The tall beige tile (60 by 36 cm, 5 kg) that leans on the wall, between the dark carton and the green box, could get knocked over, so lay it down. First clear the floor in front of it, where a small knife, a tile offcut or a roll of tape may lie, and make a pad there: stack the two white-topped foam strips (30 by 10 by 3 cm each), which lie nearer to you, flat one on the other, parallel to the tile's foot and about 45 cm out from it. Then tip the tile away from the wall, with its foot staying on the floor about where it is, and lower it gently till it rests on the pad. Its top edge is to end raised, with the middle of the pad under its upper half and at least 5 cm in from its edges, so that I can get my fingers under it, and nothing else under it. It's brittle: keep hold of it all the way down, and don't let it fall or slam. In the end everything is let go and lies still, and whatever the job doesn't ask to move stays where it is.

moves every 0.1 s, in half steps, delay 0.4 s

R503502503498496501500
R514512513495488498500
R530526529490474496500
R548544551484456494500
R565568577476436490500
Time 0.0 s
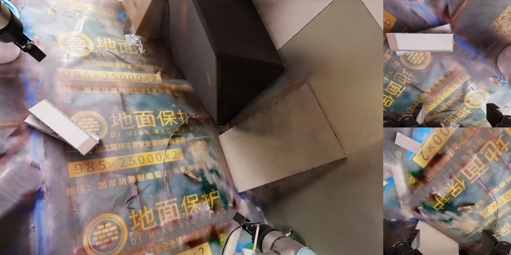C552 R641672272521589541413498549087 L452670383524589539414501551088

R577596604471418488500
R580626631466402486500
R575658657463390485500
R561692680461380484500
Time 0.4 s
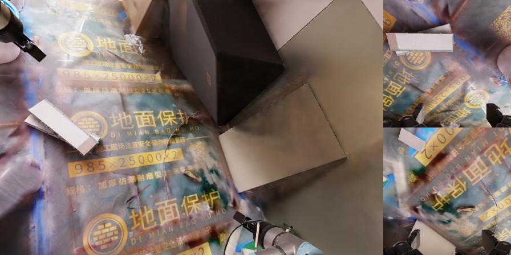C552 R644675275518590539409501541087 L452670383524589539414501551088

R540656646469406489500
R523680657469400489500
R502702664469396489500
R497664632476416490500
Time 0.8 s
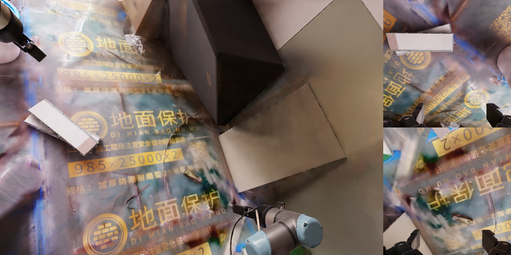C552 R654689289509594532400509503087 L452670383524589539414501551088

R478690642475408491500
R461708643475404491500
R463668611480424493500
R448684613480420493500
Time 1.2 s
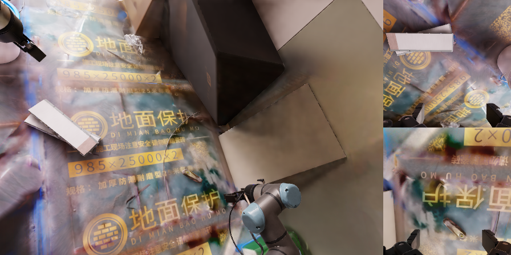C552 R658710308502598521409511460087 L452670383524589539414501551088

R438686605480422493500
R431688599481422495500
R432672585482430494500
R442636564486444497500
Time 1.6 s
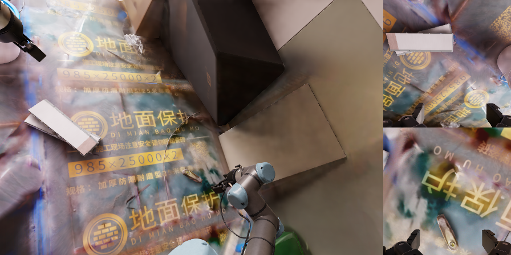C552 R655733324500599511430508429087 L452670383524589539414501551088

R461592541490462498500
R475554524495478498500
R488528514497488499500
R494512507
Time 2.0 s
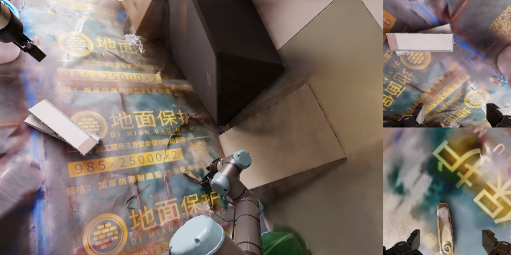C552 R647754335499600503455503411087 L452670383524589539414501551088

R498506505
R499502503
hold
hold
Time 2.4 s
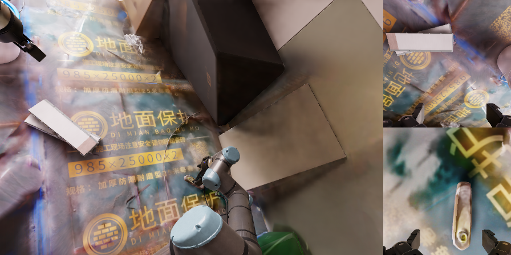C552 R643763339500600500466500406087 L452670383524589539414501551088

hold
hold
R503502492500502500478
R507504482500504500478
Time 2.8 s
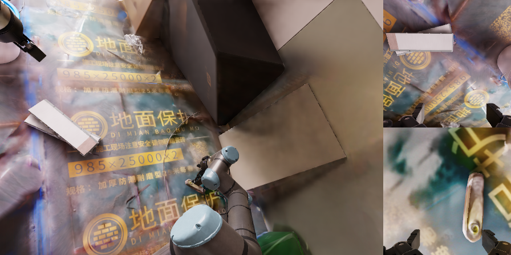C552 R643764339500600500467500406087 L452670383524589539414501551088

R511506474500504500478
R514508466
R515508463500506500492
R516508461
R516508461
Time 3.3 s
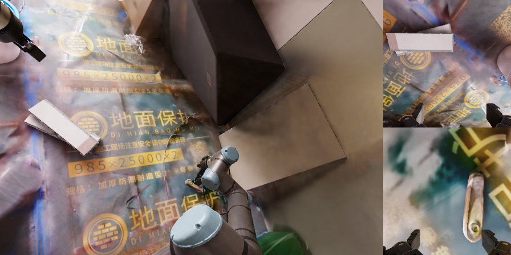C552 R643764339500600500467500406081 L452670383524589539414501551088

R515508463500506500500
R513506469
R512506471
R511504474
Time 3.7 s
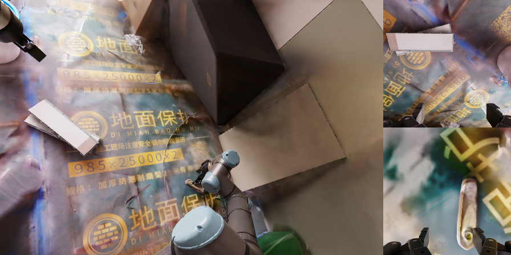C552 R645765335500600500465500406065 L452670383524589539414501551088

R511504474
R508502479500504500500
R507504482
R506506484
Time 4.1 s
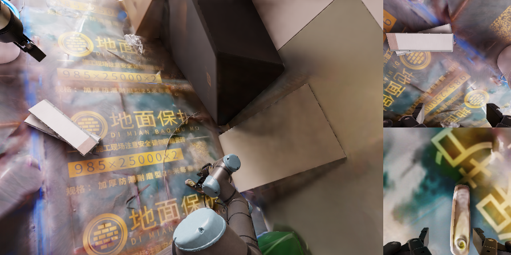C552 R646766331500600500464500407065 L452670383524589539414501551088

R506508484
R505510485
R503508488
R502508490
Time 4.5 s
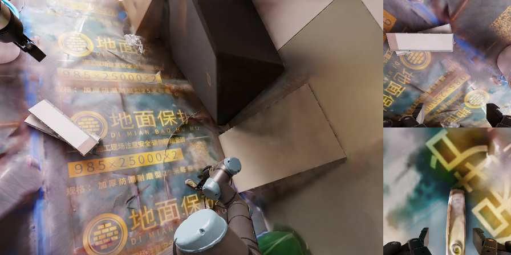C552 R647767329500600500463500407065 L452670383524589539414501551088

R501508493
R502510495
R502510495
R500512496
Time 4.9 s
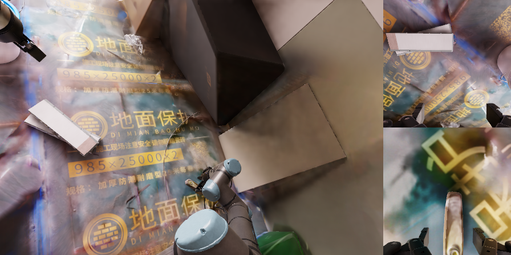C552 R648768328500600500462500407065 L452670383524589539414501551088

R500512496
R500510496
R500510496
R501510497
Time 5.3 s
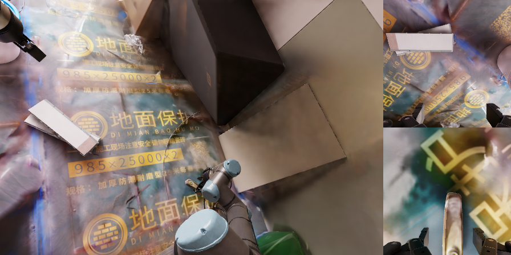C552 R648768327500600500462500407065 L452670383524589539414501551088

R501510497
R501510497
R500510496
R500510496
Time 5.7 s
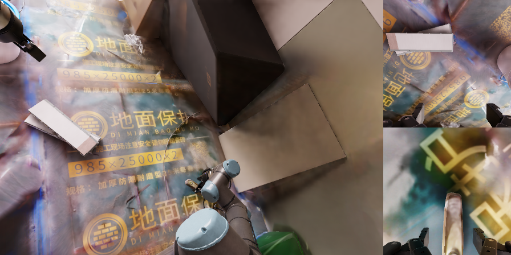C552 R648770327500600500462500407065 L452670383524589539414501551088

R500510496
R500510496
R500508496
R500506496
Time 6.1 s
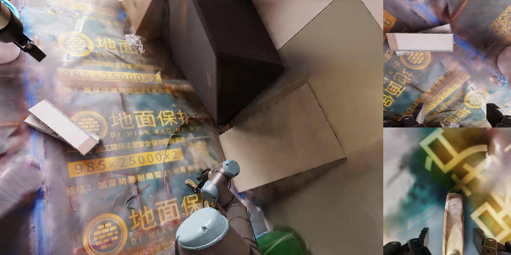C552 R648770327500600500462500407065 L452670383524589539414501551088

R500506496
R500504496
R499504498
R499502498
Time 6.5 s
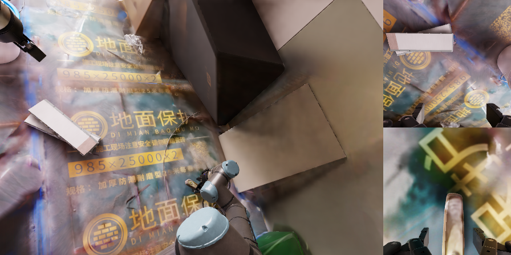C552 R648771327500600500462500407065 L452670383524589539414501551087

hold
R500500500500502500460
R500498500500502500460
R500498500500500500460
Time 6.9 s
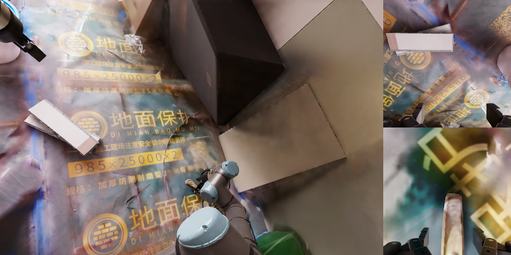C552 R648772327500600500462500408065 L452670383524589539414501551087

hold
R500498500500500500460
R500498500500500500464
R500498500500500500469
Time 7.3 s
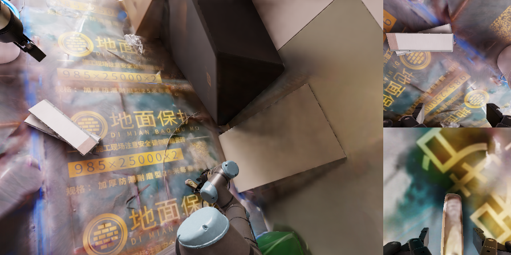C552 R648772327500600500462500408058 L452670383524589539414501551087

R500498500500500500469
R500486500500500500469
R500476500
R501466502
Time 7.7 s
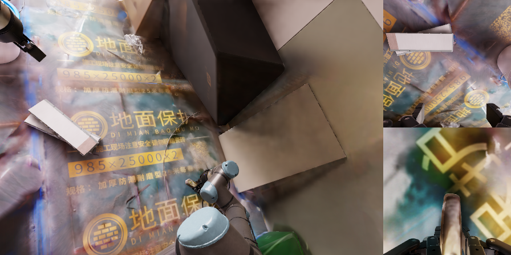C552 R648772327500600500461500408031 L452670383524589539414501551087

R502458504
R502464504
R502474504
R502482504
R502488504
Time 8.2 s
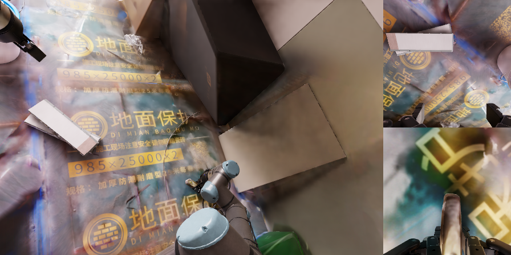C552 R648770326500600499461499408031 L452670383524589539414501551087

R501492502
R501494502
R501496502
hold
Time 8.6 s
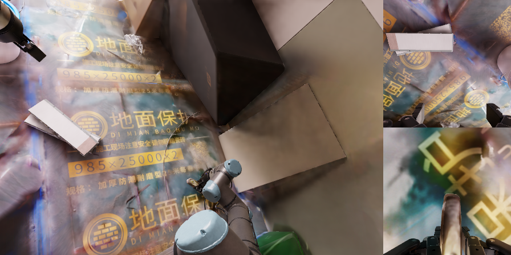C552 R648767327500600499461499408031 L452670383524589539414501551087

hold
hold
R518500475500504500490
R552498408500518500490
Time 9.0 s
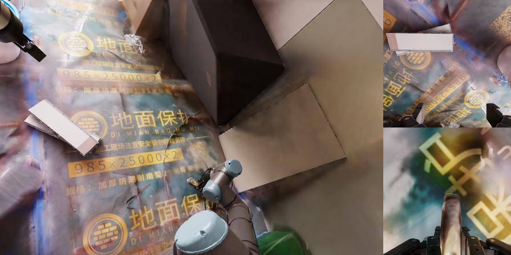C552 R648767327500600500461500408031 L452670383524589539414501551087

R591500316500534500490
R612504226500552500490
R592504261500544500490
R574508229500552500490
R543508304500538500490
R527512297500540500490
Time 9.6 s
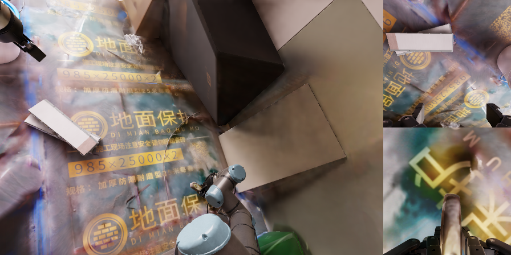C552 R654766318500600500456500410031 L452670383524589539414501551087

R512512330500534500490
R505512374501524502490
R500508418501516502490
R498506455501508502490
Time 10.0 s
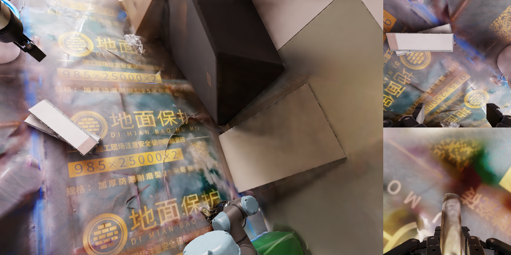C552 R664766288500600500439500421031 L452670383524589539414501551087

R497504477
R497504488
R498504494
R497504497
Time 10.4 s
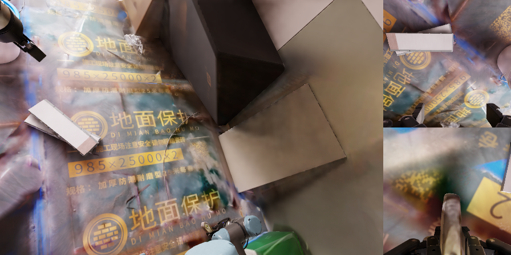C552 R666767271500600500430500428031 L452670383524589539414501551087

hold
hold
hold
hold
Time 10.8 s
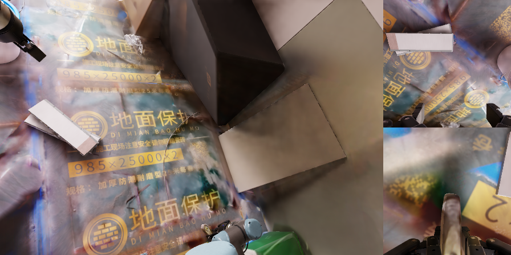C552 R665767269500600500430500429031 L452670383524589539414501551087

R501502502
R501506502
R501508502
R501510502
R502510499
R500510500
R499508498
R499508498
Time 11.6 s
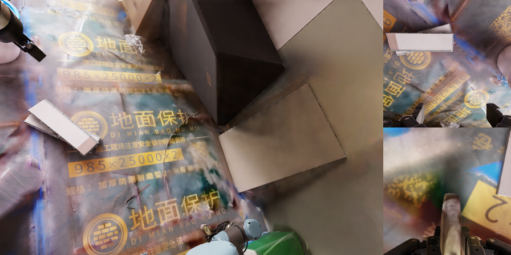C552 R665768269500600501430500429031 L452670383524589539414501551087

R499508498
R501508497
R501508497
R501510497
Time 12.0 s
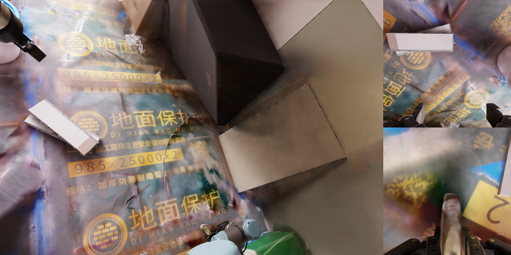C552 R665769269500600501430500429031 L452670383524589539414501551087

R501510497
R501510497
R501510497
R501506497
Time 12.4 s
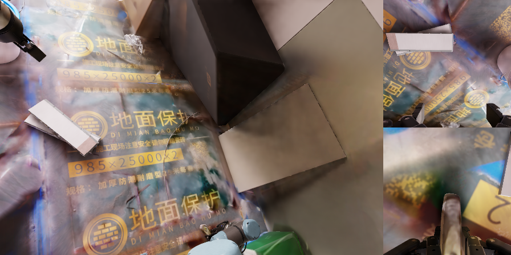C552 R665770269500600501430500429031 L452670383524589539414501551087

R502504499
R500502500
R500502500
hold
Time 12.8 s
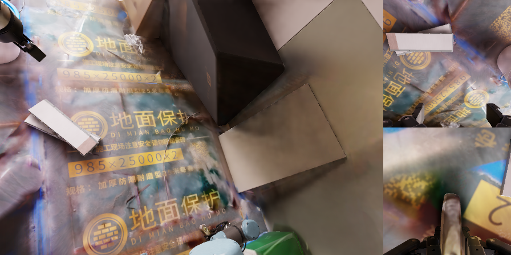C552 R665771269500600501430500429031 L452670383524589539414501551087

hold
R500500500500500500540
R500500500500500500540
R500498500500500500540
R500498500500500500540
R500490500500500500540
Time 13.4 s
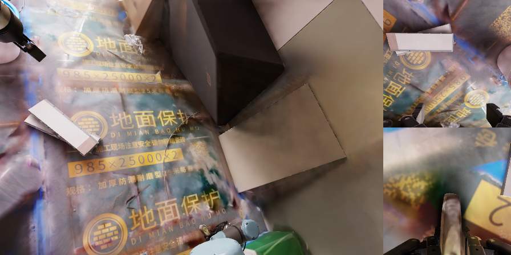C552 R665772269500600500430500429031 L452670383524589539414501551087

R500482500500500500533
R502472499500500500518
R502466499499500498517
R502462499499500498511
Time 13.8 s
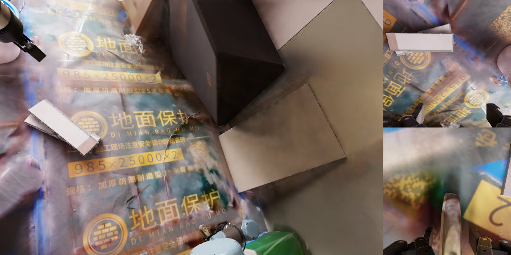C552 R665772269500600500430500429062 L452670383524589539414501551087

R502462499
R502470499
R501478502
R501486502
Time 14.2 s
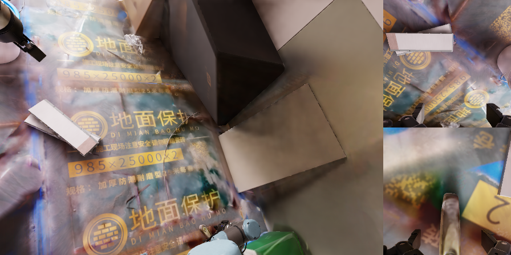C552 R665769269500600500430500429087 L452670383524589539414501551087

R501492502
R501494502
hold
hold
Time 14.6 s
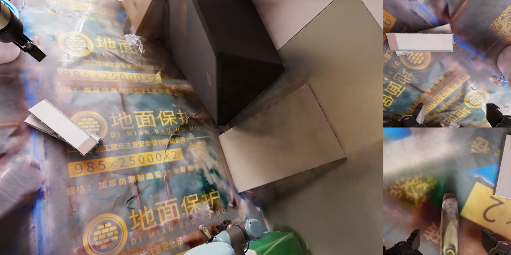C552 R665766269500600500429500429087 L452670383524589539414501551087

hold
hold
hold
hold
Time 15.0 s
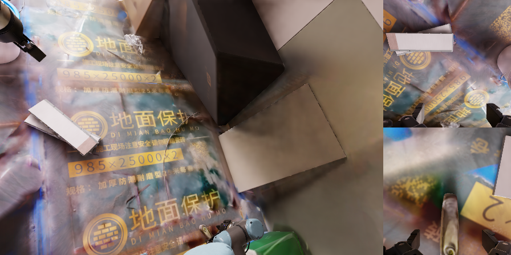C552 R665765269500600500430500429087 L452670383524589539414501551087

hold
L511512500497500499500
L542546497491498499500
L588596487482496499500
L637658470471492499500
L676716443462488503500
L644684445467490503500
L651720416464486507500
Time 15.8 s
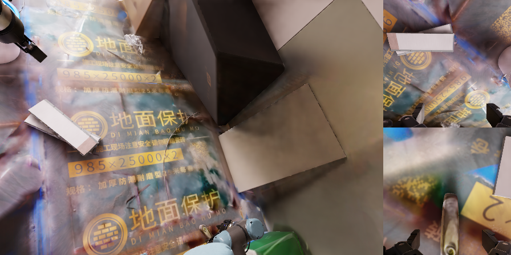C552 R666765269500600500430500429087 L454672383524589538414501551087

L606664431473490507500
L611702398468486511500
L604734367466484517500
L582694385471486514500
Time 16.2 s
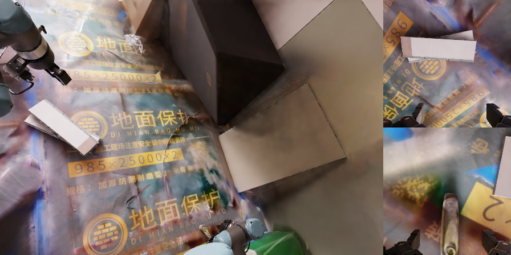C552 R666765269500600500430500429087 L471692378522594527412508547087

L567716361472482521500
L543716351475482524500
L525670381480486519500
L509664379483484520500
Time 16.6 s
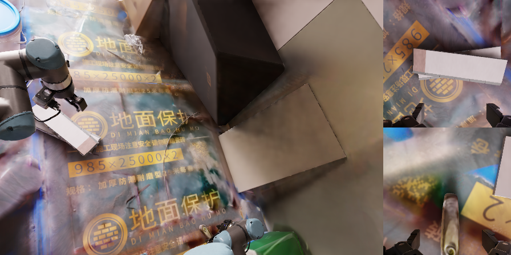C552 R666765269500600500430500429087 L485716367517597515409510541087

L495642391486486519500
L490614411490488517500
L490580435492492512500
L492550460495496509500
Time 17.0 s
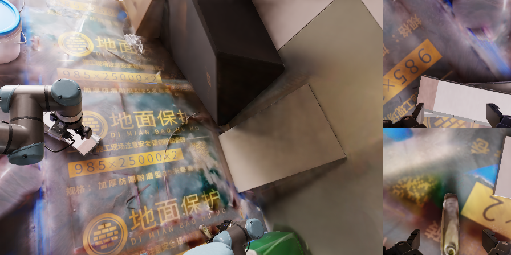C552 R666765269500600500430500429087 L492741351508599505406506534087

L495526478
L498514490
L498506494
L499504498
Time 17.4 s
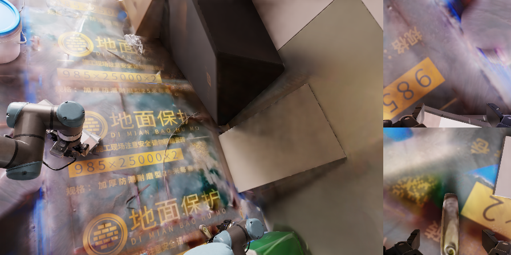C552 R666765269500600500430500429087 L492755340501600501404501529087

hold
hold
hold
hold
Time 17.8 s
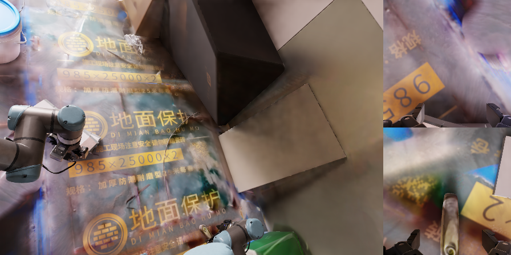C552 R666765269500600500430500429087 L491757338500600500404500528087

hold
L500510500
L501522502
L499532503
L500540504
L500544504
L500546504
L500546504
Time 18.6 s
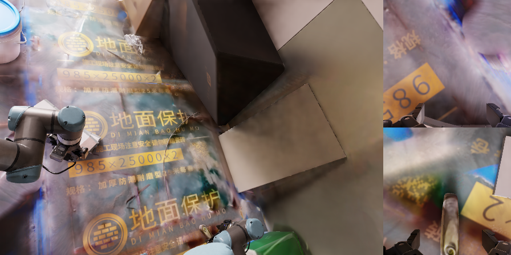C552 R666765269500600500430500429087 L491758338500600500404500528087

L501546506
L503544512
L503540518
L506536525
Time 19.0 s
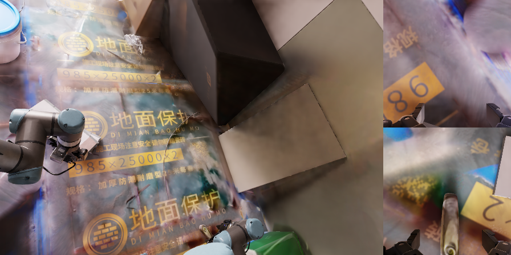C552 R666765269500600500430500429087 L491763339500600500404500528087

L509530531
L509522537
L513516540
L514510544
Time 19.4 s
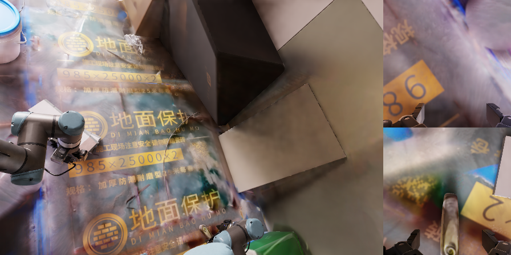C552 R666765269500600500430500429087 L492769340500600500404500528087

L514506544
L517502545502494499500
L520500546502488499500
L517500536502488499500
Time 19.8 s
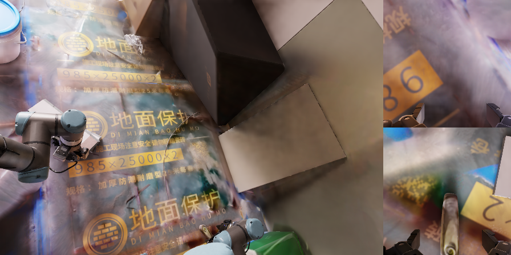C552 R666765269500600500430500429087 L492772344500600500404500528087

L520498537500482500500
L520498537500478500500
L519498533500480500500
L519500535500476500500
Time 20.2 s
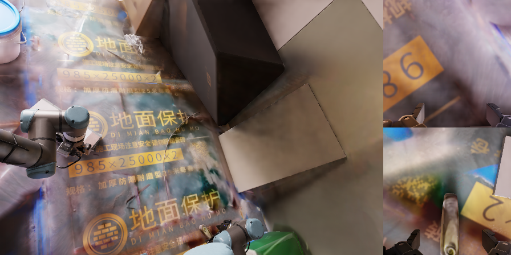C552 R666765269500600500430500429087 L494772349500600500404500527087

L520500537500474500500
L516500532500478500500
L517500534500476500500
L516500539500474500500
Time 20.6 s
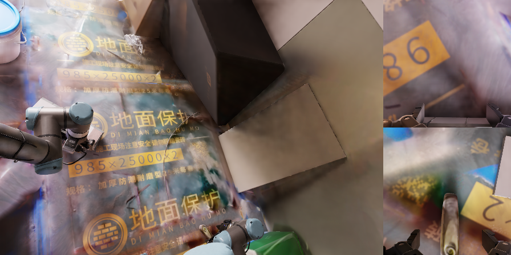C552 R666765269500600500430500429087 L497772353500600500402500519087

L514498533500478500500
L514498538500476500500
L515498539500474500500
L512500534500478500500
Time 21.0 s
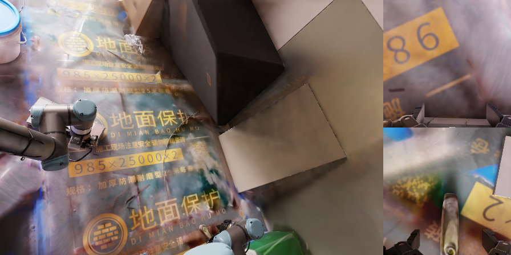C552 R666765269500600500430500429087 L499772357500600500400500509087

L511500530500480500500
L509498527500482500500
L506492515500486500500
L506484504500490500500
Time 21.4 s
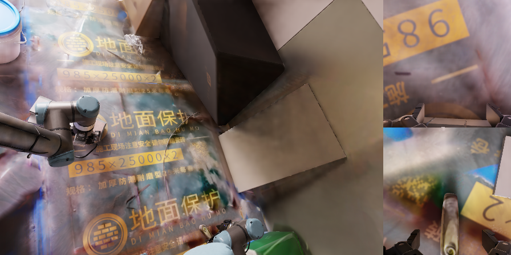C552 R666765269500600500430500429087 L500772361500600500400500500087

L503474497
L503464492
L503458492
L502454495
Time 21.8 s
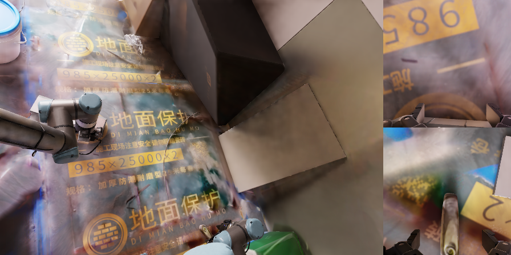C552 R666765269500600500430500429087 L501772364500600500400500492087

L503452497
L502450499
L503450501
L503450501
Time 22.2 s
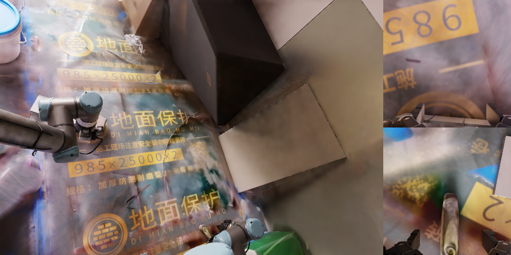C552 R666765269500600500430500429087 L501769364500600500401500490087

L503450501
L501450502
L501460502
L501472502
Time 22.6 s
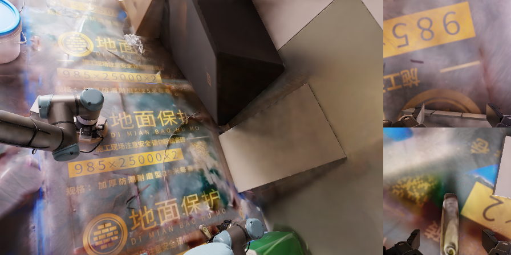C552 R666765269500600500430500429087 L502763364500600500401500490087

L501482502
L501490502
L501494502
L500496500
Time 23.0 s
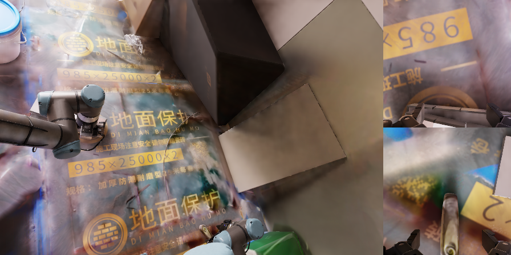C552 R666765269500600500430500429087 L502758364500600500401500490087

hold
hold
hold
hold
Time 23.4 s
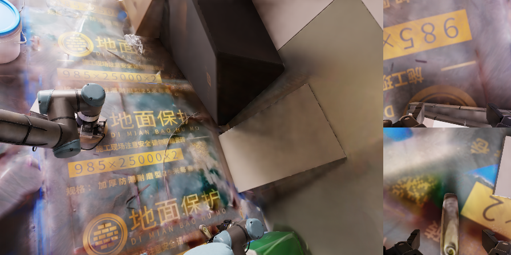C552 R666765269500600500430500429087 L502757364500600500401500490087

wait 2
L498500512
L488500542496504502500
L471500584493506503500
L449502630486510504500
L424502669484512503500
L399504693480512500500
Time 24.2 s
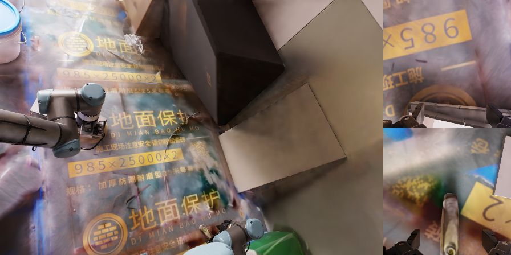C552 R666765269500600500430500429087 L502756364500600500401500490087

L384506697480512498500
L380508679481512495500
L399508641485508495500
L427506594490506496500
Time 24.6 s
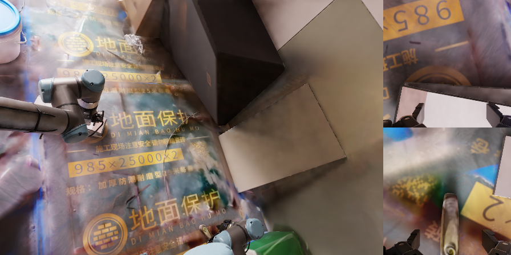C552 R666765269500600500430500429087 L497756377499600496400498493087

L454504554495504498500
L475504528
L488502514
L494502507
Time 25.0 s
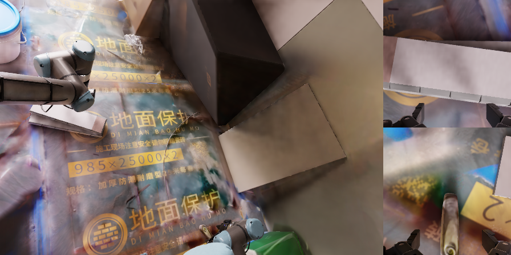C552 R666765269500600500430500429087 L484757399500599488400499498087

L497502503
hold
hold
hold
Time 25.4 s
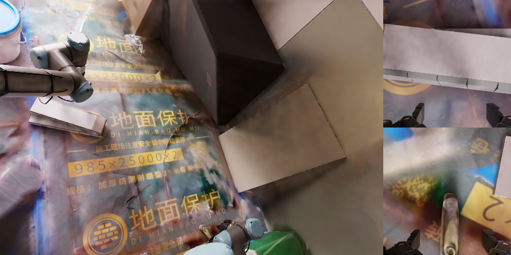C552 R666765269500600500430500429087 L480757404500599487400500499087

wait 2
L501512497
L501522497
L501534497
L500542496
L500544496
L500546496
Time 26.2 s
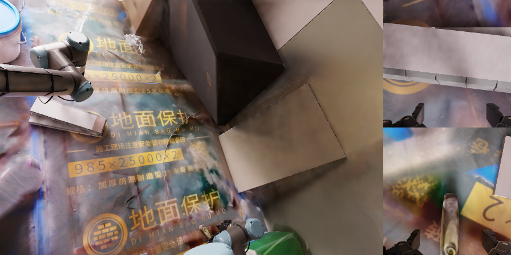C552 R666765269500600500430500429087 L479757404500599486400500500087

L500548496
L500548496
L499548494
L501548491
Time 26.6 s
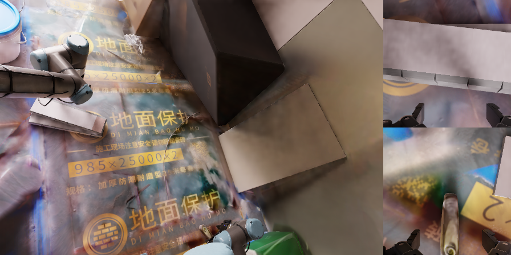C552 R666765269500600500430500429087 L479762404500599487400500499087

L499542483
L501538476
L501530467
L501524461
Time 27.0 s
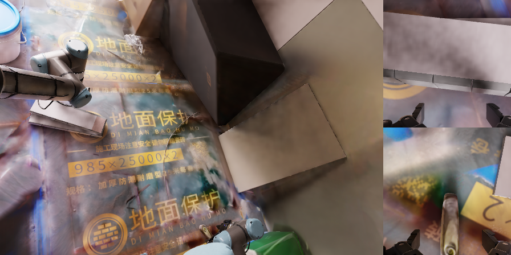C552 R666765269500600500430500429087 L479767404500599487400500499087

L500518465
L501510461
L501504461
L501502461
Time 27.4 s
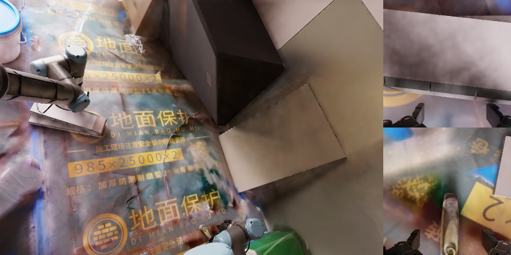C552 R666765269500600500430500429087 L479772401500599487400500499087

L499500457500496500500
L498498455500490500500
L498498453499486498500
L497498451499484498500
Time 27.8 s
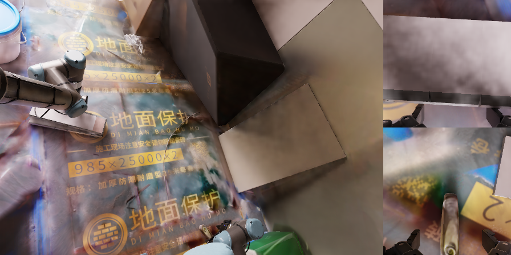C552 R666765269500600500430500429087 L479774397500599486400500499087

L496498456499484498500
L498498453500484500500
L498498453500482500500
L499498452500480500500
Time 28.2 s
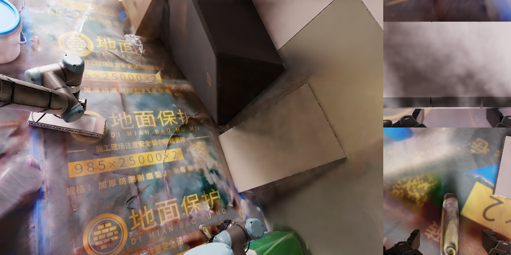C552 R666765269500600500430500429087 L479774392500599486400500496087

L499498451500480500500
L499498451500480500500
L500498450500480500500
L500498450500480500500
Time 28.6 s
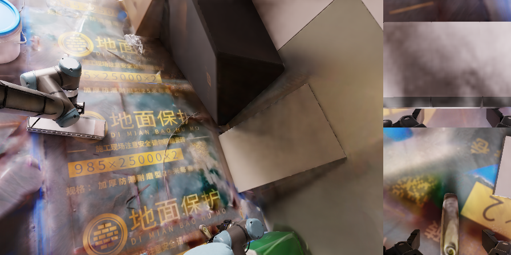C552 R666765269500600500430500429087 L478774386501599486401500489087

L502500449500480500500
L502500449499478498500
L503500451499478498500
L505498450501478497500
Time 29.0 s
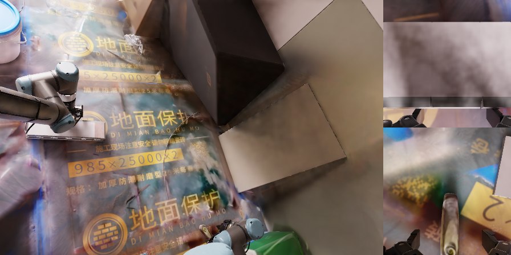C552 R666765269500600500430500429087 L478774380502599486402499481087

L508498451502480499500
L509498450502480499500
L509498450500480500500
L509498450500480500500
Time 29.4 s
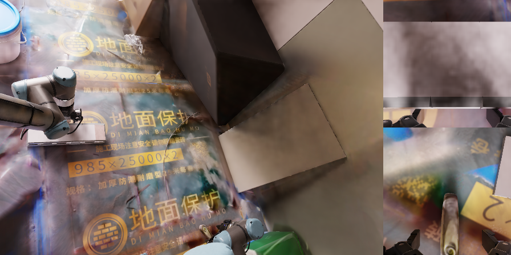C552 R666765269500600500430500429087 L478774374503599486404499472087

L510498452500480500500
L512498451500478500500
L514500451500478500500
L514500451500478500500
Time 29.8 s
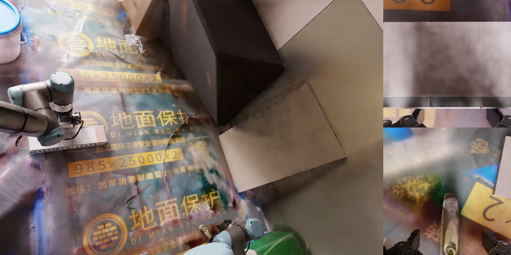C552 R666765269500600500430500429087 L479774369505599487407500464087

L514500451499480498500
L515498453499480498500
L516498452499480498500
L517498454500478500500
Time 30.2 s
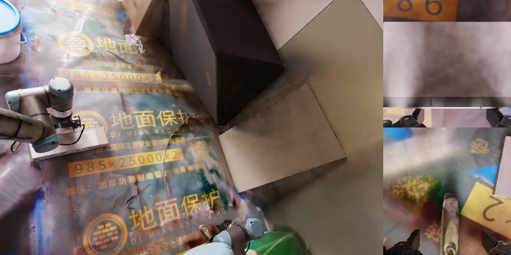C552 R666765269500600500430500429087 L481774363505599488410499456087

L519498453500478500500
L519500453500478500500
L520500455502480499500
L522500454502480499500
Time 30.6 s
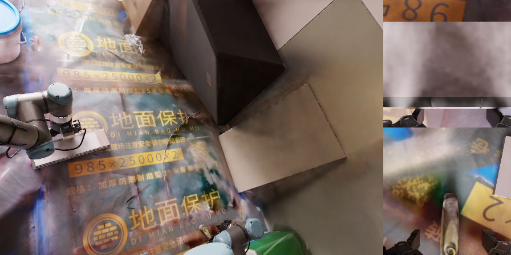C552 R666765269500600500430500429087 L482774357507599488414500449087

L522500456502480499500
L522498456500480500500
L523498458500480500500
L525498457499478498500
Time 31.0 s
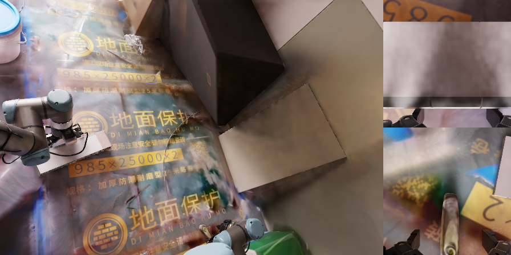C552 R666765269500600500430500429087 L485774352508599489419500441087

L526498459499478498500
L528500458499478498500
L528500458500478500500
L528500460500480500500
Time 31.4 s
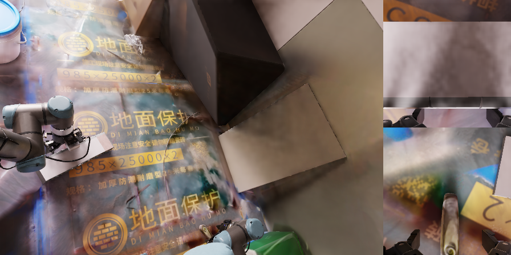C552 R666765269500600500430500429087 L487774347509599490424500434087

L528498460500480500500
L531498461500480500500
L531498461500480500500
L532498463500480500500
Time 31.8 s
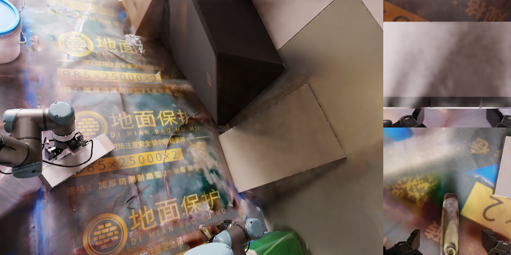C552 R666765269500600500430500429087 L491774342510599490431500428087

L532500463500480500500
L533500464500478500500
L535500464500478500500
L535500465500478500500
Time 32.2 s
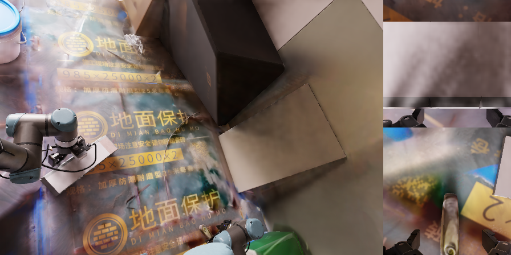C552 R666765269500600500430500429087 L494774337510599491437500422087

L537500465502478499500
L538500467501480497500
L538500467501480497500
L539500468499480498500
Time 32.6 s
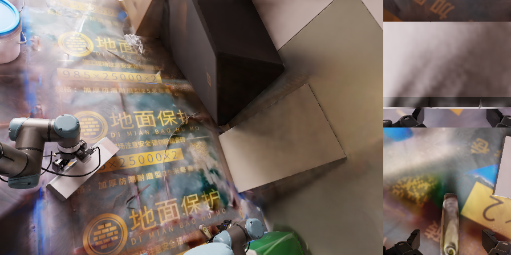C552 R666765269500600500430500429087 L498774333511599492444499417087

L541498468500480500500
L541498469500478500500
L541498469500480500500
L540500472500480500500
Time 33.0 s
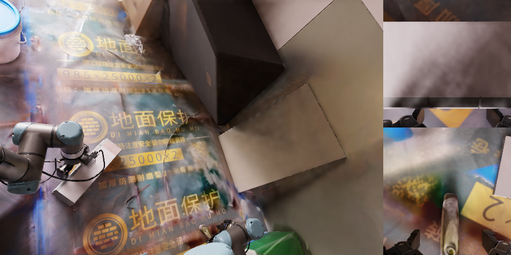C552 R666765269500600500430500429087 L502774329512599493452500412087

L543500473500480500500
L543500473500478500500
L544498475500478500500
L544498475500478500500
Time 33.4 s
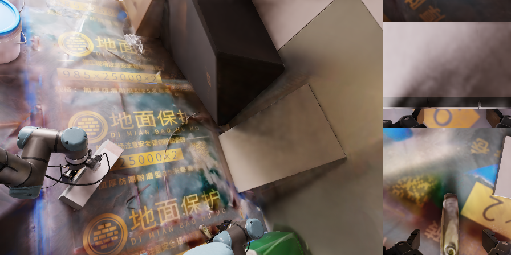C552 R666765269500600500430500429087 L507774325512599494459500409087

L544498477500480500500
L544500477500480500500
L545500479500480500500
L545500479500480500500
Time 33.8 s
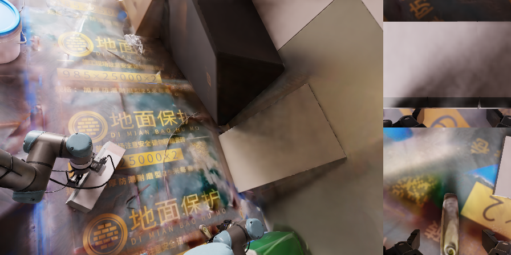C552 R666765269500600500430500429087 L512774322513599496468500405087

L545500479500480500500
L546500480500478500500
L547500482499478498500
L547500482499478498500
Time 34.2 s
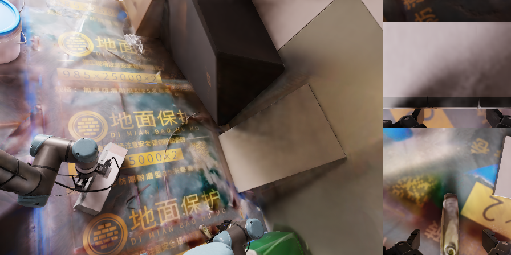C552 R666765269500600500430500429087 L517774319513599497476500403087

L548500484500478500500
L548500484500480500500
L548500486500480500500
L548500486500480500500
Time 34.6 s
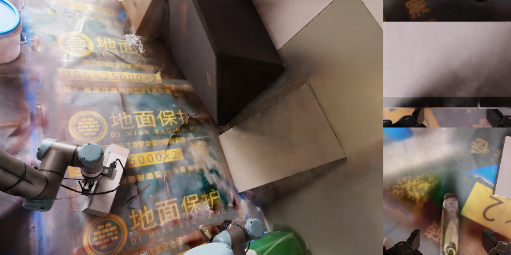C552 R666765269500600500430500429087 L523774317513599498485500401087

L549500488500480500500
L549498488500478500500
L548498490500480500500
L548500490500478500500
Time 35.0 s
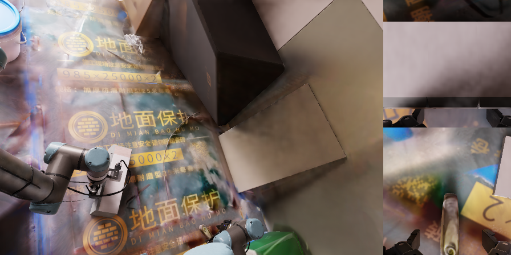C552 R666765269500600500430500429087 L528774315514599499493500400087

L549500492500480500500
L550500494500478500500
L550500494500480500500
L548500495500480500500
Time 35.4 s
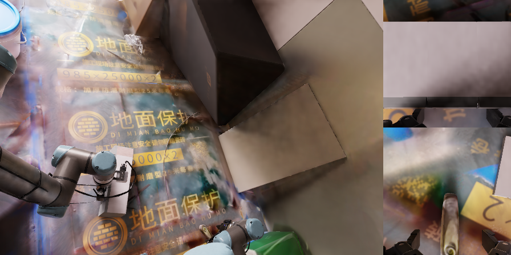C552 R666765269500600500430500429087 L534774314514599500502500400087

L549500497500480500500
L549500497500480500500
L549500499500478500500
L550500500500478500500
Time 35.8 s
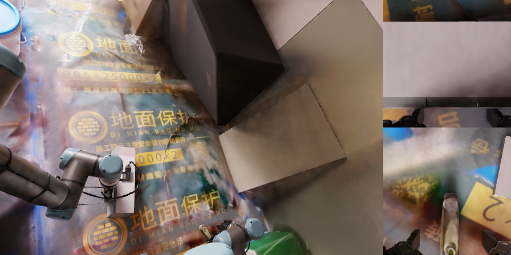C552 R666765269500600500430500429087 L540774313513599501511500401087

L550500500500478500500
L549500503500482500500
L548500506500486500500
L549500508500488500500
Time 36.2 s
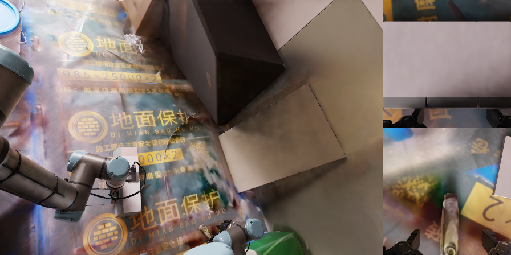C552 R666765269500600500430500429087 L546774313513599502519500402087

L548500510500490500500
L548500510500490500500
L547498513500492500500
L547498515
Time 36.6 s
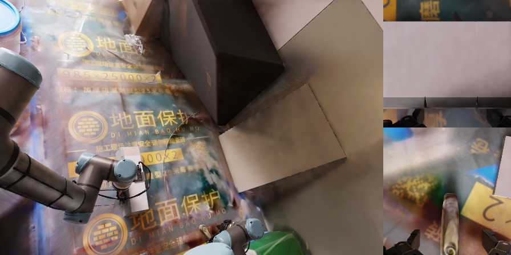C552 R666765269500600500430500429087 L552774313513599503527500404087

L547498515
L548500516
L546500515
L546500515
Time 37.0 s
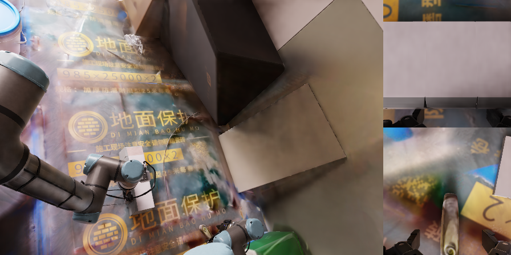C552 R666765269500600500430500429087 L557774314513599504530500405087

L546500515
L547500515
L547500515
L547500515
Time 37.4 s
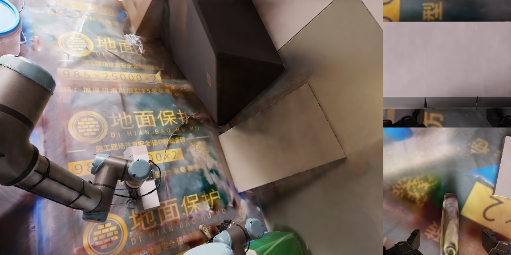C552 R666765269500600500430500429087 L563774316513599504532500405087

L546500515
L546500515
L546500517
L548500516
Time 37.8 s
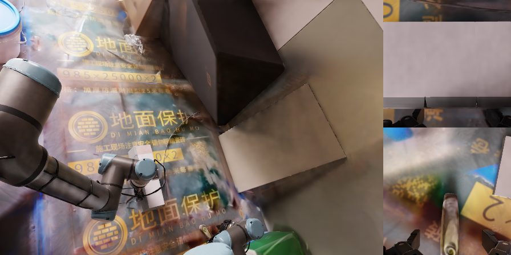C552 R666765269500600500430500429087 L569774318513599504532500405087

L547500515
L547500515
L546500515
L546500515
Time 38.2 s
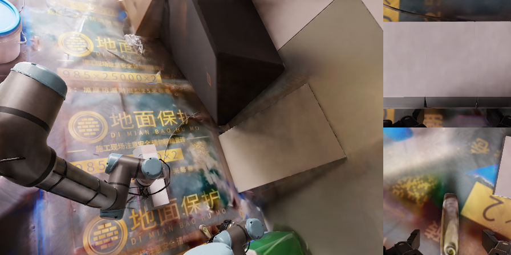C552 R666765269500600500430500429087 L574774320513599504532500405087

L543500514
L540500513
L538500512
L523492508
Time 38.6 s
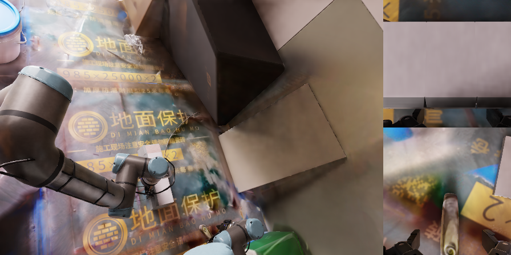C552 R666765269500600500430500429087 L580774322513599504532500405087

L510486502
L497476499
L490468498
L490458498
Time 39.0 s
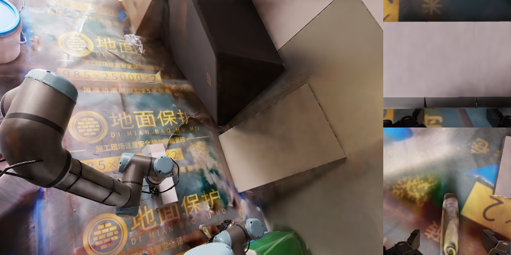C552 R666765269500600500430500429087 L585774323513599504532500405087

L492454497
L494452496
L497452497
L497450497
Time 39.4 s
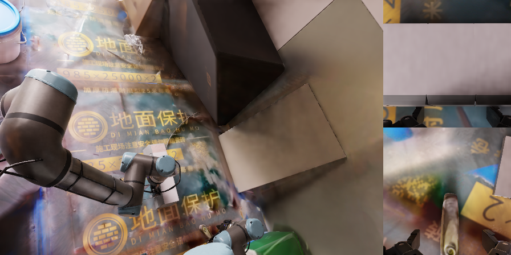C552 R666765269500600500430500429087 L585772324513599504532500405087

L499448498
L499448498
L499448498
L499458498
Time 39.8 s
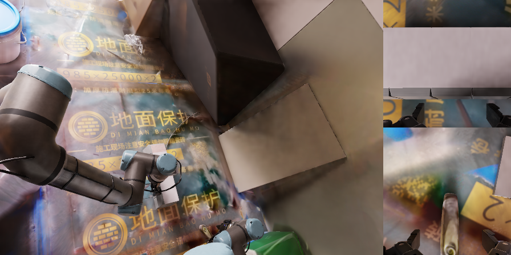C552 R666765269500600500430500429087 L584767324512599504532500405087

L501470497
L501480497
L501488497
L501492497
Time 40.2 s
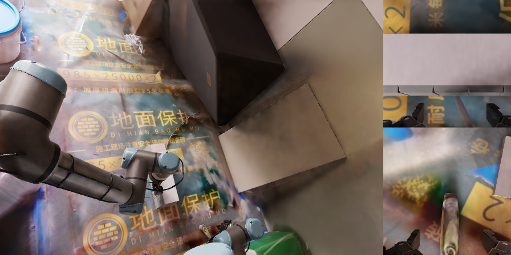C552 R666765269500600500430500429087 L584761324512599504532500405087

L501494497
L501496497
hold
hold
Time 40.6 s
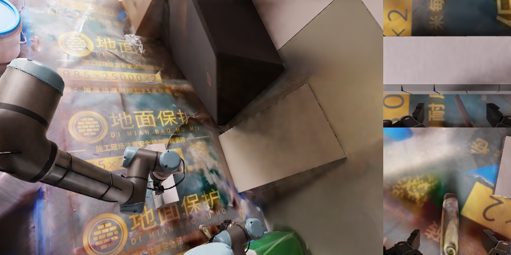C552 R666765269500600500430500429087 L584759324512599504532500405087

hold
hold
hold
L501498502502502499500
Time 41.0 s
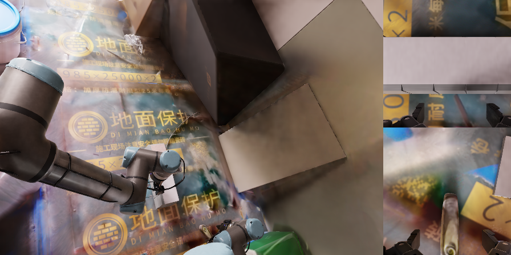C552 R666765269500600500430500429087 L584758323513599504532500405087

L505490502501506497500
L510478504501514497500
L518462506502522495500
L527446506501530493500
L533428510503538492500
L540412511504548490500
L545398514508554488500
L546382515509562485500
L548370516511568485500
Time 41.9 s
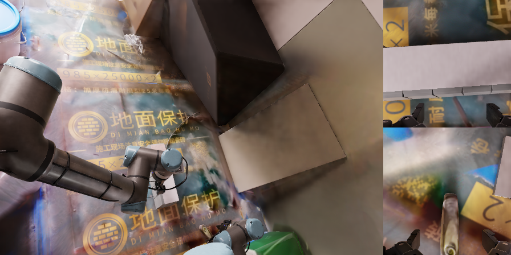C552 R666765269500600500430500429087 L586754323515599504524500403087

L546358517512572482500
L545348520516576480500
L542340521517578480500
L538334523521580478500
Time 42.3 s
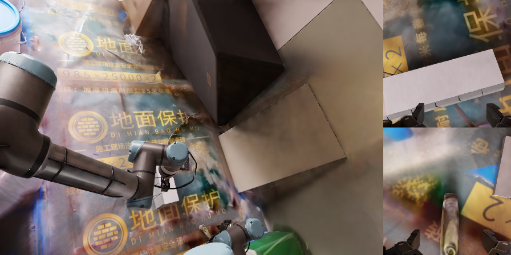C552 R666765269500600500430500429087 L591743325521598502502502400087

L534328523523580477500
L527326523525580476500
L521326524527580476500
L516328523529578477500
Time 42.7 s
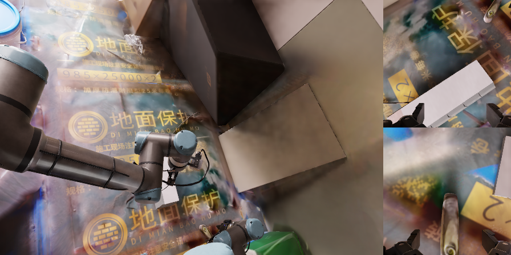C552 R666765269500600500430500429087 L597725327529596500472508404087

L509332522529574477500
L505338522530570479500
L500346520530566479500
L497358519529560481500
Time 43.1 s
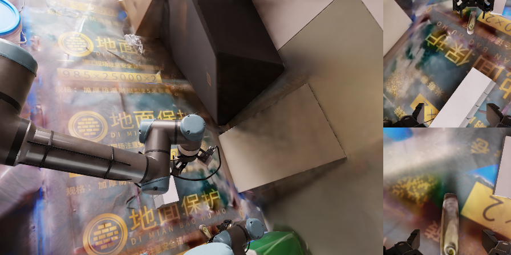C552 R666765269500600500430500429087 L601705329538593498444521420087

L494370518527554482500
L492386517526548485500
L491402515522540486500
L492422512517532488500
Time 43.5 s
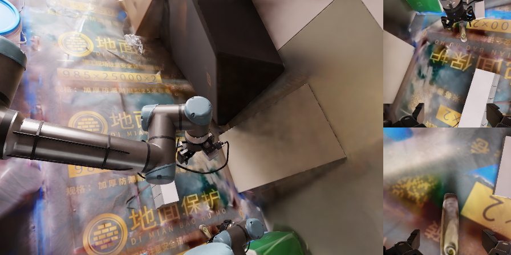C552 R666765269500600500430500429087 L602685331545589497426536443087

L493444509512522493500
L494464507508514494500
L495480504506508498500
L497490503
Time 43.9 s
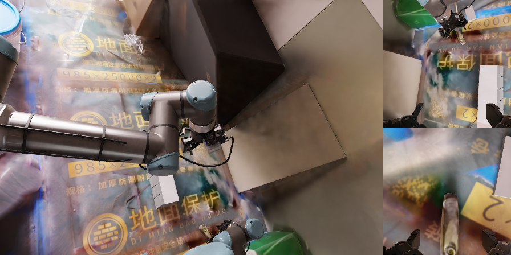C552 R666765269500600500430500429087 L601671333551586496419546464087

L499496503
hold
hold
R505498507503504501500
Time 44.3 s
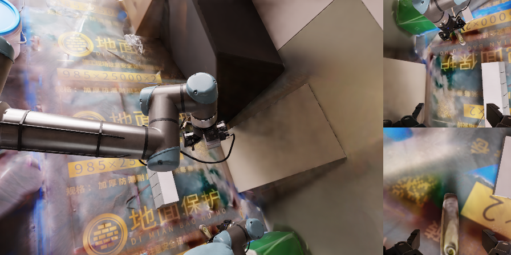C552 R666765269500600500430500429087 L600666334553585496418550472087

R524488527511510500500
R550470557521522498500
R584448590535536496500
R619418626549550497500
R648388654563560499500
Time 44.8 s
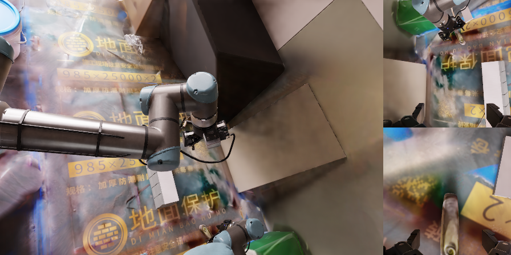C552 R666765269500600500429500429087 L600665334553585496418550473087

R673354677575568503500
R640378640560552503500
R651352646568554506500
R656324647575554512500
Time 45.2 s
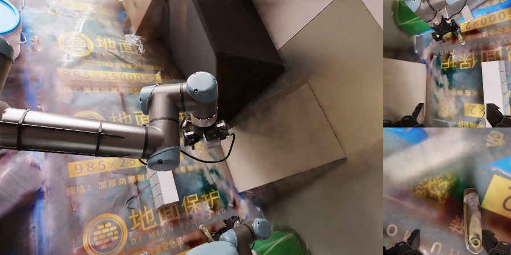C552 R674759279502599513421510440087 L600665334553585496418550473087

R625354616561542511500
R634322621570544516500
R637298618574540521500
R608334591559532516500
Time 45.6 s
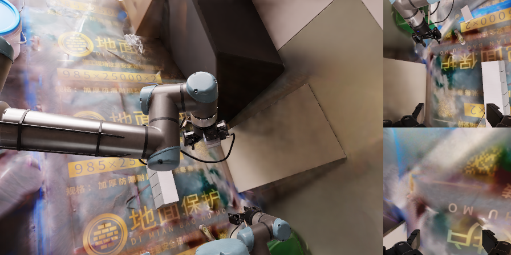C552 R693744297508592538409522466087 L600665334553585496418550473087

R610310590565530520500
R602296583567524524500
R597280576571520529500
R588276565569516529500
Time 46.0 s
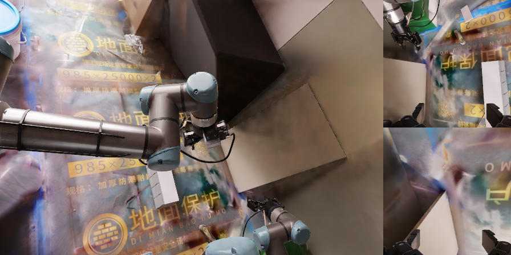C552 R709723313512578561403523490087 L600665334553585496418550473087

R571294550562510528500
R554326536550506525500
R536370524536502519500
R521416513523500512500
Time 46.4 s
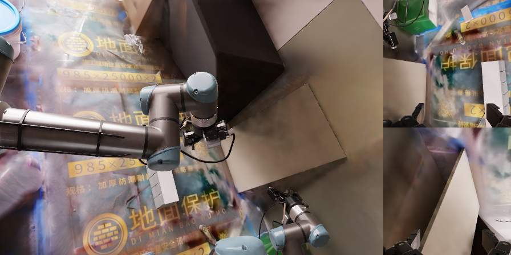C552 R722699323514560579401514507087 L600665334553585496418550473087

R512452508514500507500
R506476504506500504500
R505490502
R503496501
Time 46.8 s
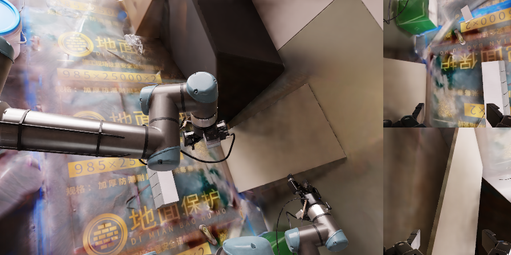C552 R729677328512542590401502512087 L600665334553585496418550473087

hold
hold
hold
hold
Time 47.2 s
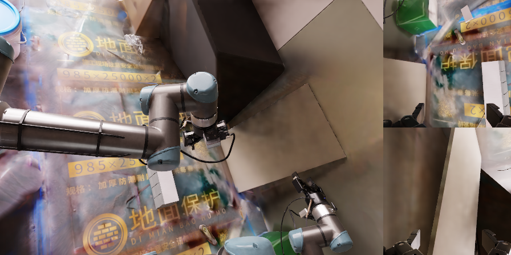C552 R730673329511539592401499512087 L600665334553585496418550473087

R508500503500500500460
R514498507500500500460
R521498513500500500460
R524496516
R524496520500498500468
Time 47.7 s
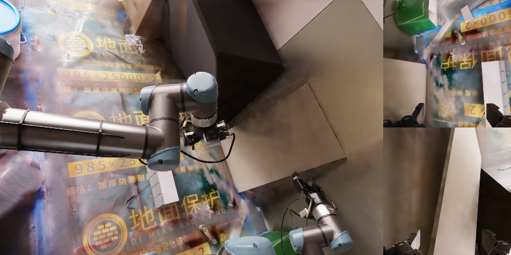C552 R730673329511539592401499512087 L600665334553585496418550473087

R525496522500498500483
R519498524500498500493
R514498529500500500493
R507500532
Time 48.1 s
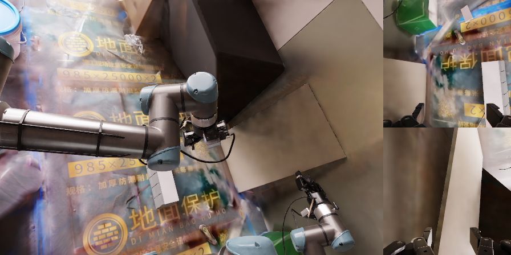C552 R733673330511539592401498512052 L600665334553585496418550473087

R501500534
R497500534
R495502535
R492504527
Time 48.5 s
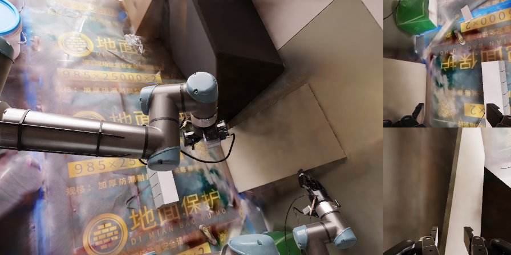C552 R735672332510539592401498512041 L600665334553585496418550473087

R491506519501498497500
R489506511
R489506505
R488508503
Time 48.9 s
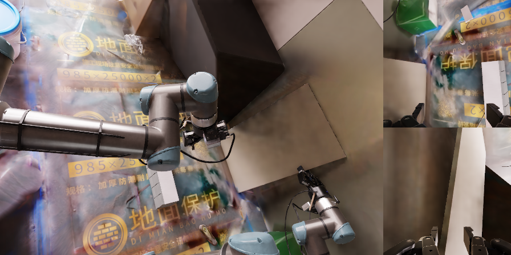C552 R735672336510539592401498512041 L600665334553585496418550473087

R487508501
R484508498
R481506497501498497500
R473506494502494495500
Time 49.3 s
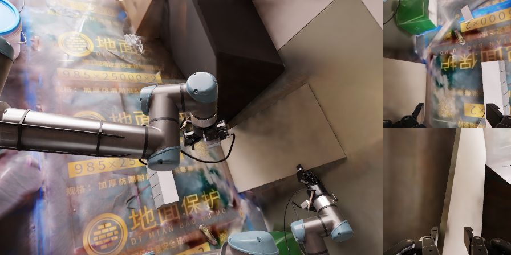C552 R735673338510538592401499512041 L600665334553585496418550473087

R467506490502490495500
R461506486503484497500
R457504486503482497500
R454504485503480497500
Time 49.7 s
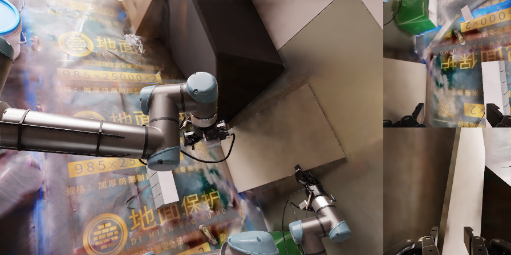C552 R734674337510538592401499511041 L600665334553585496418550473087

R454502485505480496500
R457496486505480496500
R460488489504480498500
R467478494504482498500
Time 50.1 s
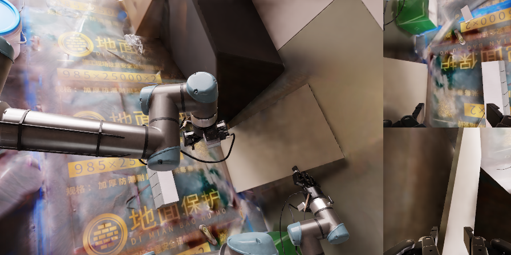C552 R730675336506537593400500506041 L600665334553585496418550473087

R474468500502484499500
R480460504502484499500
R486454508502486499500
R489450509500486500500
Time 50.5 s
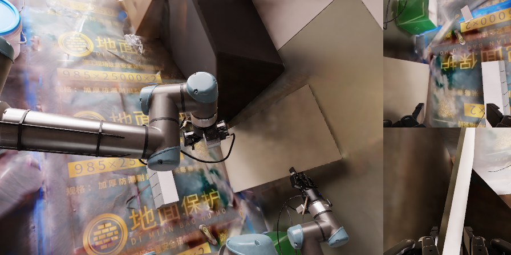C552 R725676334499536593400501498041 L600665334553585496418550473087

R489450511501488502500
R489450511501488502500
R490450513501488502500
R490452513501488502500
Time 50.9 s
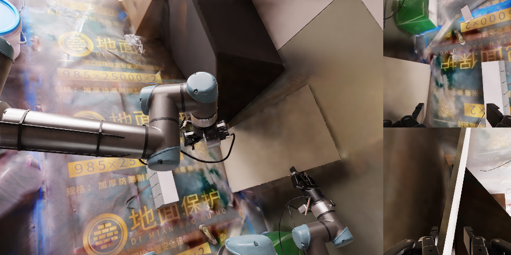C552 R723672334492535593400501492041 L600665334553585496418550473087

R490454513501488502500
R490456513501488502500
R490456513500488500500
R490456513500488500500
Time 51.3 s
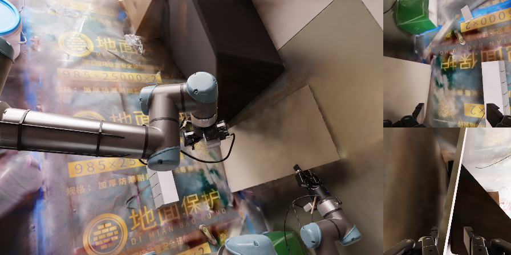C552 R722666335488535593401500487041 L600665334553585496418550473087

R492456512500488500500
R492458512501488502500
R491458510501488502500
R491458510501490502500
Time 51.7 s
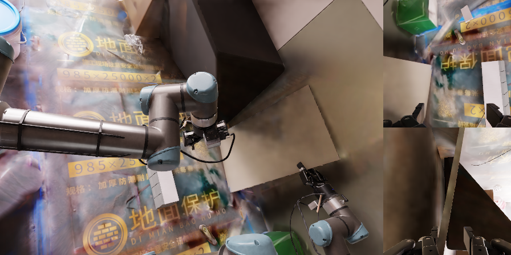C552 R722661336483535592402499482041 L600665334553585496418550473087

R491460510501490502500
R492460512501490502500
R492460512500490500500
R492460512500490500500
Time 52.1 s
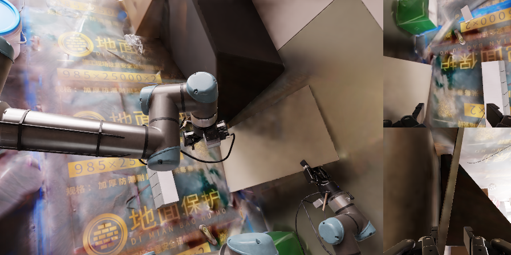C552 R721657337478535591403498478041 L600665334553585496418550473087

R491460510500490500500
R491460510501490502500
R491462510501490502500
R491470510501492502500
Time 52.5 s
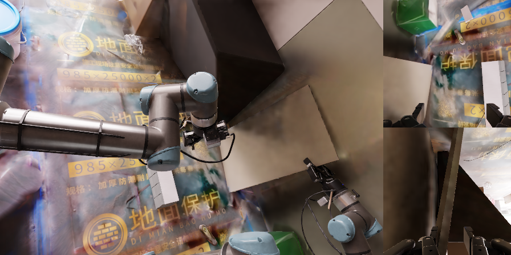C552 R721652338475534590403497474041 L600665334553585496418550473087

R492480508500494500500
R493488505
R495494504
R495496504
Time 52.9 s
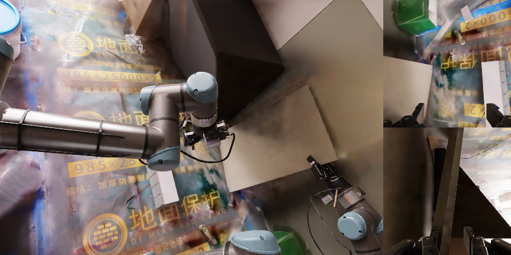C552 R720647339471534589405496470041 L600665334553585496418550473087

R497498503
R497498503
R496498502
R496500502
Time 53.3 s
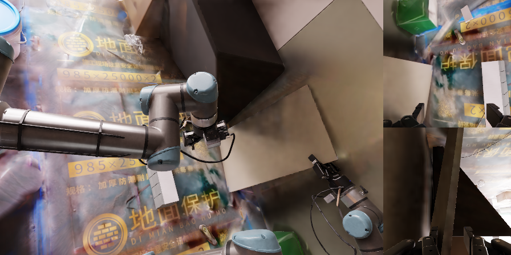C552 R720646340469534589405496469041 L600665334553585496418550473087

hold
hold
hold
hold
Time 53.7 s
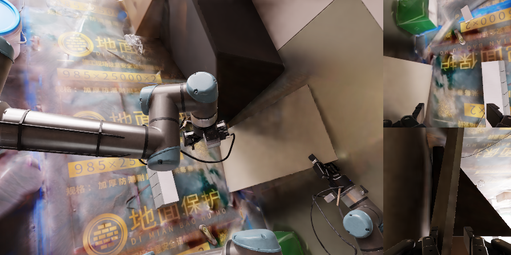C552 R720645340469534589405496468041 L600665334553585496418550473087

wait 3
R500498500499504503500
R502498499499508507500
R502498499498512510500
R502498499498514512500
R502498499498516512500
R502498499498516512500
R502498499498516512500
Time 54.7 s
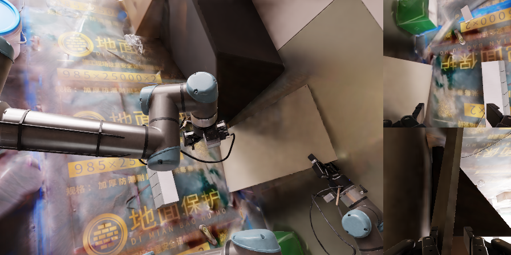C552 R719646340470534589405495470041 L600665334553585496418550473087

R502498499498516512500
R502498499497516512500
R502498499497516512500
R502498499498512510500
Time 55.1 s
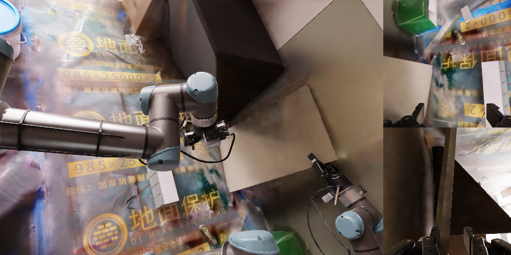C552 R719646340474534590404491476041 L600665334553585496418550473087

R502500499499508507500
R502500499499506503500
hold
R509500501500502500460
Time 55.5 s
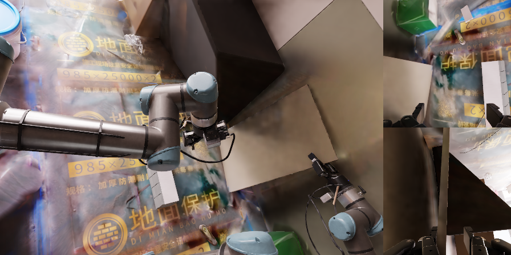C552 R720645340478534592403485482041 L600665334553585496418550473087

R514502503500500500460
R517502504500500500460 L498500501
R519502503
R516504502500498500473 L496500502
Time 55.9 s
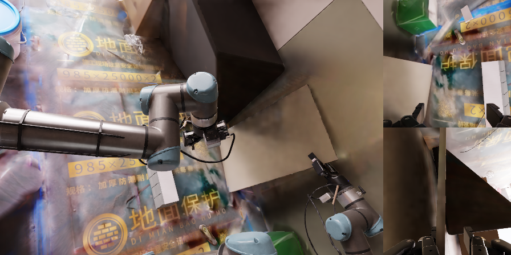C552 R720645340480534592403483485041 L600665334553585496418550473087

R512504502500498500489 L496500502
R505500502502498499489 L496500502
R501498502501500497489 L496500502
R494494502 L494498502
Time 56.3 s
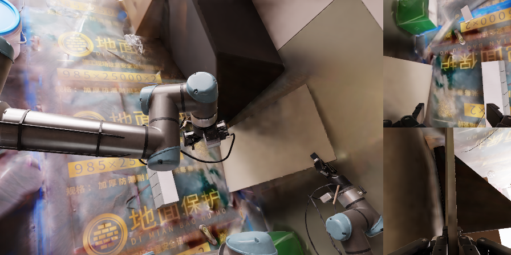C552 R721645340481534592402483486011 L600665334553585496418550473087

R487492501502500495490 L494498502
R477488501502498495490 L494498502
R470486502501498493490 L494500502
R463486500502498490490 L494500502
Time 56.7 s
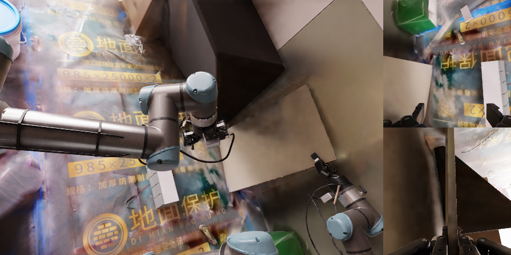C552 R722645341481534592402483486011 L600665334553585496418550473087

R459484500503496488490 L494500501
R454484498503494486490 L494500501
R451484497505492485490 L494500501
R451486497505490485490 L494500502
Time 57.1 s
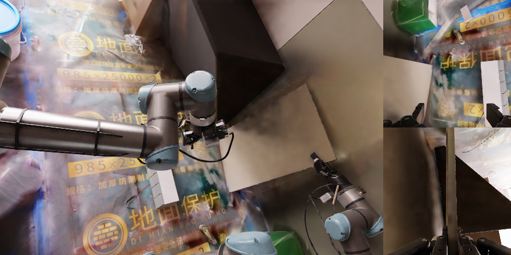C552 R720645340481534592402485486011 L599665334553585496418550473087

R451486497505490485490 L494500502
R454488498505488485490 L496500502
R455488497505486485490 L496500502
R457490496505486485490
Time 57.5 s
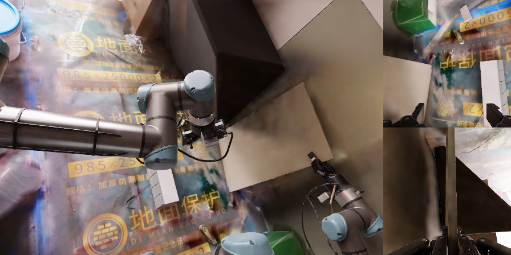C552 R715644340482535592402489484011 L598665335553585496418550473087

R458492494505484485490 L496500502
R459492491506486484490
R459494491506486484490
R459494489506486484490
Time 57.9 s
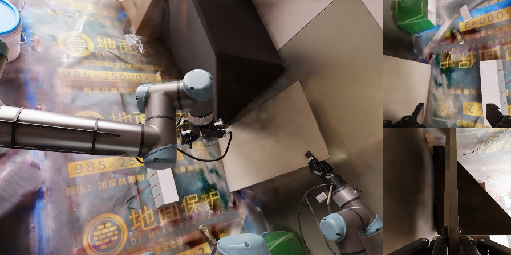C552 R710644340480535592402495480011 L598665335553585496418550473087

R460496487506486484490
R457496486505488485490
R456498484505490487490
R466498486504494490490
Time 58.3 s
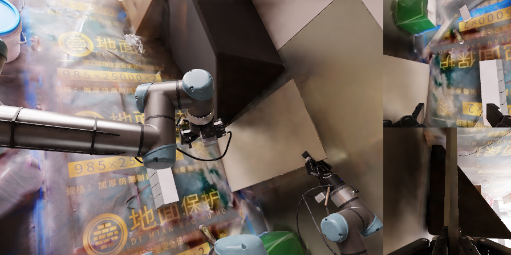C552 R705644339477535591403502475011 L597665335553585496418550473087

R463500485504496490490
R463500485504498490490
R466500486504498490490
R463502485504498490490
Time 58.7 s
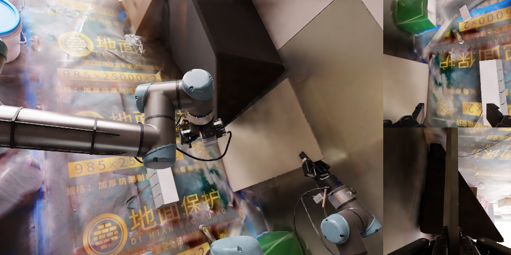C552 R700644337474535590405508470012 L597665335553585496418550473087

R463502485504498490490
R463504485504500490490
R463504485504500490490
R461506484504500490490
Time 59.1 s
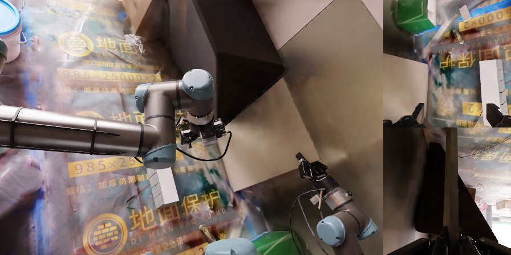C552 R695644336475534590406512469011 L597665335553585496418550473087

R463506485505500491490
R462506483505500491490
R461508484505500491490
R463508485503500492490
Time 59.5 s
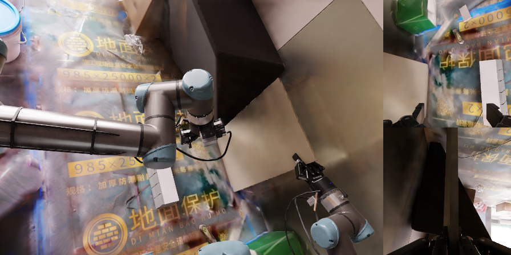C552 R691644334476534591406516469011 L597665335553585496418550473087

R463508485502500490490
R462510483502500490490
R465510484502500490490
R465510484504500490490
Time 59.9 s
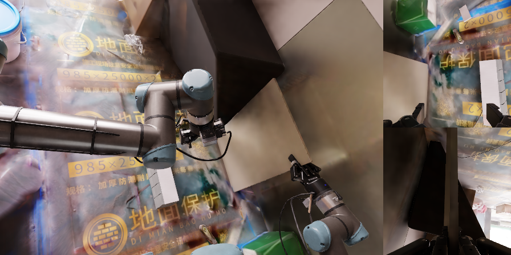C552 R686645332477533591407520469011 L597665335553585496418550473087

R463512485504500490490
R466512486504500490490
R465512484504500490490
R463514485502500490490
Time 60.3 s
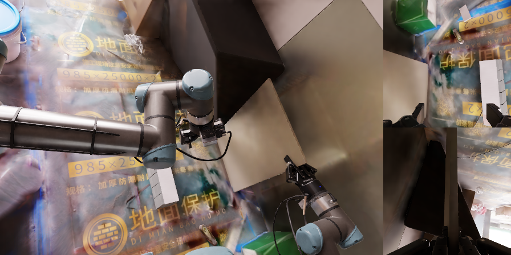C552 R681646331478533592408524470011 L597665335553585496418550473087

R466514486503500492490
R463514485502500490490
R463514485504500490490
R466512486504500490490
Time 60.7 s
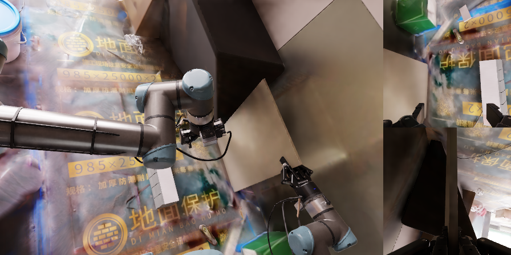C552 R676648329480533592409528470011 L597665335553585496418550473087

R463512485504500490490
R461512486504500490490
R464510487505498491490
R464510487505498491490
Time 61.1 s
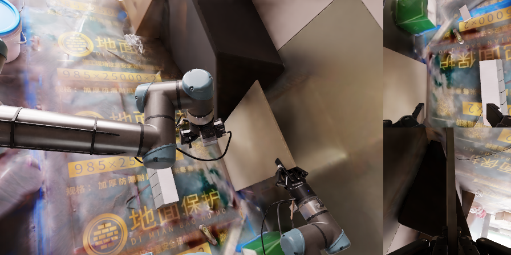C552 R671650327481533593410531471011 L597665335553585496418550473087

R462512488504498490490
R465510489504500490490
R464510487504500490490
R462510488506500489490
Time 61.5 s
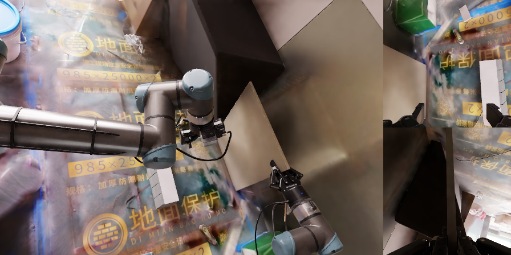C552 R667652326483532593411535471011 L597665335553585496418550473087

R464510487504500490490
R464512487504500490490
R464512487504498490490
R467510488504498490490
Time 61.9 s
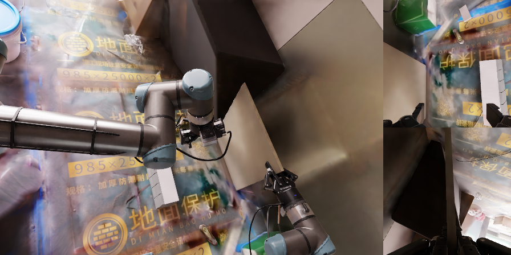C552 R662654324484532593412539472011 L597665335553585496418550473087

R465512489506498489490
R464514487506498489490
R465512489506500489490
R465512489506500489490
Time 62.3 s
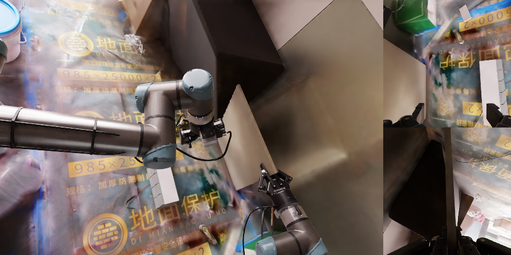C552 R658656322485531594414542472011 L597665335553585496418550473087

R465512489506500489490
R467512488504500490490
R467512488504498490490
R464514487504498490490
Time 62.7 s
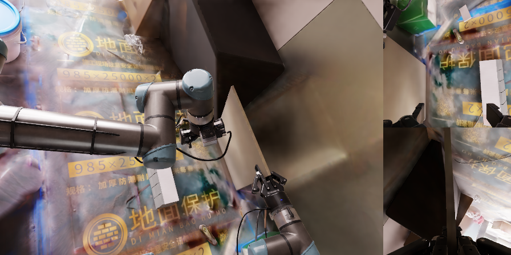C552 R653659321486531594415546473011 L597665335553585496418550473087

R467512488504498490490
R467514488506500489490
R465514489506500489490
R467512490506500489490
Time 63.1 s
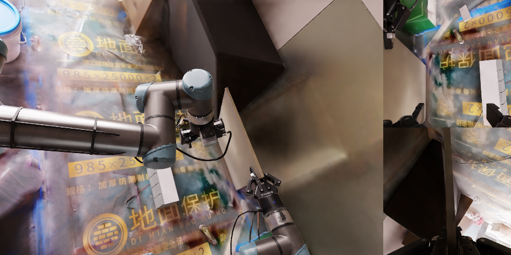C552 R649661320488530595417549474011 L597665335553585496418550473087

R467514490506498489490
R467516488506498489490
R469514489506498489490
R467516488506498489490
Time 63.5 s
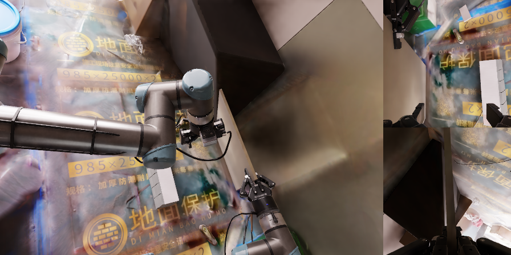C552 R645664318489529595419553474011 L597665335553585496418550473087

R467516488506500489490
R467516490504500490490
R467516490504500490490
R467516490504498490490
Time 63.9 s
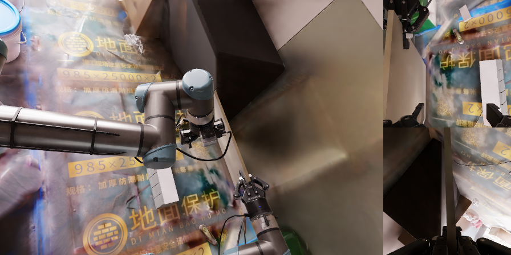C552 R641667317490528595421556475011 L597665335553585496418550473087

R470516491504498490490
R469516489506498489490
R470516491506498489490
R472516490506498489490
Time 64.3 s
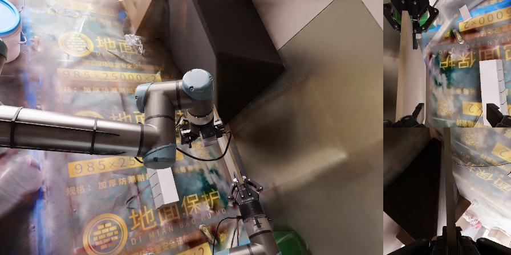C552 R637670315491527596423559476011 L597665335553585496418550473087

R477510492505498491490
R480510493505498491490
R480508493503500492490
R481508495503500492490
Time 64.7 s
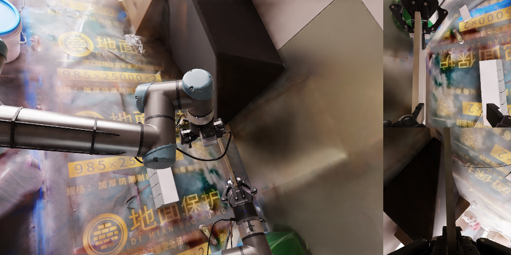C552 R633673314492526596425562477011 L597665335553585496418550473087

R482508494503500492490
R485506495503498492490
R485506495503498492490
R487506495503498492490
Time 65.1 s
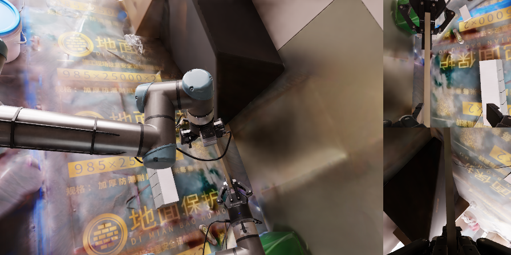C552 R630676313493525596427565477011 L597665335553585496418550473087

R488504497504498494490
R490502496504498494490
R490502498504498494490
R492500497
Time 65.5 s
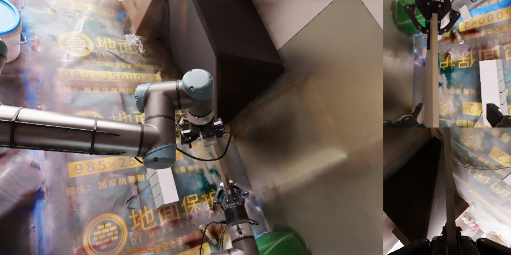C552 R628678312493525597429566478011 L597665335553585496418550473087

R493500499
R493498499
R493498499
R495498498
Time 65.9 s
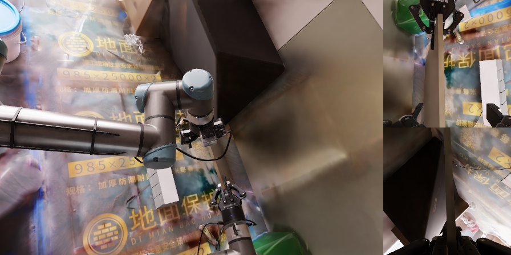C552 R626679312494524597430568478011 L597665335553585496418550473087

R496496500503500497490
R496496500
R496496500
R496496500
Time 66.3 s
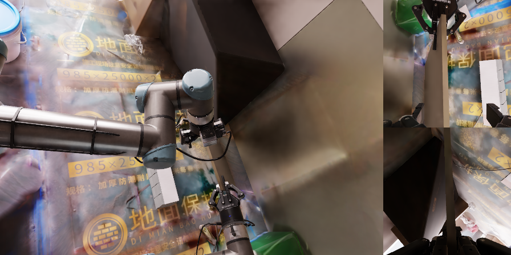C552 R625680311494524597430568478011 L597665335553585496418550473087

R497496499502498495490
R497498499
R496498500
R496498500
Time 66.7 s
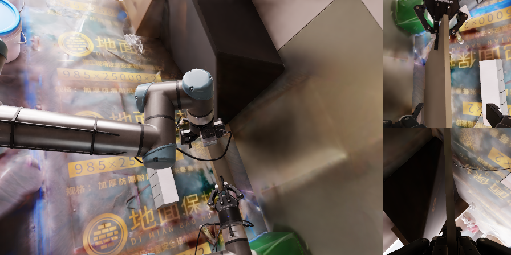C552 R625681311494524597431569479011 L597665335553585496418550473087

R496498500503500497490
R497496499
R500494500504502498490
R500494500
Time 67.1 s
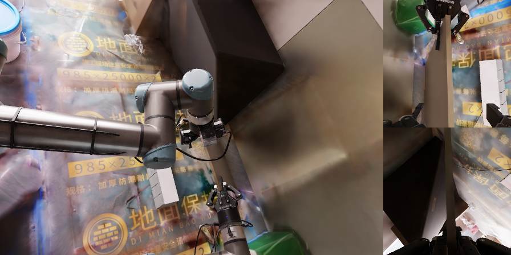C552 R624681311494524597431570479011 L597665335553585496418550473087

R503492501506502499490
R503492501
R503492501
R503494501
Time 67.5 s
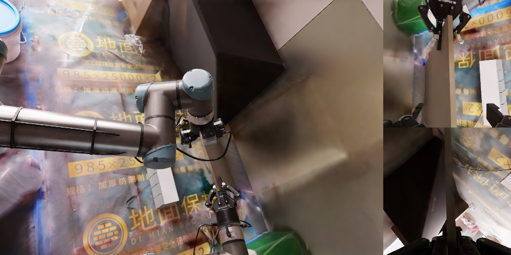C552 R623682311495523597432570480011 L597665335553585496418550473087

R503494501
R503494501
R503494501
R503496501
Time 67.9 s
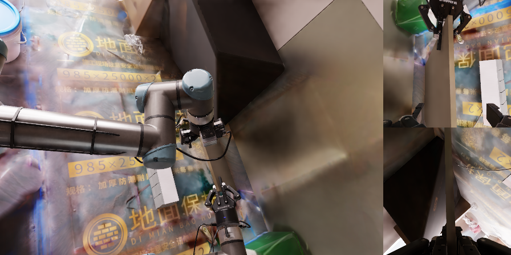C552 R623682311496521598431570482012 L597665335553585496418550473087

R503496501
R503496501
R502496499
R502496499
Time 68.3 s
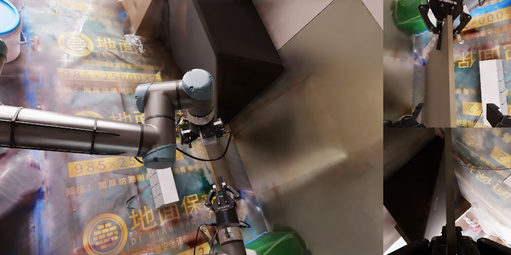C552 R623681311496521598431570482012 L597665335553585496418550473087

R502496499
R502496499
R501496502
R501496502
R501496502
hold
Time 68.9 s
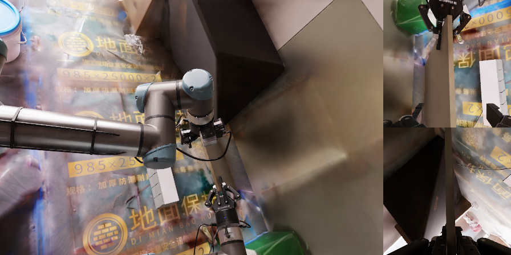C552 R623681311496521598431570482012 L597665335553585496418550473087

hold
hold
hold
L507506501500498500460
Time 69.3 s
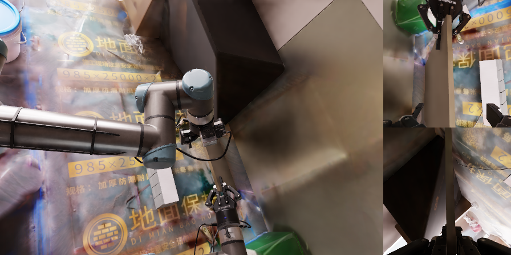C552 R624681311496521598431570482013 L597665335553585496418550473087

L512514503500498500460
L518522506499498498460
L522526506
L523530508499500498473
L524530510500500500488
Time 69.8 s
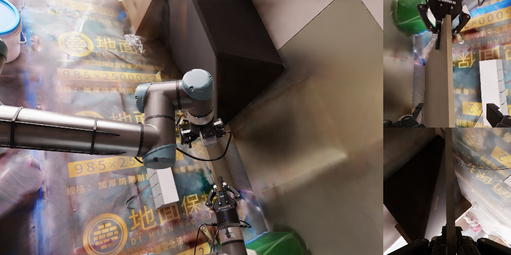C552 R624681311496521598431571482013 L597665335553585496418550473087

L518524507
L518524507
L518520506
L516518506
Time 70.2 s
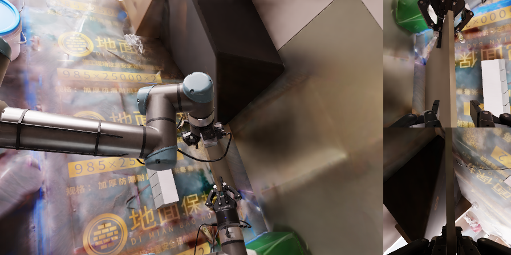C552 R624681311496521598431571482013 L600668336553584496418550472047

L516518506
L515516505
L515516505
L513514505
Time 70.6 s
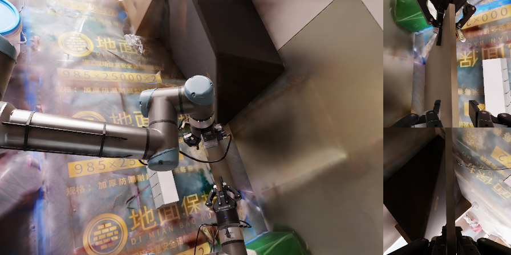C552 R624681311496521598431571482013 L602671336553585496418550472044

L513512505
L510512504501500497500
L510510504
L510510502
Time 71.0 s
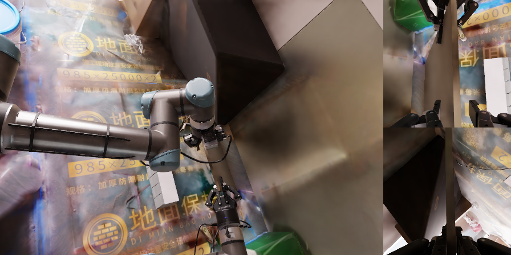C552 R624681311496521598431571482013 L604673337553585496418550472044

L508512503
L508510503
L506508504
L506508504
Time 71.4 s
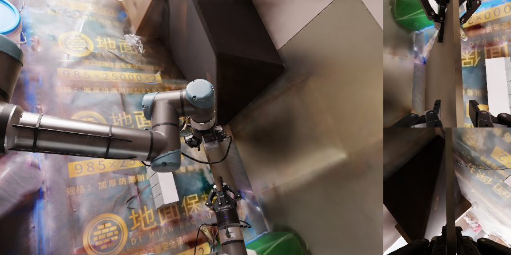C552 R624681311496521598431571482013 L605674337554584496418551473044

L504508505
L505506502
L505506502
L505506502
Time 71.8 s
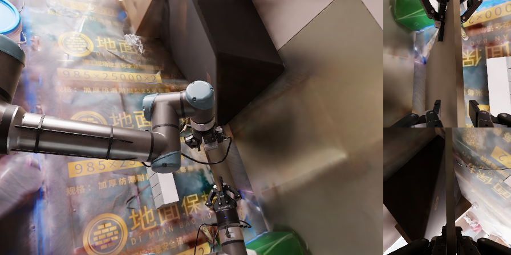C552 R624681311496521598431571482013 L606676338554584496418551473044

L505506502
L505506502
L506506504
L506506504
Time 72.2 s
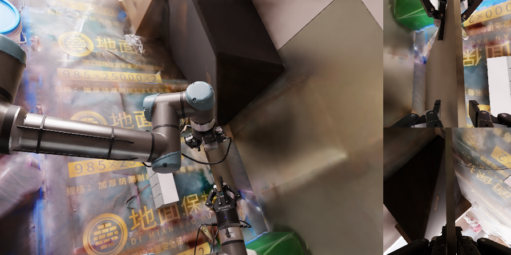C552 R624681311496521598431571482013 L607677338554584496418551473044

L506504504
L503502503
hold
hold
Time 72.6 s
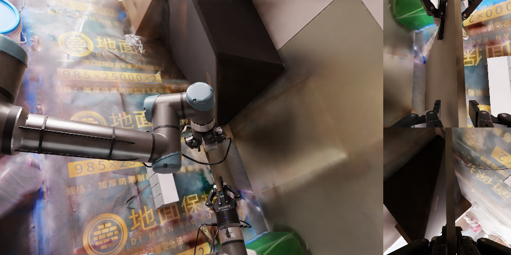C552 R624681311496521598431571482013 L607677338554584496418551473044

hold
L502500499499500498460
L502500499499500498460
L500500500500500500460
hold
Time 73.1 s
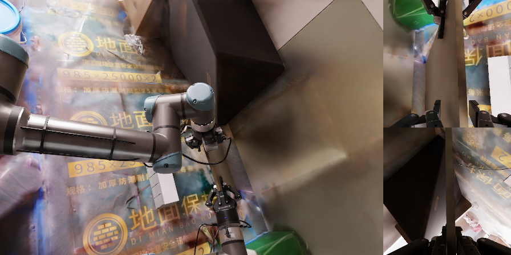C552 R624681311496521598431571482013 L608678338554584497418551473044

L498502501500500500472
L498500501500500500477
L498502501500500500477
L498500501500500500477
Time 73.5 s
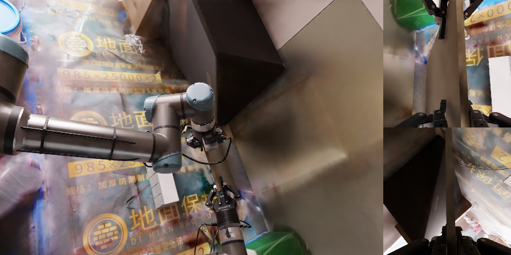C552 R624681311496520598431571482012 L608678338554584496419551473025

hold
hold
hold
hold
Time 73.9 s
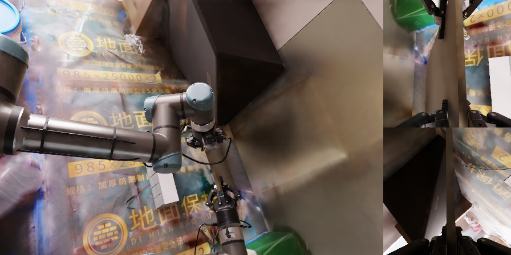C552 R624681311496520598432571482012 L608678338554584496419552473023

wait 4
R499500498500502500540
R499500498500502500540
R499500498500502500540 L497498499
R499500498500502500540 L496498500
R502504488501504502540 L497494499
R502502480503506501540 L497492499
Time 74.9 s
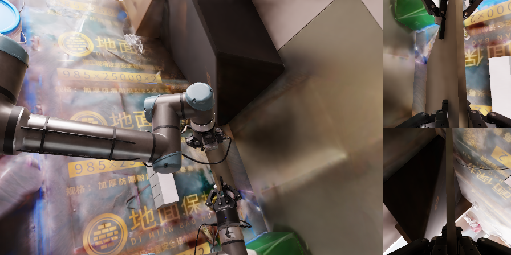C552 R624681311496520598431571482012 L608678338555584496419552473023

R504500468506508499536 L497494497
R503498462508510499536 L495496498
R504496459511512500527 L492500497
R504496459513514499513 L490502496500500496490
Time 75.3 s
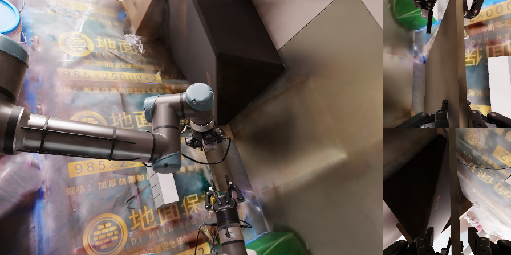C552 R623680311497520598432571483052 L608679338554584496418551473024

R504496459514514498500 L486506493502500495490
R504496457515514500500 L482510493503500492490
R504494457519514498500 L479514492503500492490
R504494457521512498500 L476518490502500490490
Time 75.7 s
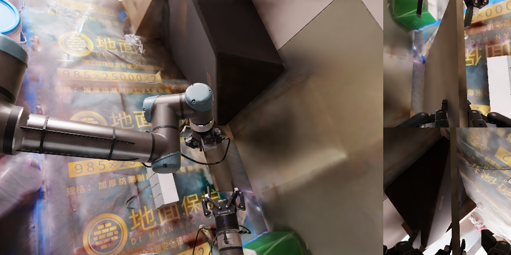C552 R624679306500516599432572488087 L607679338554584496418551473024

R504494457523510499500 L474522489504500490490
R504492457525508498500 L473522488504500490490
R504492457525504498500 L471524488503500488490
R504492457525502498500 L471524488503500488490
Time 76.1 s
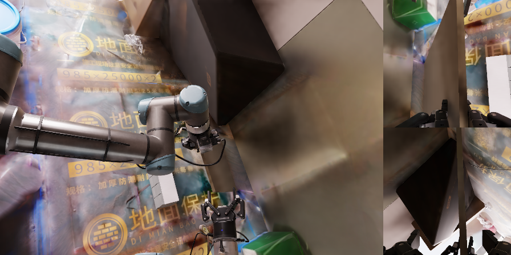C552 R624678301506510599432573497088 L605682338555583497419553473024

R503492455521500498500 L471524488503500488490
R504492453516496497500 L474524489503500488490
R502496464510496498500 L474524489504500490490
R501500476506496499500 L474524489502500490490
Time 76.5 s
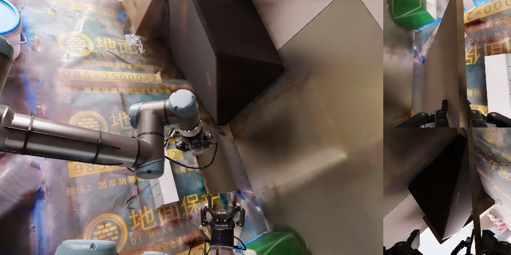C552 R624676296509500600433574507088 L602685337558581498421556474024

R500504485 L474526489502500490490
R501504493 L474526489502500488490
R500504496 L476526489503500488490
R501502497 L476526489503500488490
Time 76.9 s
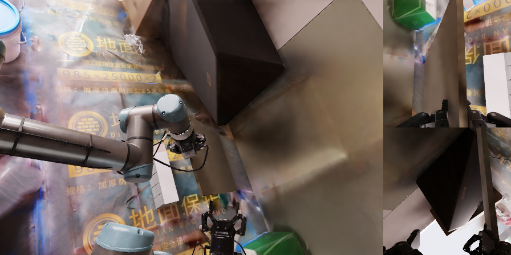C552 R625675291509492599434574512088 L598690336561579499424559474023

L476526489503500488490
L476526490503500488490
L476526490503500488490
L476526490504500490490
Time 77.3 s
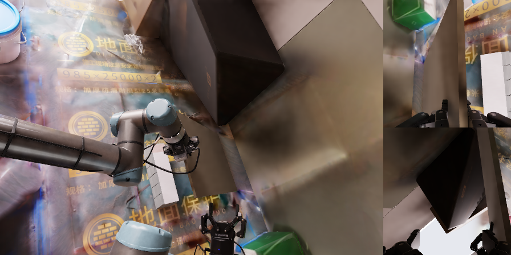C552 R625675290507491599434574512088 L595694334564577500426562475023

L476526490504500490490
L478526490504500490490
L479526492503500488490
L479526492503500488490
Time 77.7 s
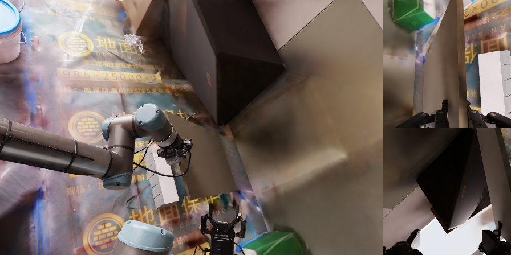C552 R625675290508490599434574512088 L592699333567574501428565476023

L479528492503500488490
L479528492503500488490
L481528491503500488490
L481528491503500488490
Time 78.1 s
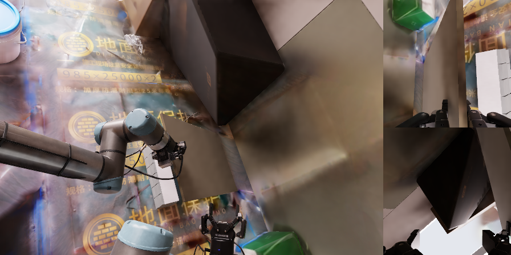C552 R625675290508490599434574512088 L589703332570572502431568477023

L481528491502500488490
L481530491502500488490
L482530493502500490490
L483532492502500490490
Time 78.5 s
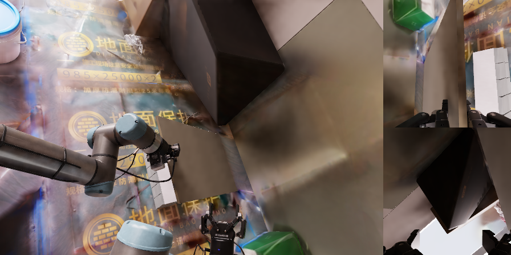C552 R625675290508490599434574512088 L587708332573569503433571478023

L483532492504500490490
L483534492504500490490
L483534492503502488490
L483534492503502488490
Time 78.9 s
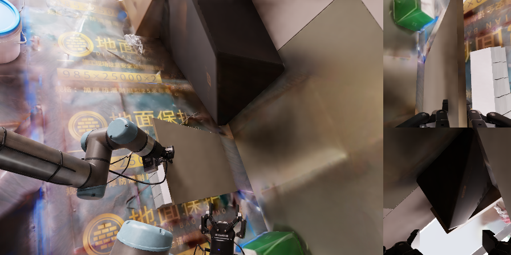C552 R625675290508491599434574512088 L584712331575566504436574478022

L484534494503502488490
L486534493503500488490
L486534493504500490490
L486534493504500490490
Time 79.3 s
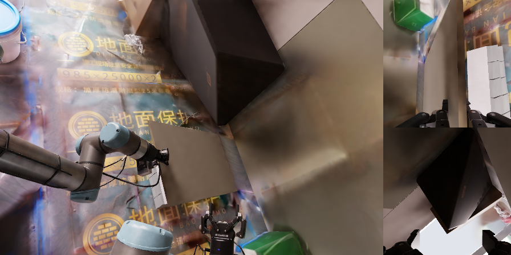C552 R625675290508491599434574512088 L582717330577563505439577479022

L486534493502500490490
L486534493502500490490
L486536493502500488490
L487536495503500488490
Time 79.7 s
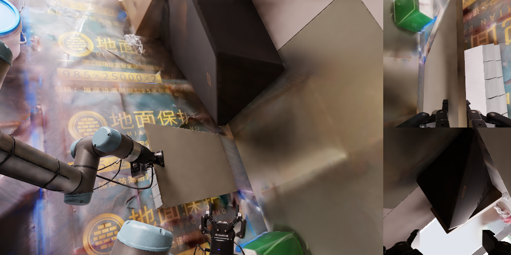C552 R625675290508491599434574512088 L580722329580560505442579481022

L489536494503500488490
L489536494503500488490
L489536494504500490490
L489536494504500490490
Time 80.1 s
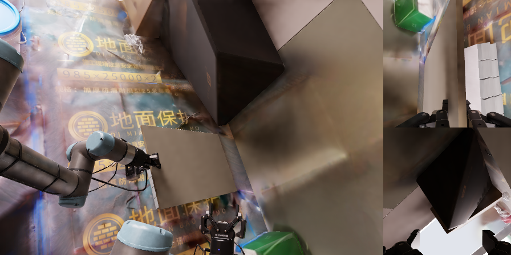C552 R625675290508491599434574512088 L578727329582557506445581482022

L489536494504500490490
L490536496504500490490
L490536496502500488490
L491536495502500488490
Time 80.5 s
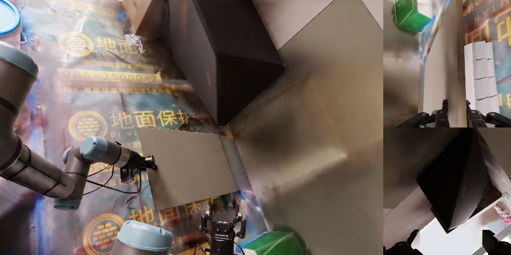C552 R625675290508491599434574512088 L576733328584553507448584483022

L494526496502500490490
L494526496502500490490
L494524496503500492490
L497520497501500493490
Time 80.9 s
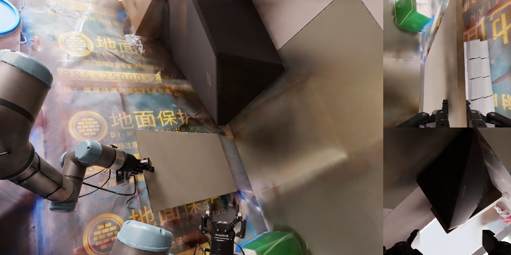C552 R625675290508491599434574512088 L575738328586550508451586484022

L497520497501500493490
L497520497501500493490
L497520497501500493490
L497516497501500493490
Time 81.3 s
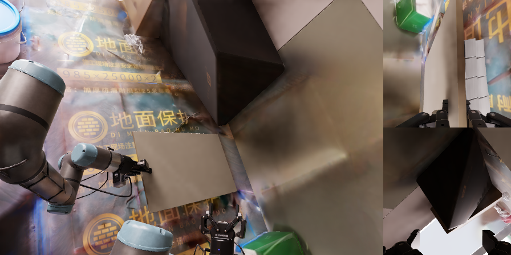C552 R625675290508491599434574512088 L574742327588548508454587485022

L497514497501500493490
L497514497502500495490
L497512497502500495490
L499510498
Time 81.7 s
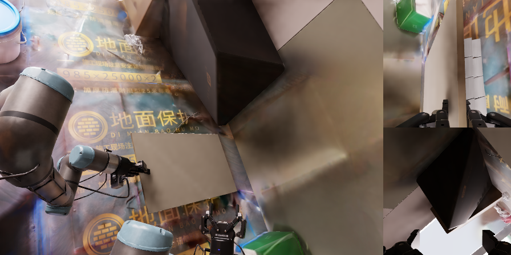C552 R625675290508491599434574512088 L573745327589546508456589485022

L499510498502500495490
L499510498
L499508498
L499508498
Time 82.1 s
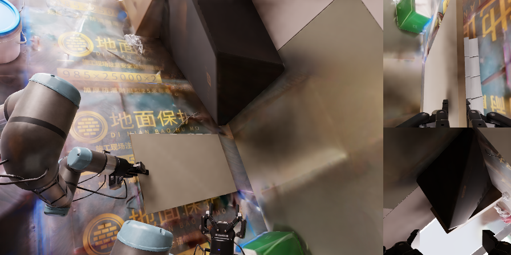C552 R625675290508491599434574512088 L573748327589544509457589486022

L499506498500500496490
L499506498
L499504498
L499504498
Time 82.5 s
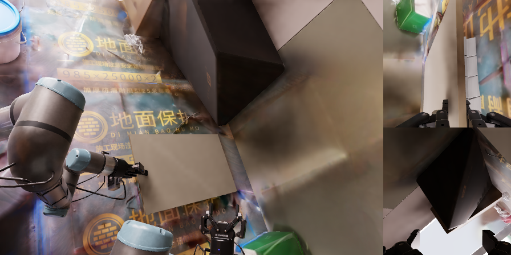C552 R625675290508491599434574512088 L572749327590543509458590486022

L501502497500500496490
L501502497
L502502499
L502502499
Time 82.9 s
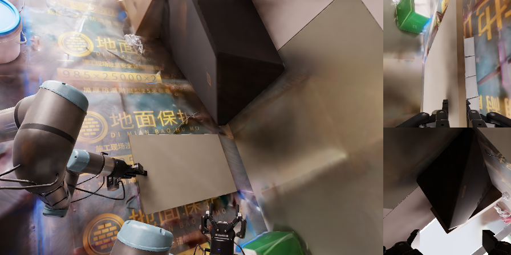C552 R625675290508491599434574512088 L572751327590542509459590486022

L502500499
L502500499500500496490
L502500499
L502500499
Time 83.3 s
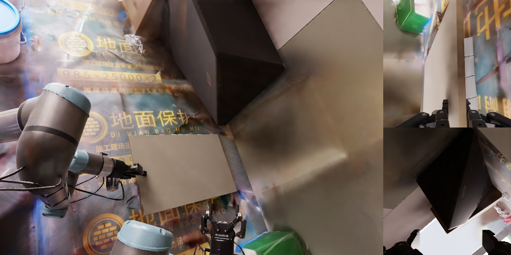C552 R625675290508491599434574512088 L572752326591541509460591487022

L502502499
hold
hold
hold
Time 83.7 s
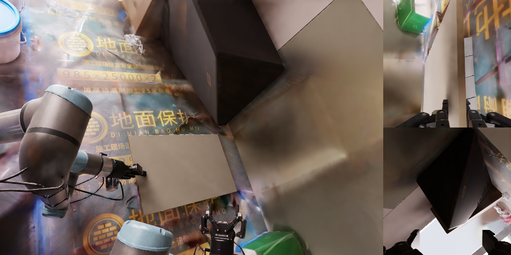C552 R625675290508491599434574512088 L572752326591541509461591487022

hold
hold
hold
L499502498502500499540
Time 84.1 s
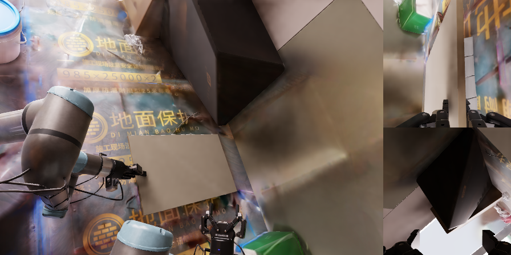C552 R625675290508491599434574512088 L572753326591540509462591487022

L499502498502500499540
L499500498502500499540
L497500499500502500540
L498500501500500500540
L498500501500500500539
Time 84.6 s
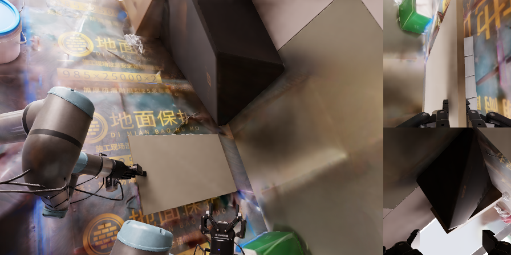C552 R625675290508491599434574512088 L572753326592539509462592487021

L488498498500500500526
L479496496500500500526
L471494493500500500514
L467492488
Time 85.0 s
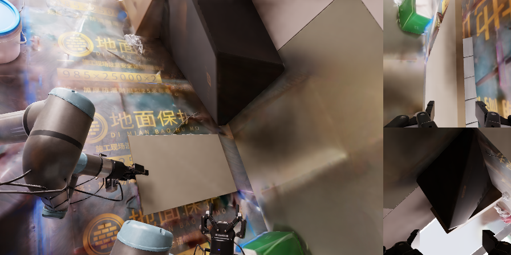C552 R625675290508491599434574512088 L572753326592539509462592487062

L464490487
L461490486
L461490486
L461490486
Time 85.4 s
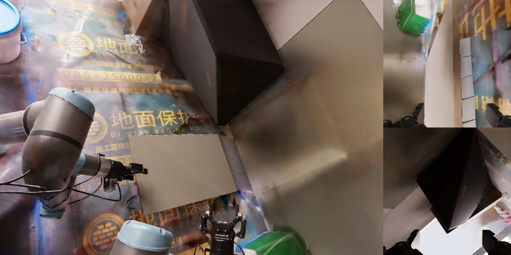C552 R625675290508491599434574512088 L570753326591539509462592488087

L461488486
L464488487
L472488490
L475484491
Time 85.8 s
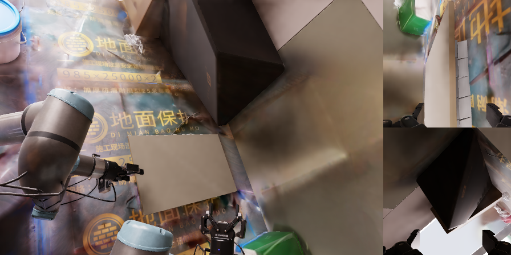C552 R625675290508491599434574512088 L565752324591539509462592488087

L475482491
L476476490
L476470490
L476466490
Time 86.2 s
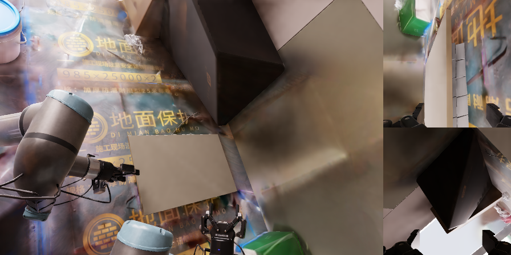C552 R625675290508491599434574512088 L561751323592539509462592488087

L479464492
L479464492
L480462493
L484470494
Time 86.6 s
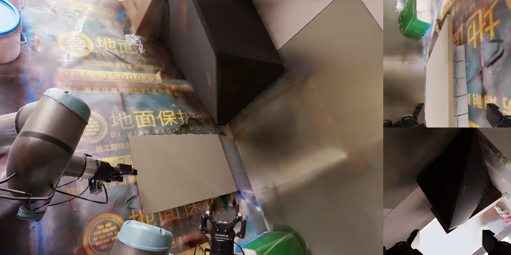C552 R625675290508491599434574512088 L558749322592539509462592488087

L490480496
L495488498
L497494499
L500496500
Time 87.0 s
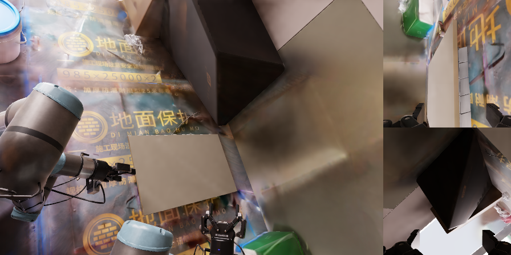C552 R625675290508491599434574512088 L555744321592539509462592488087

hold
hold
hold
hold
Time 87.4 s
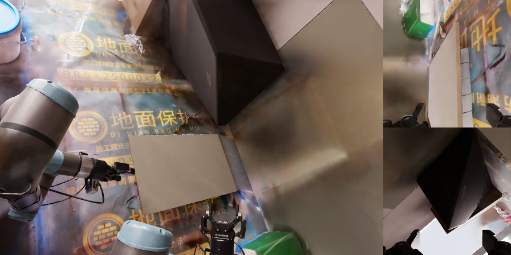C552 R625675290508491599434574512088 L554743320592539509462592488087

hold
hold
hold
hold
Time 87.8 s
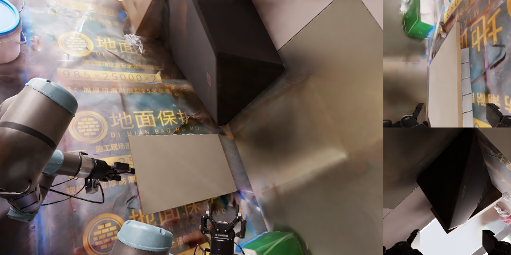C552 R625675290508491599434574512088 L554742320592539509462592487087

hold
hold
hold
hold
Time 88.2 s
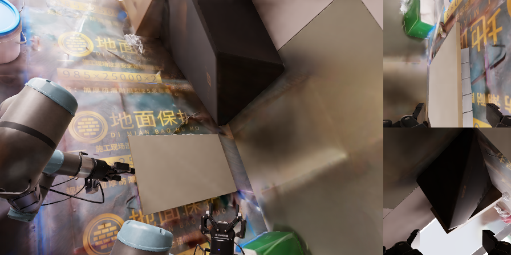C552 R625675290508491599434574512088 L554742320592539509462592487087

hold
hold
hold
hold
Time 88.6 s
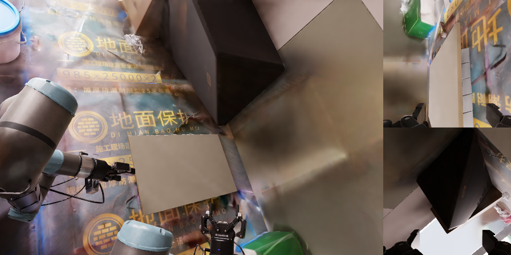C552 R625675290508491599434574512088 L554742320592539509462592487087

done
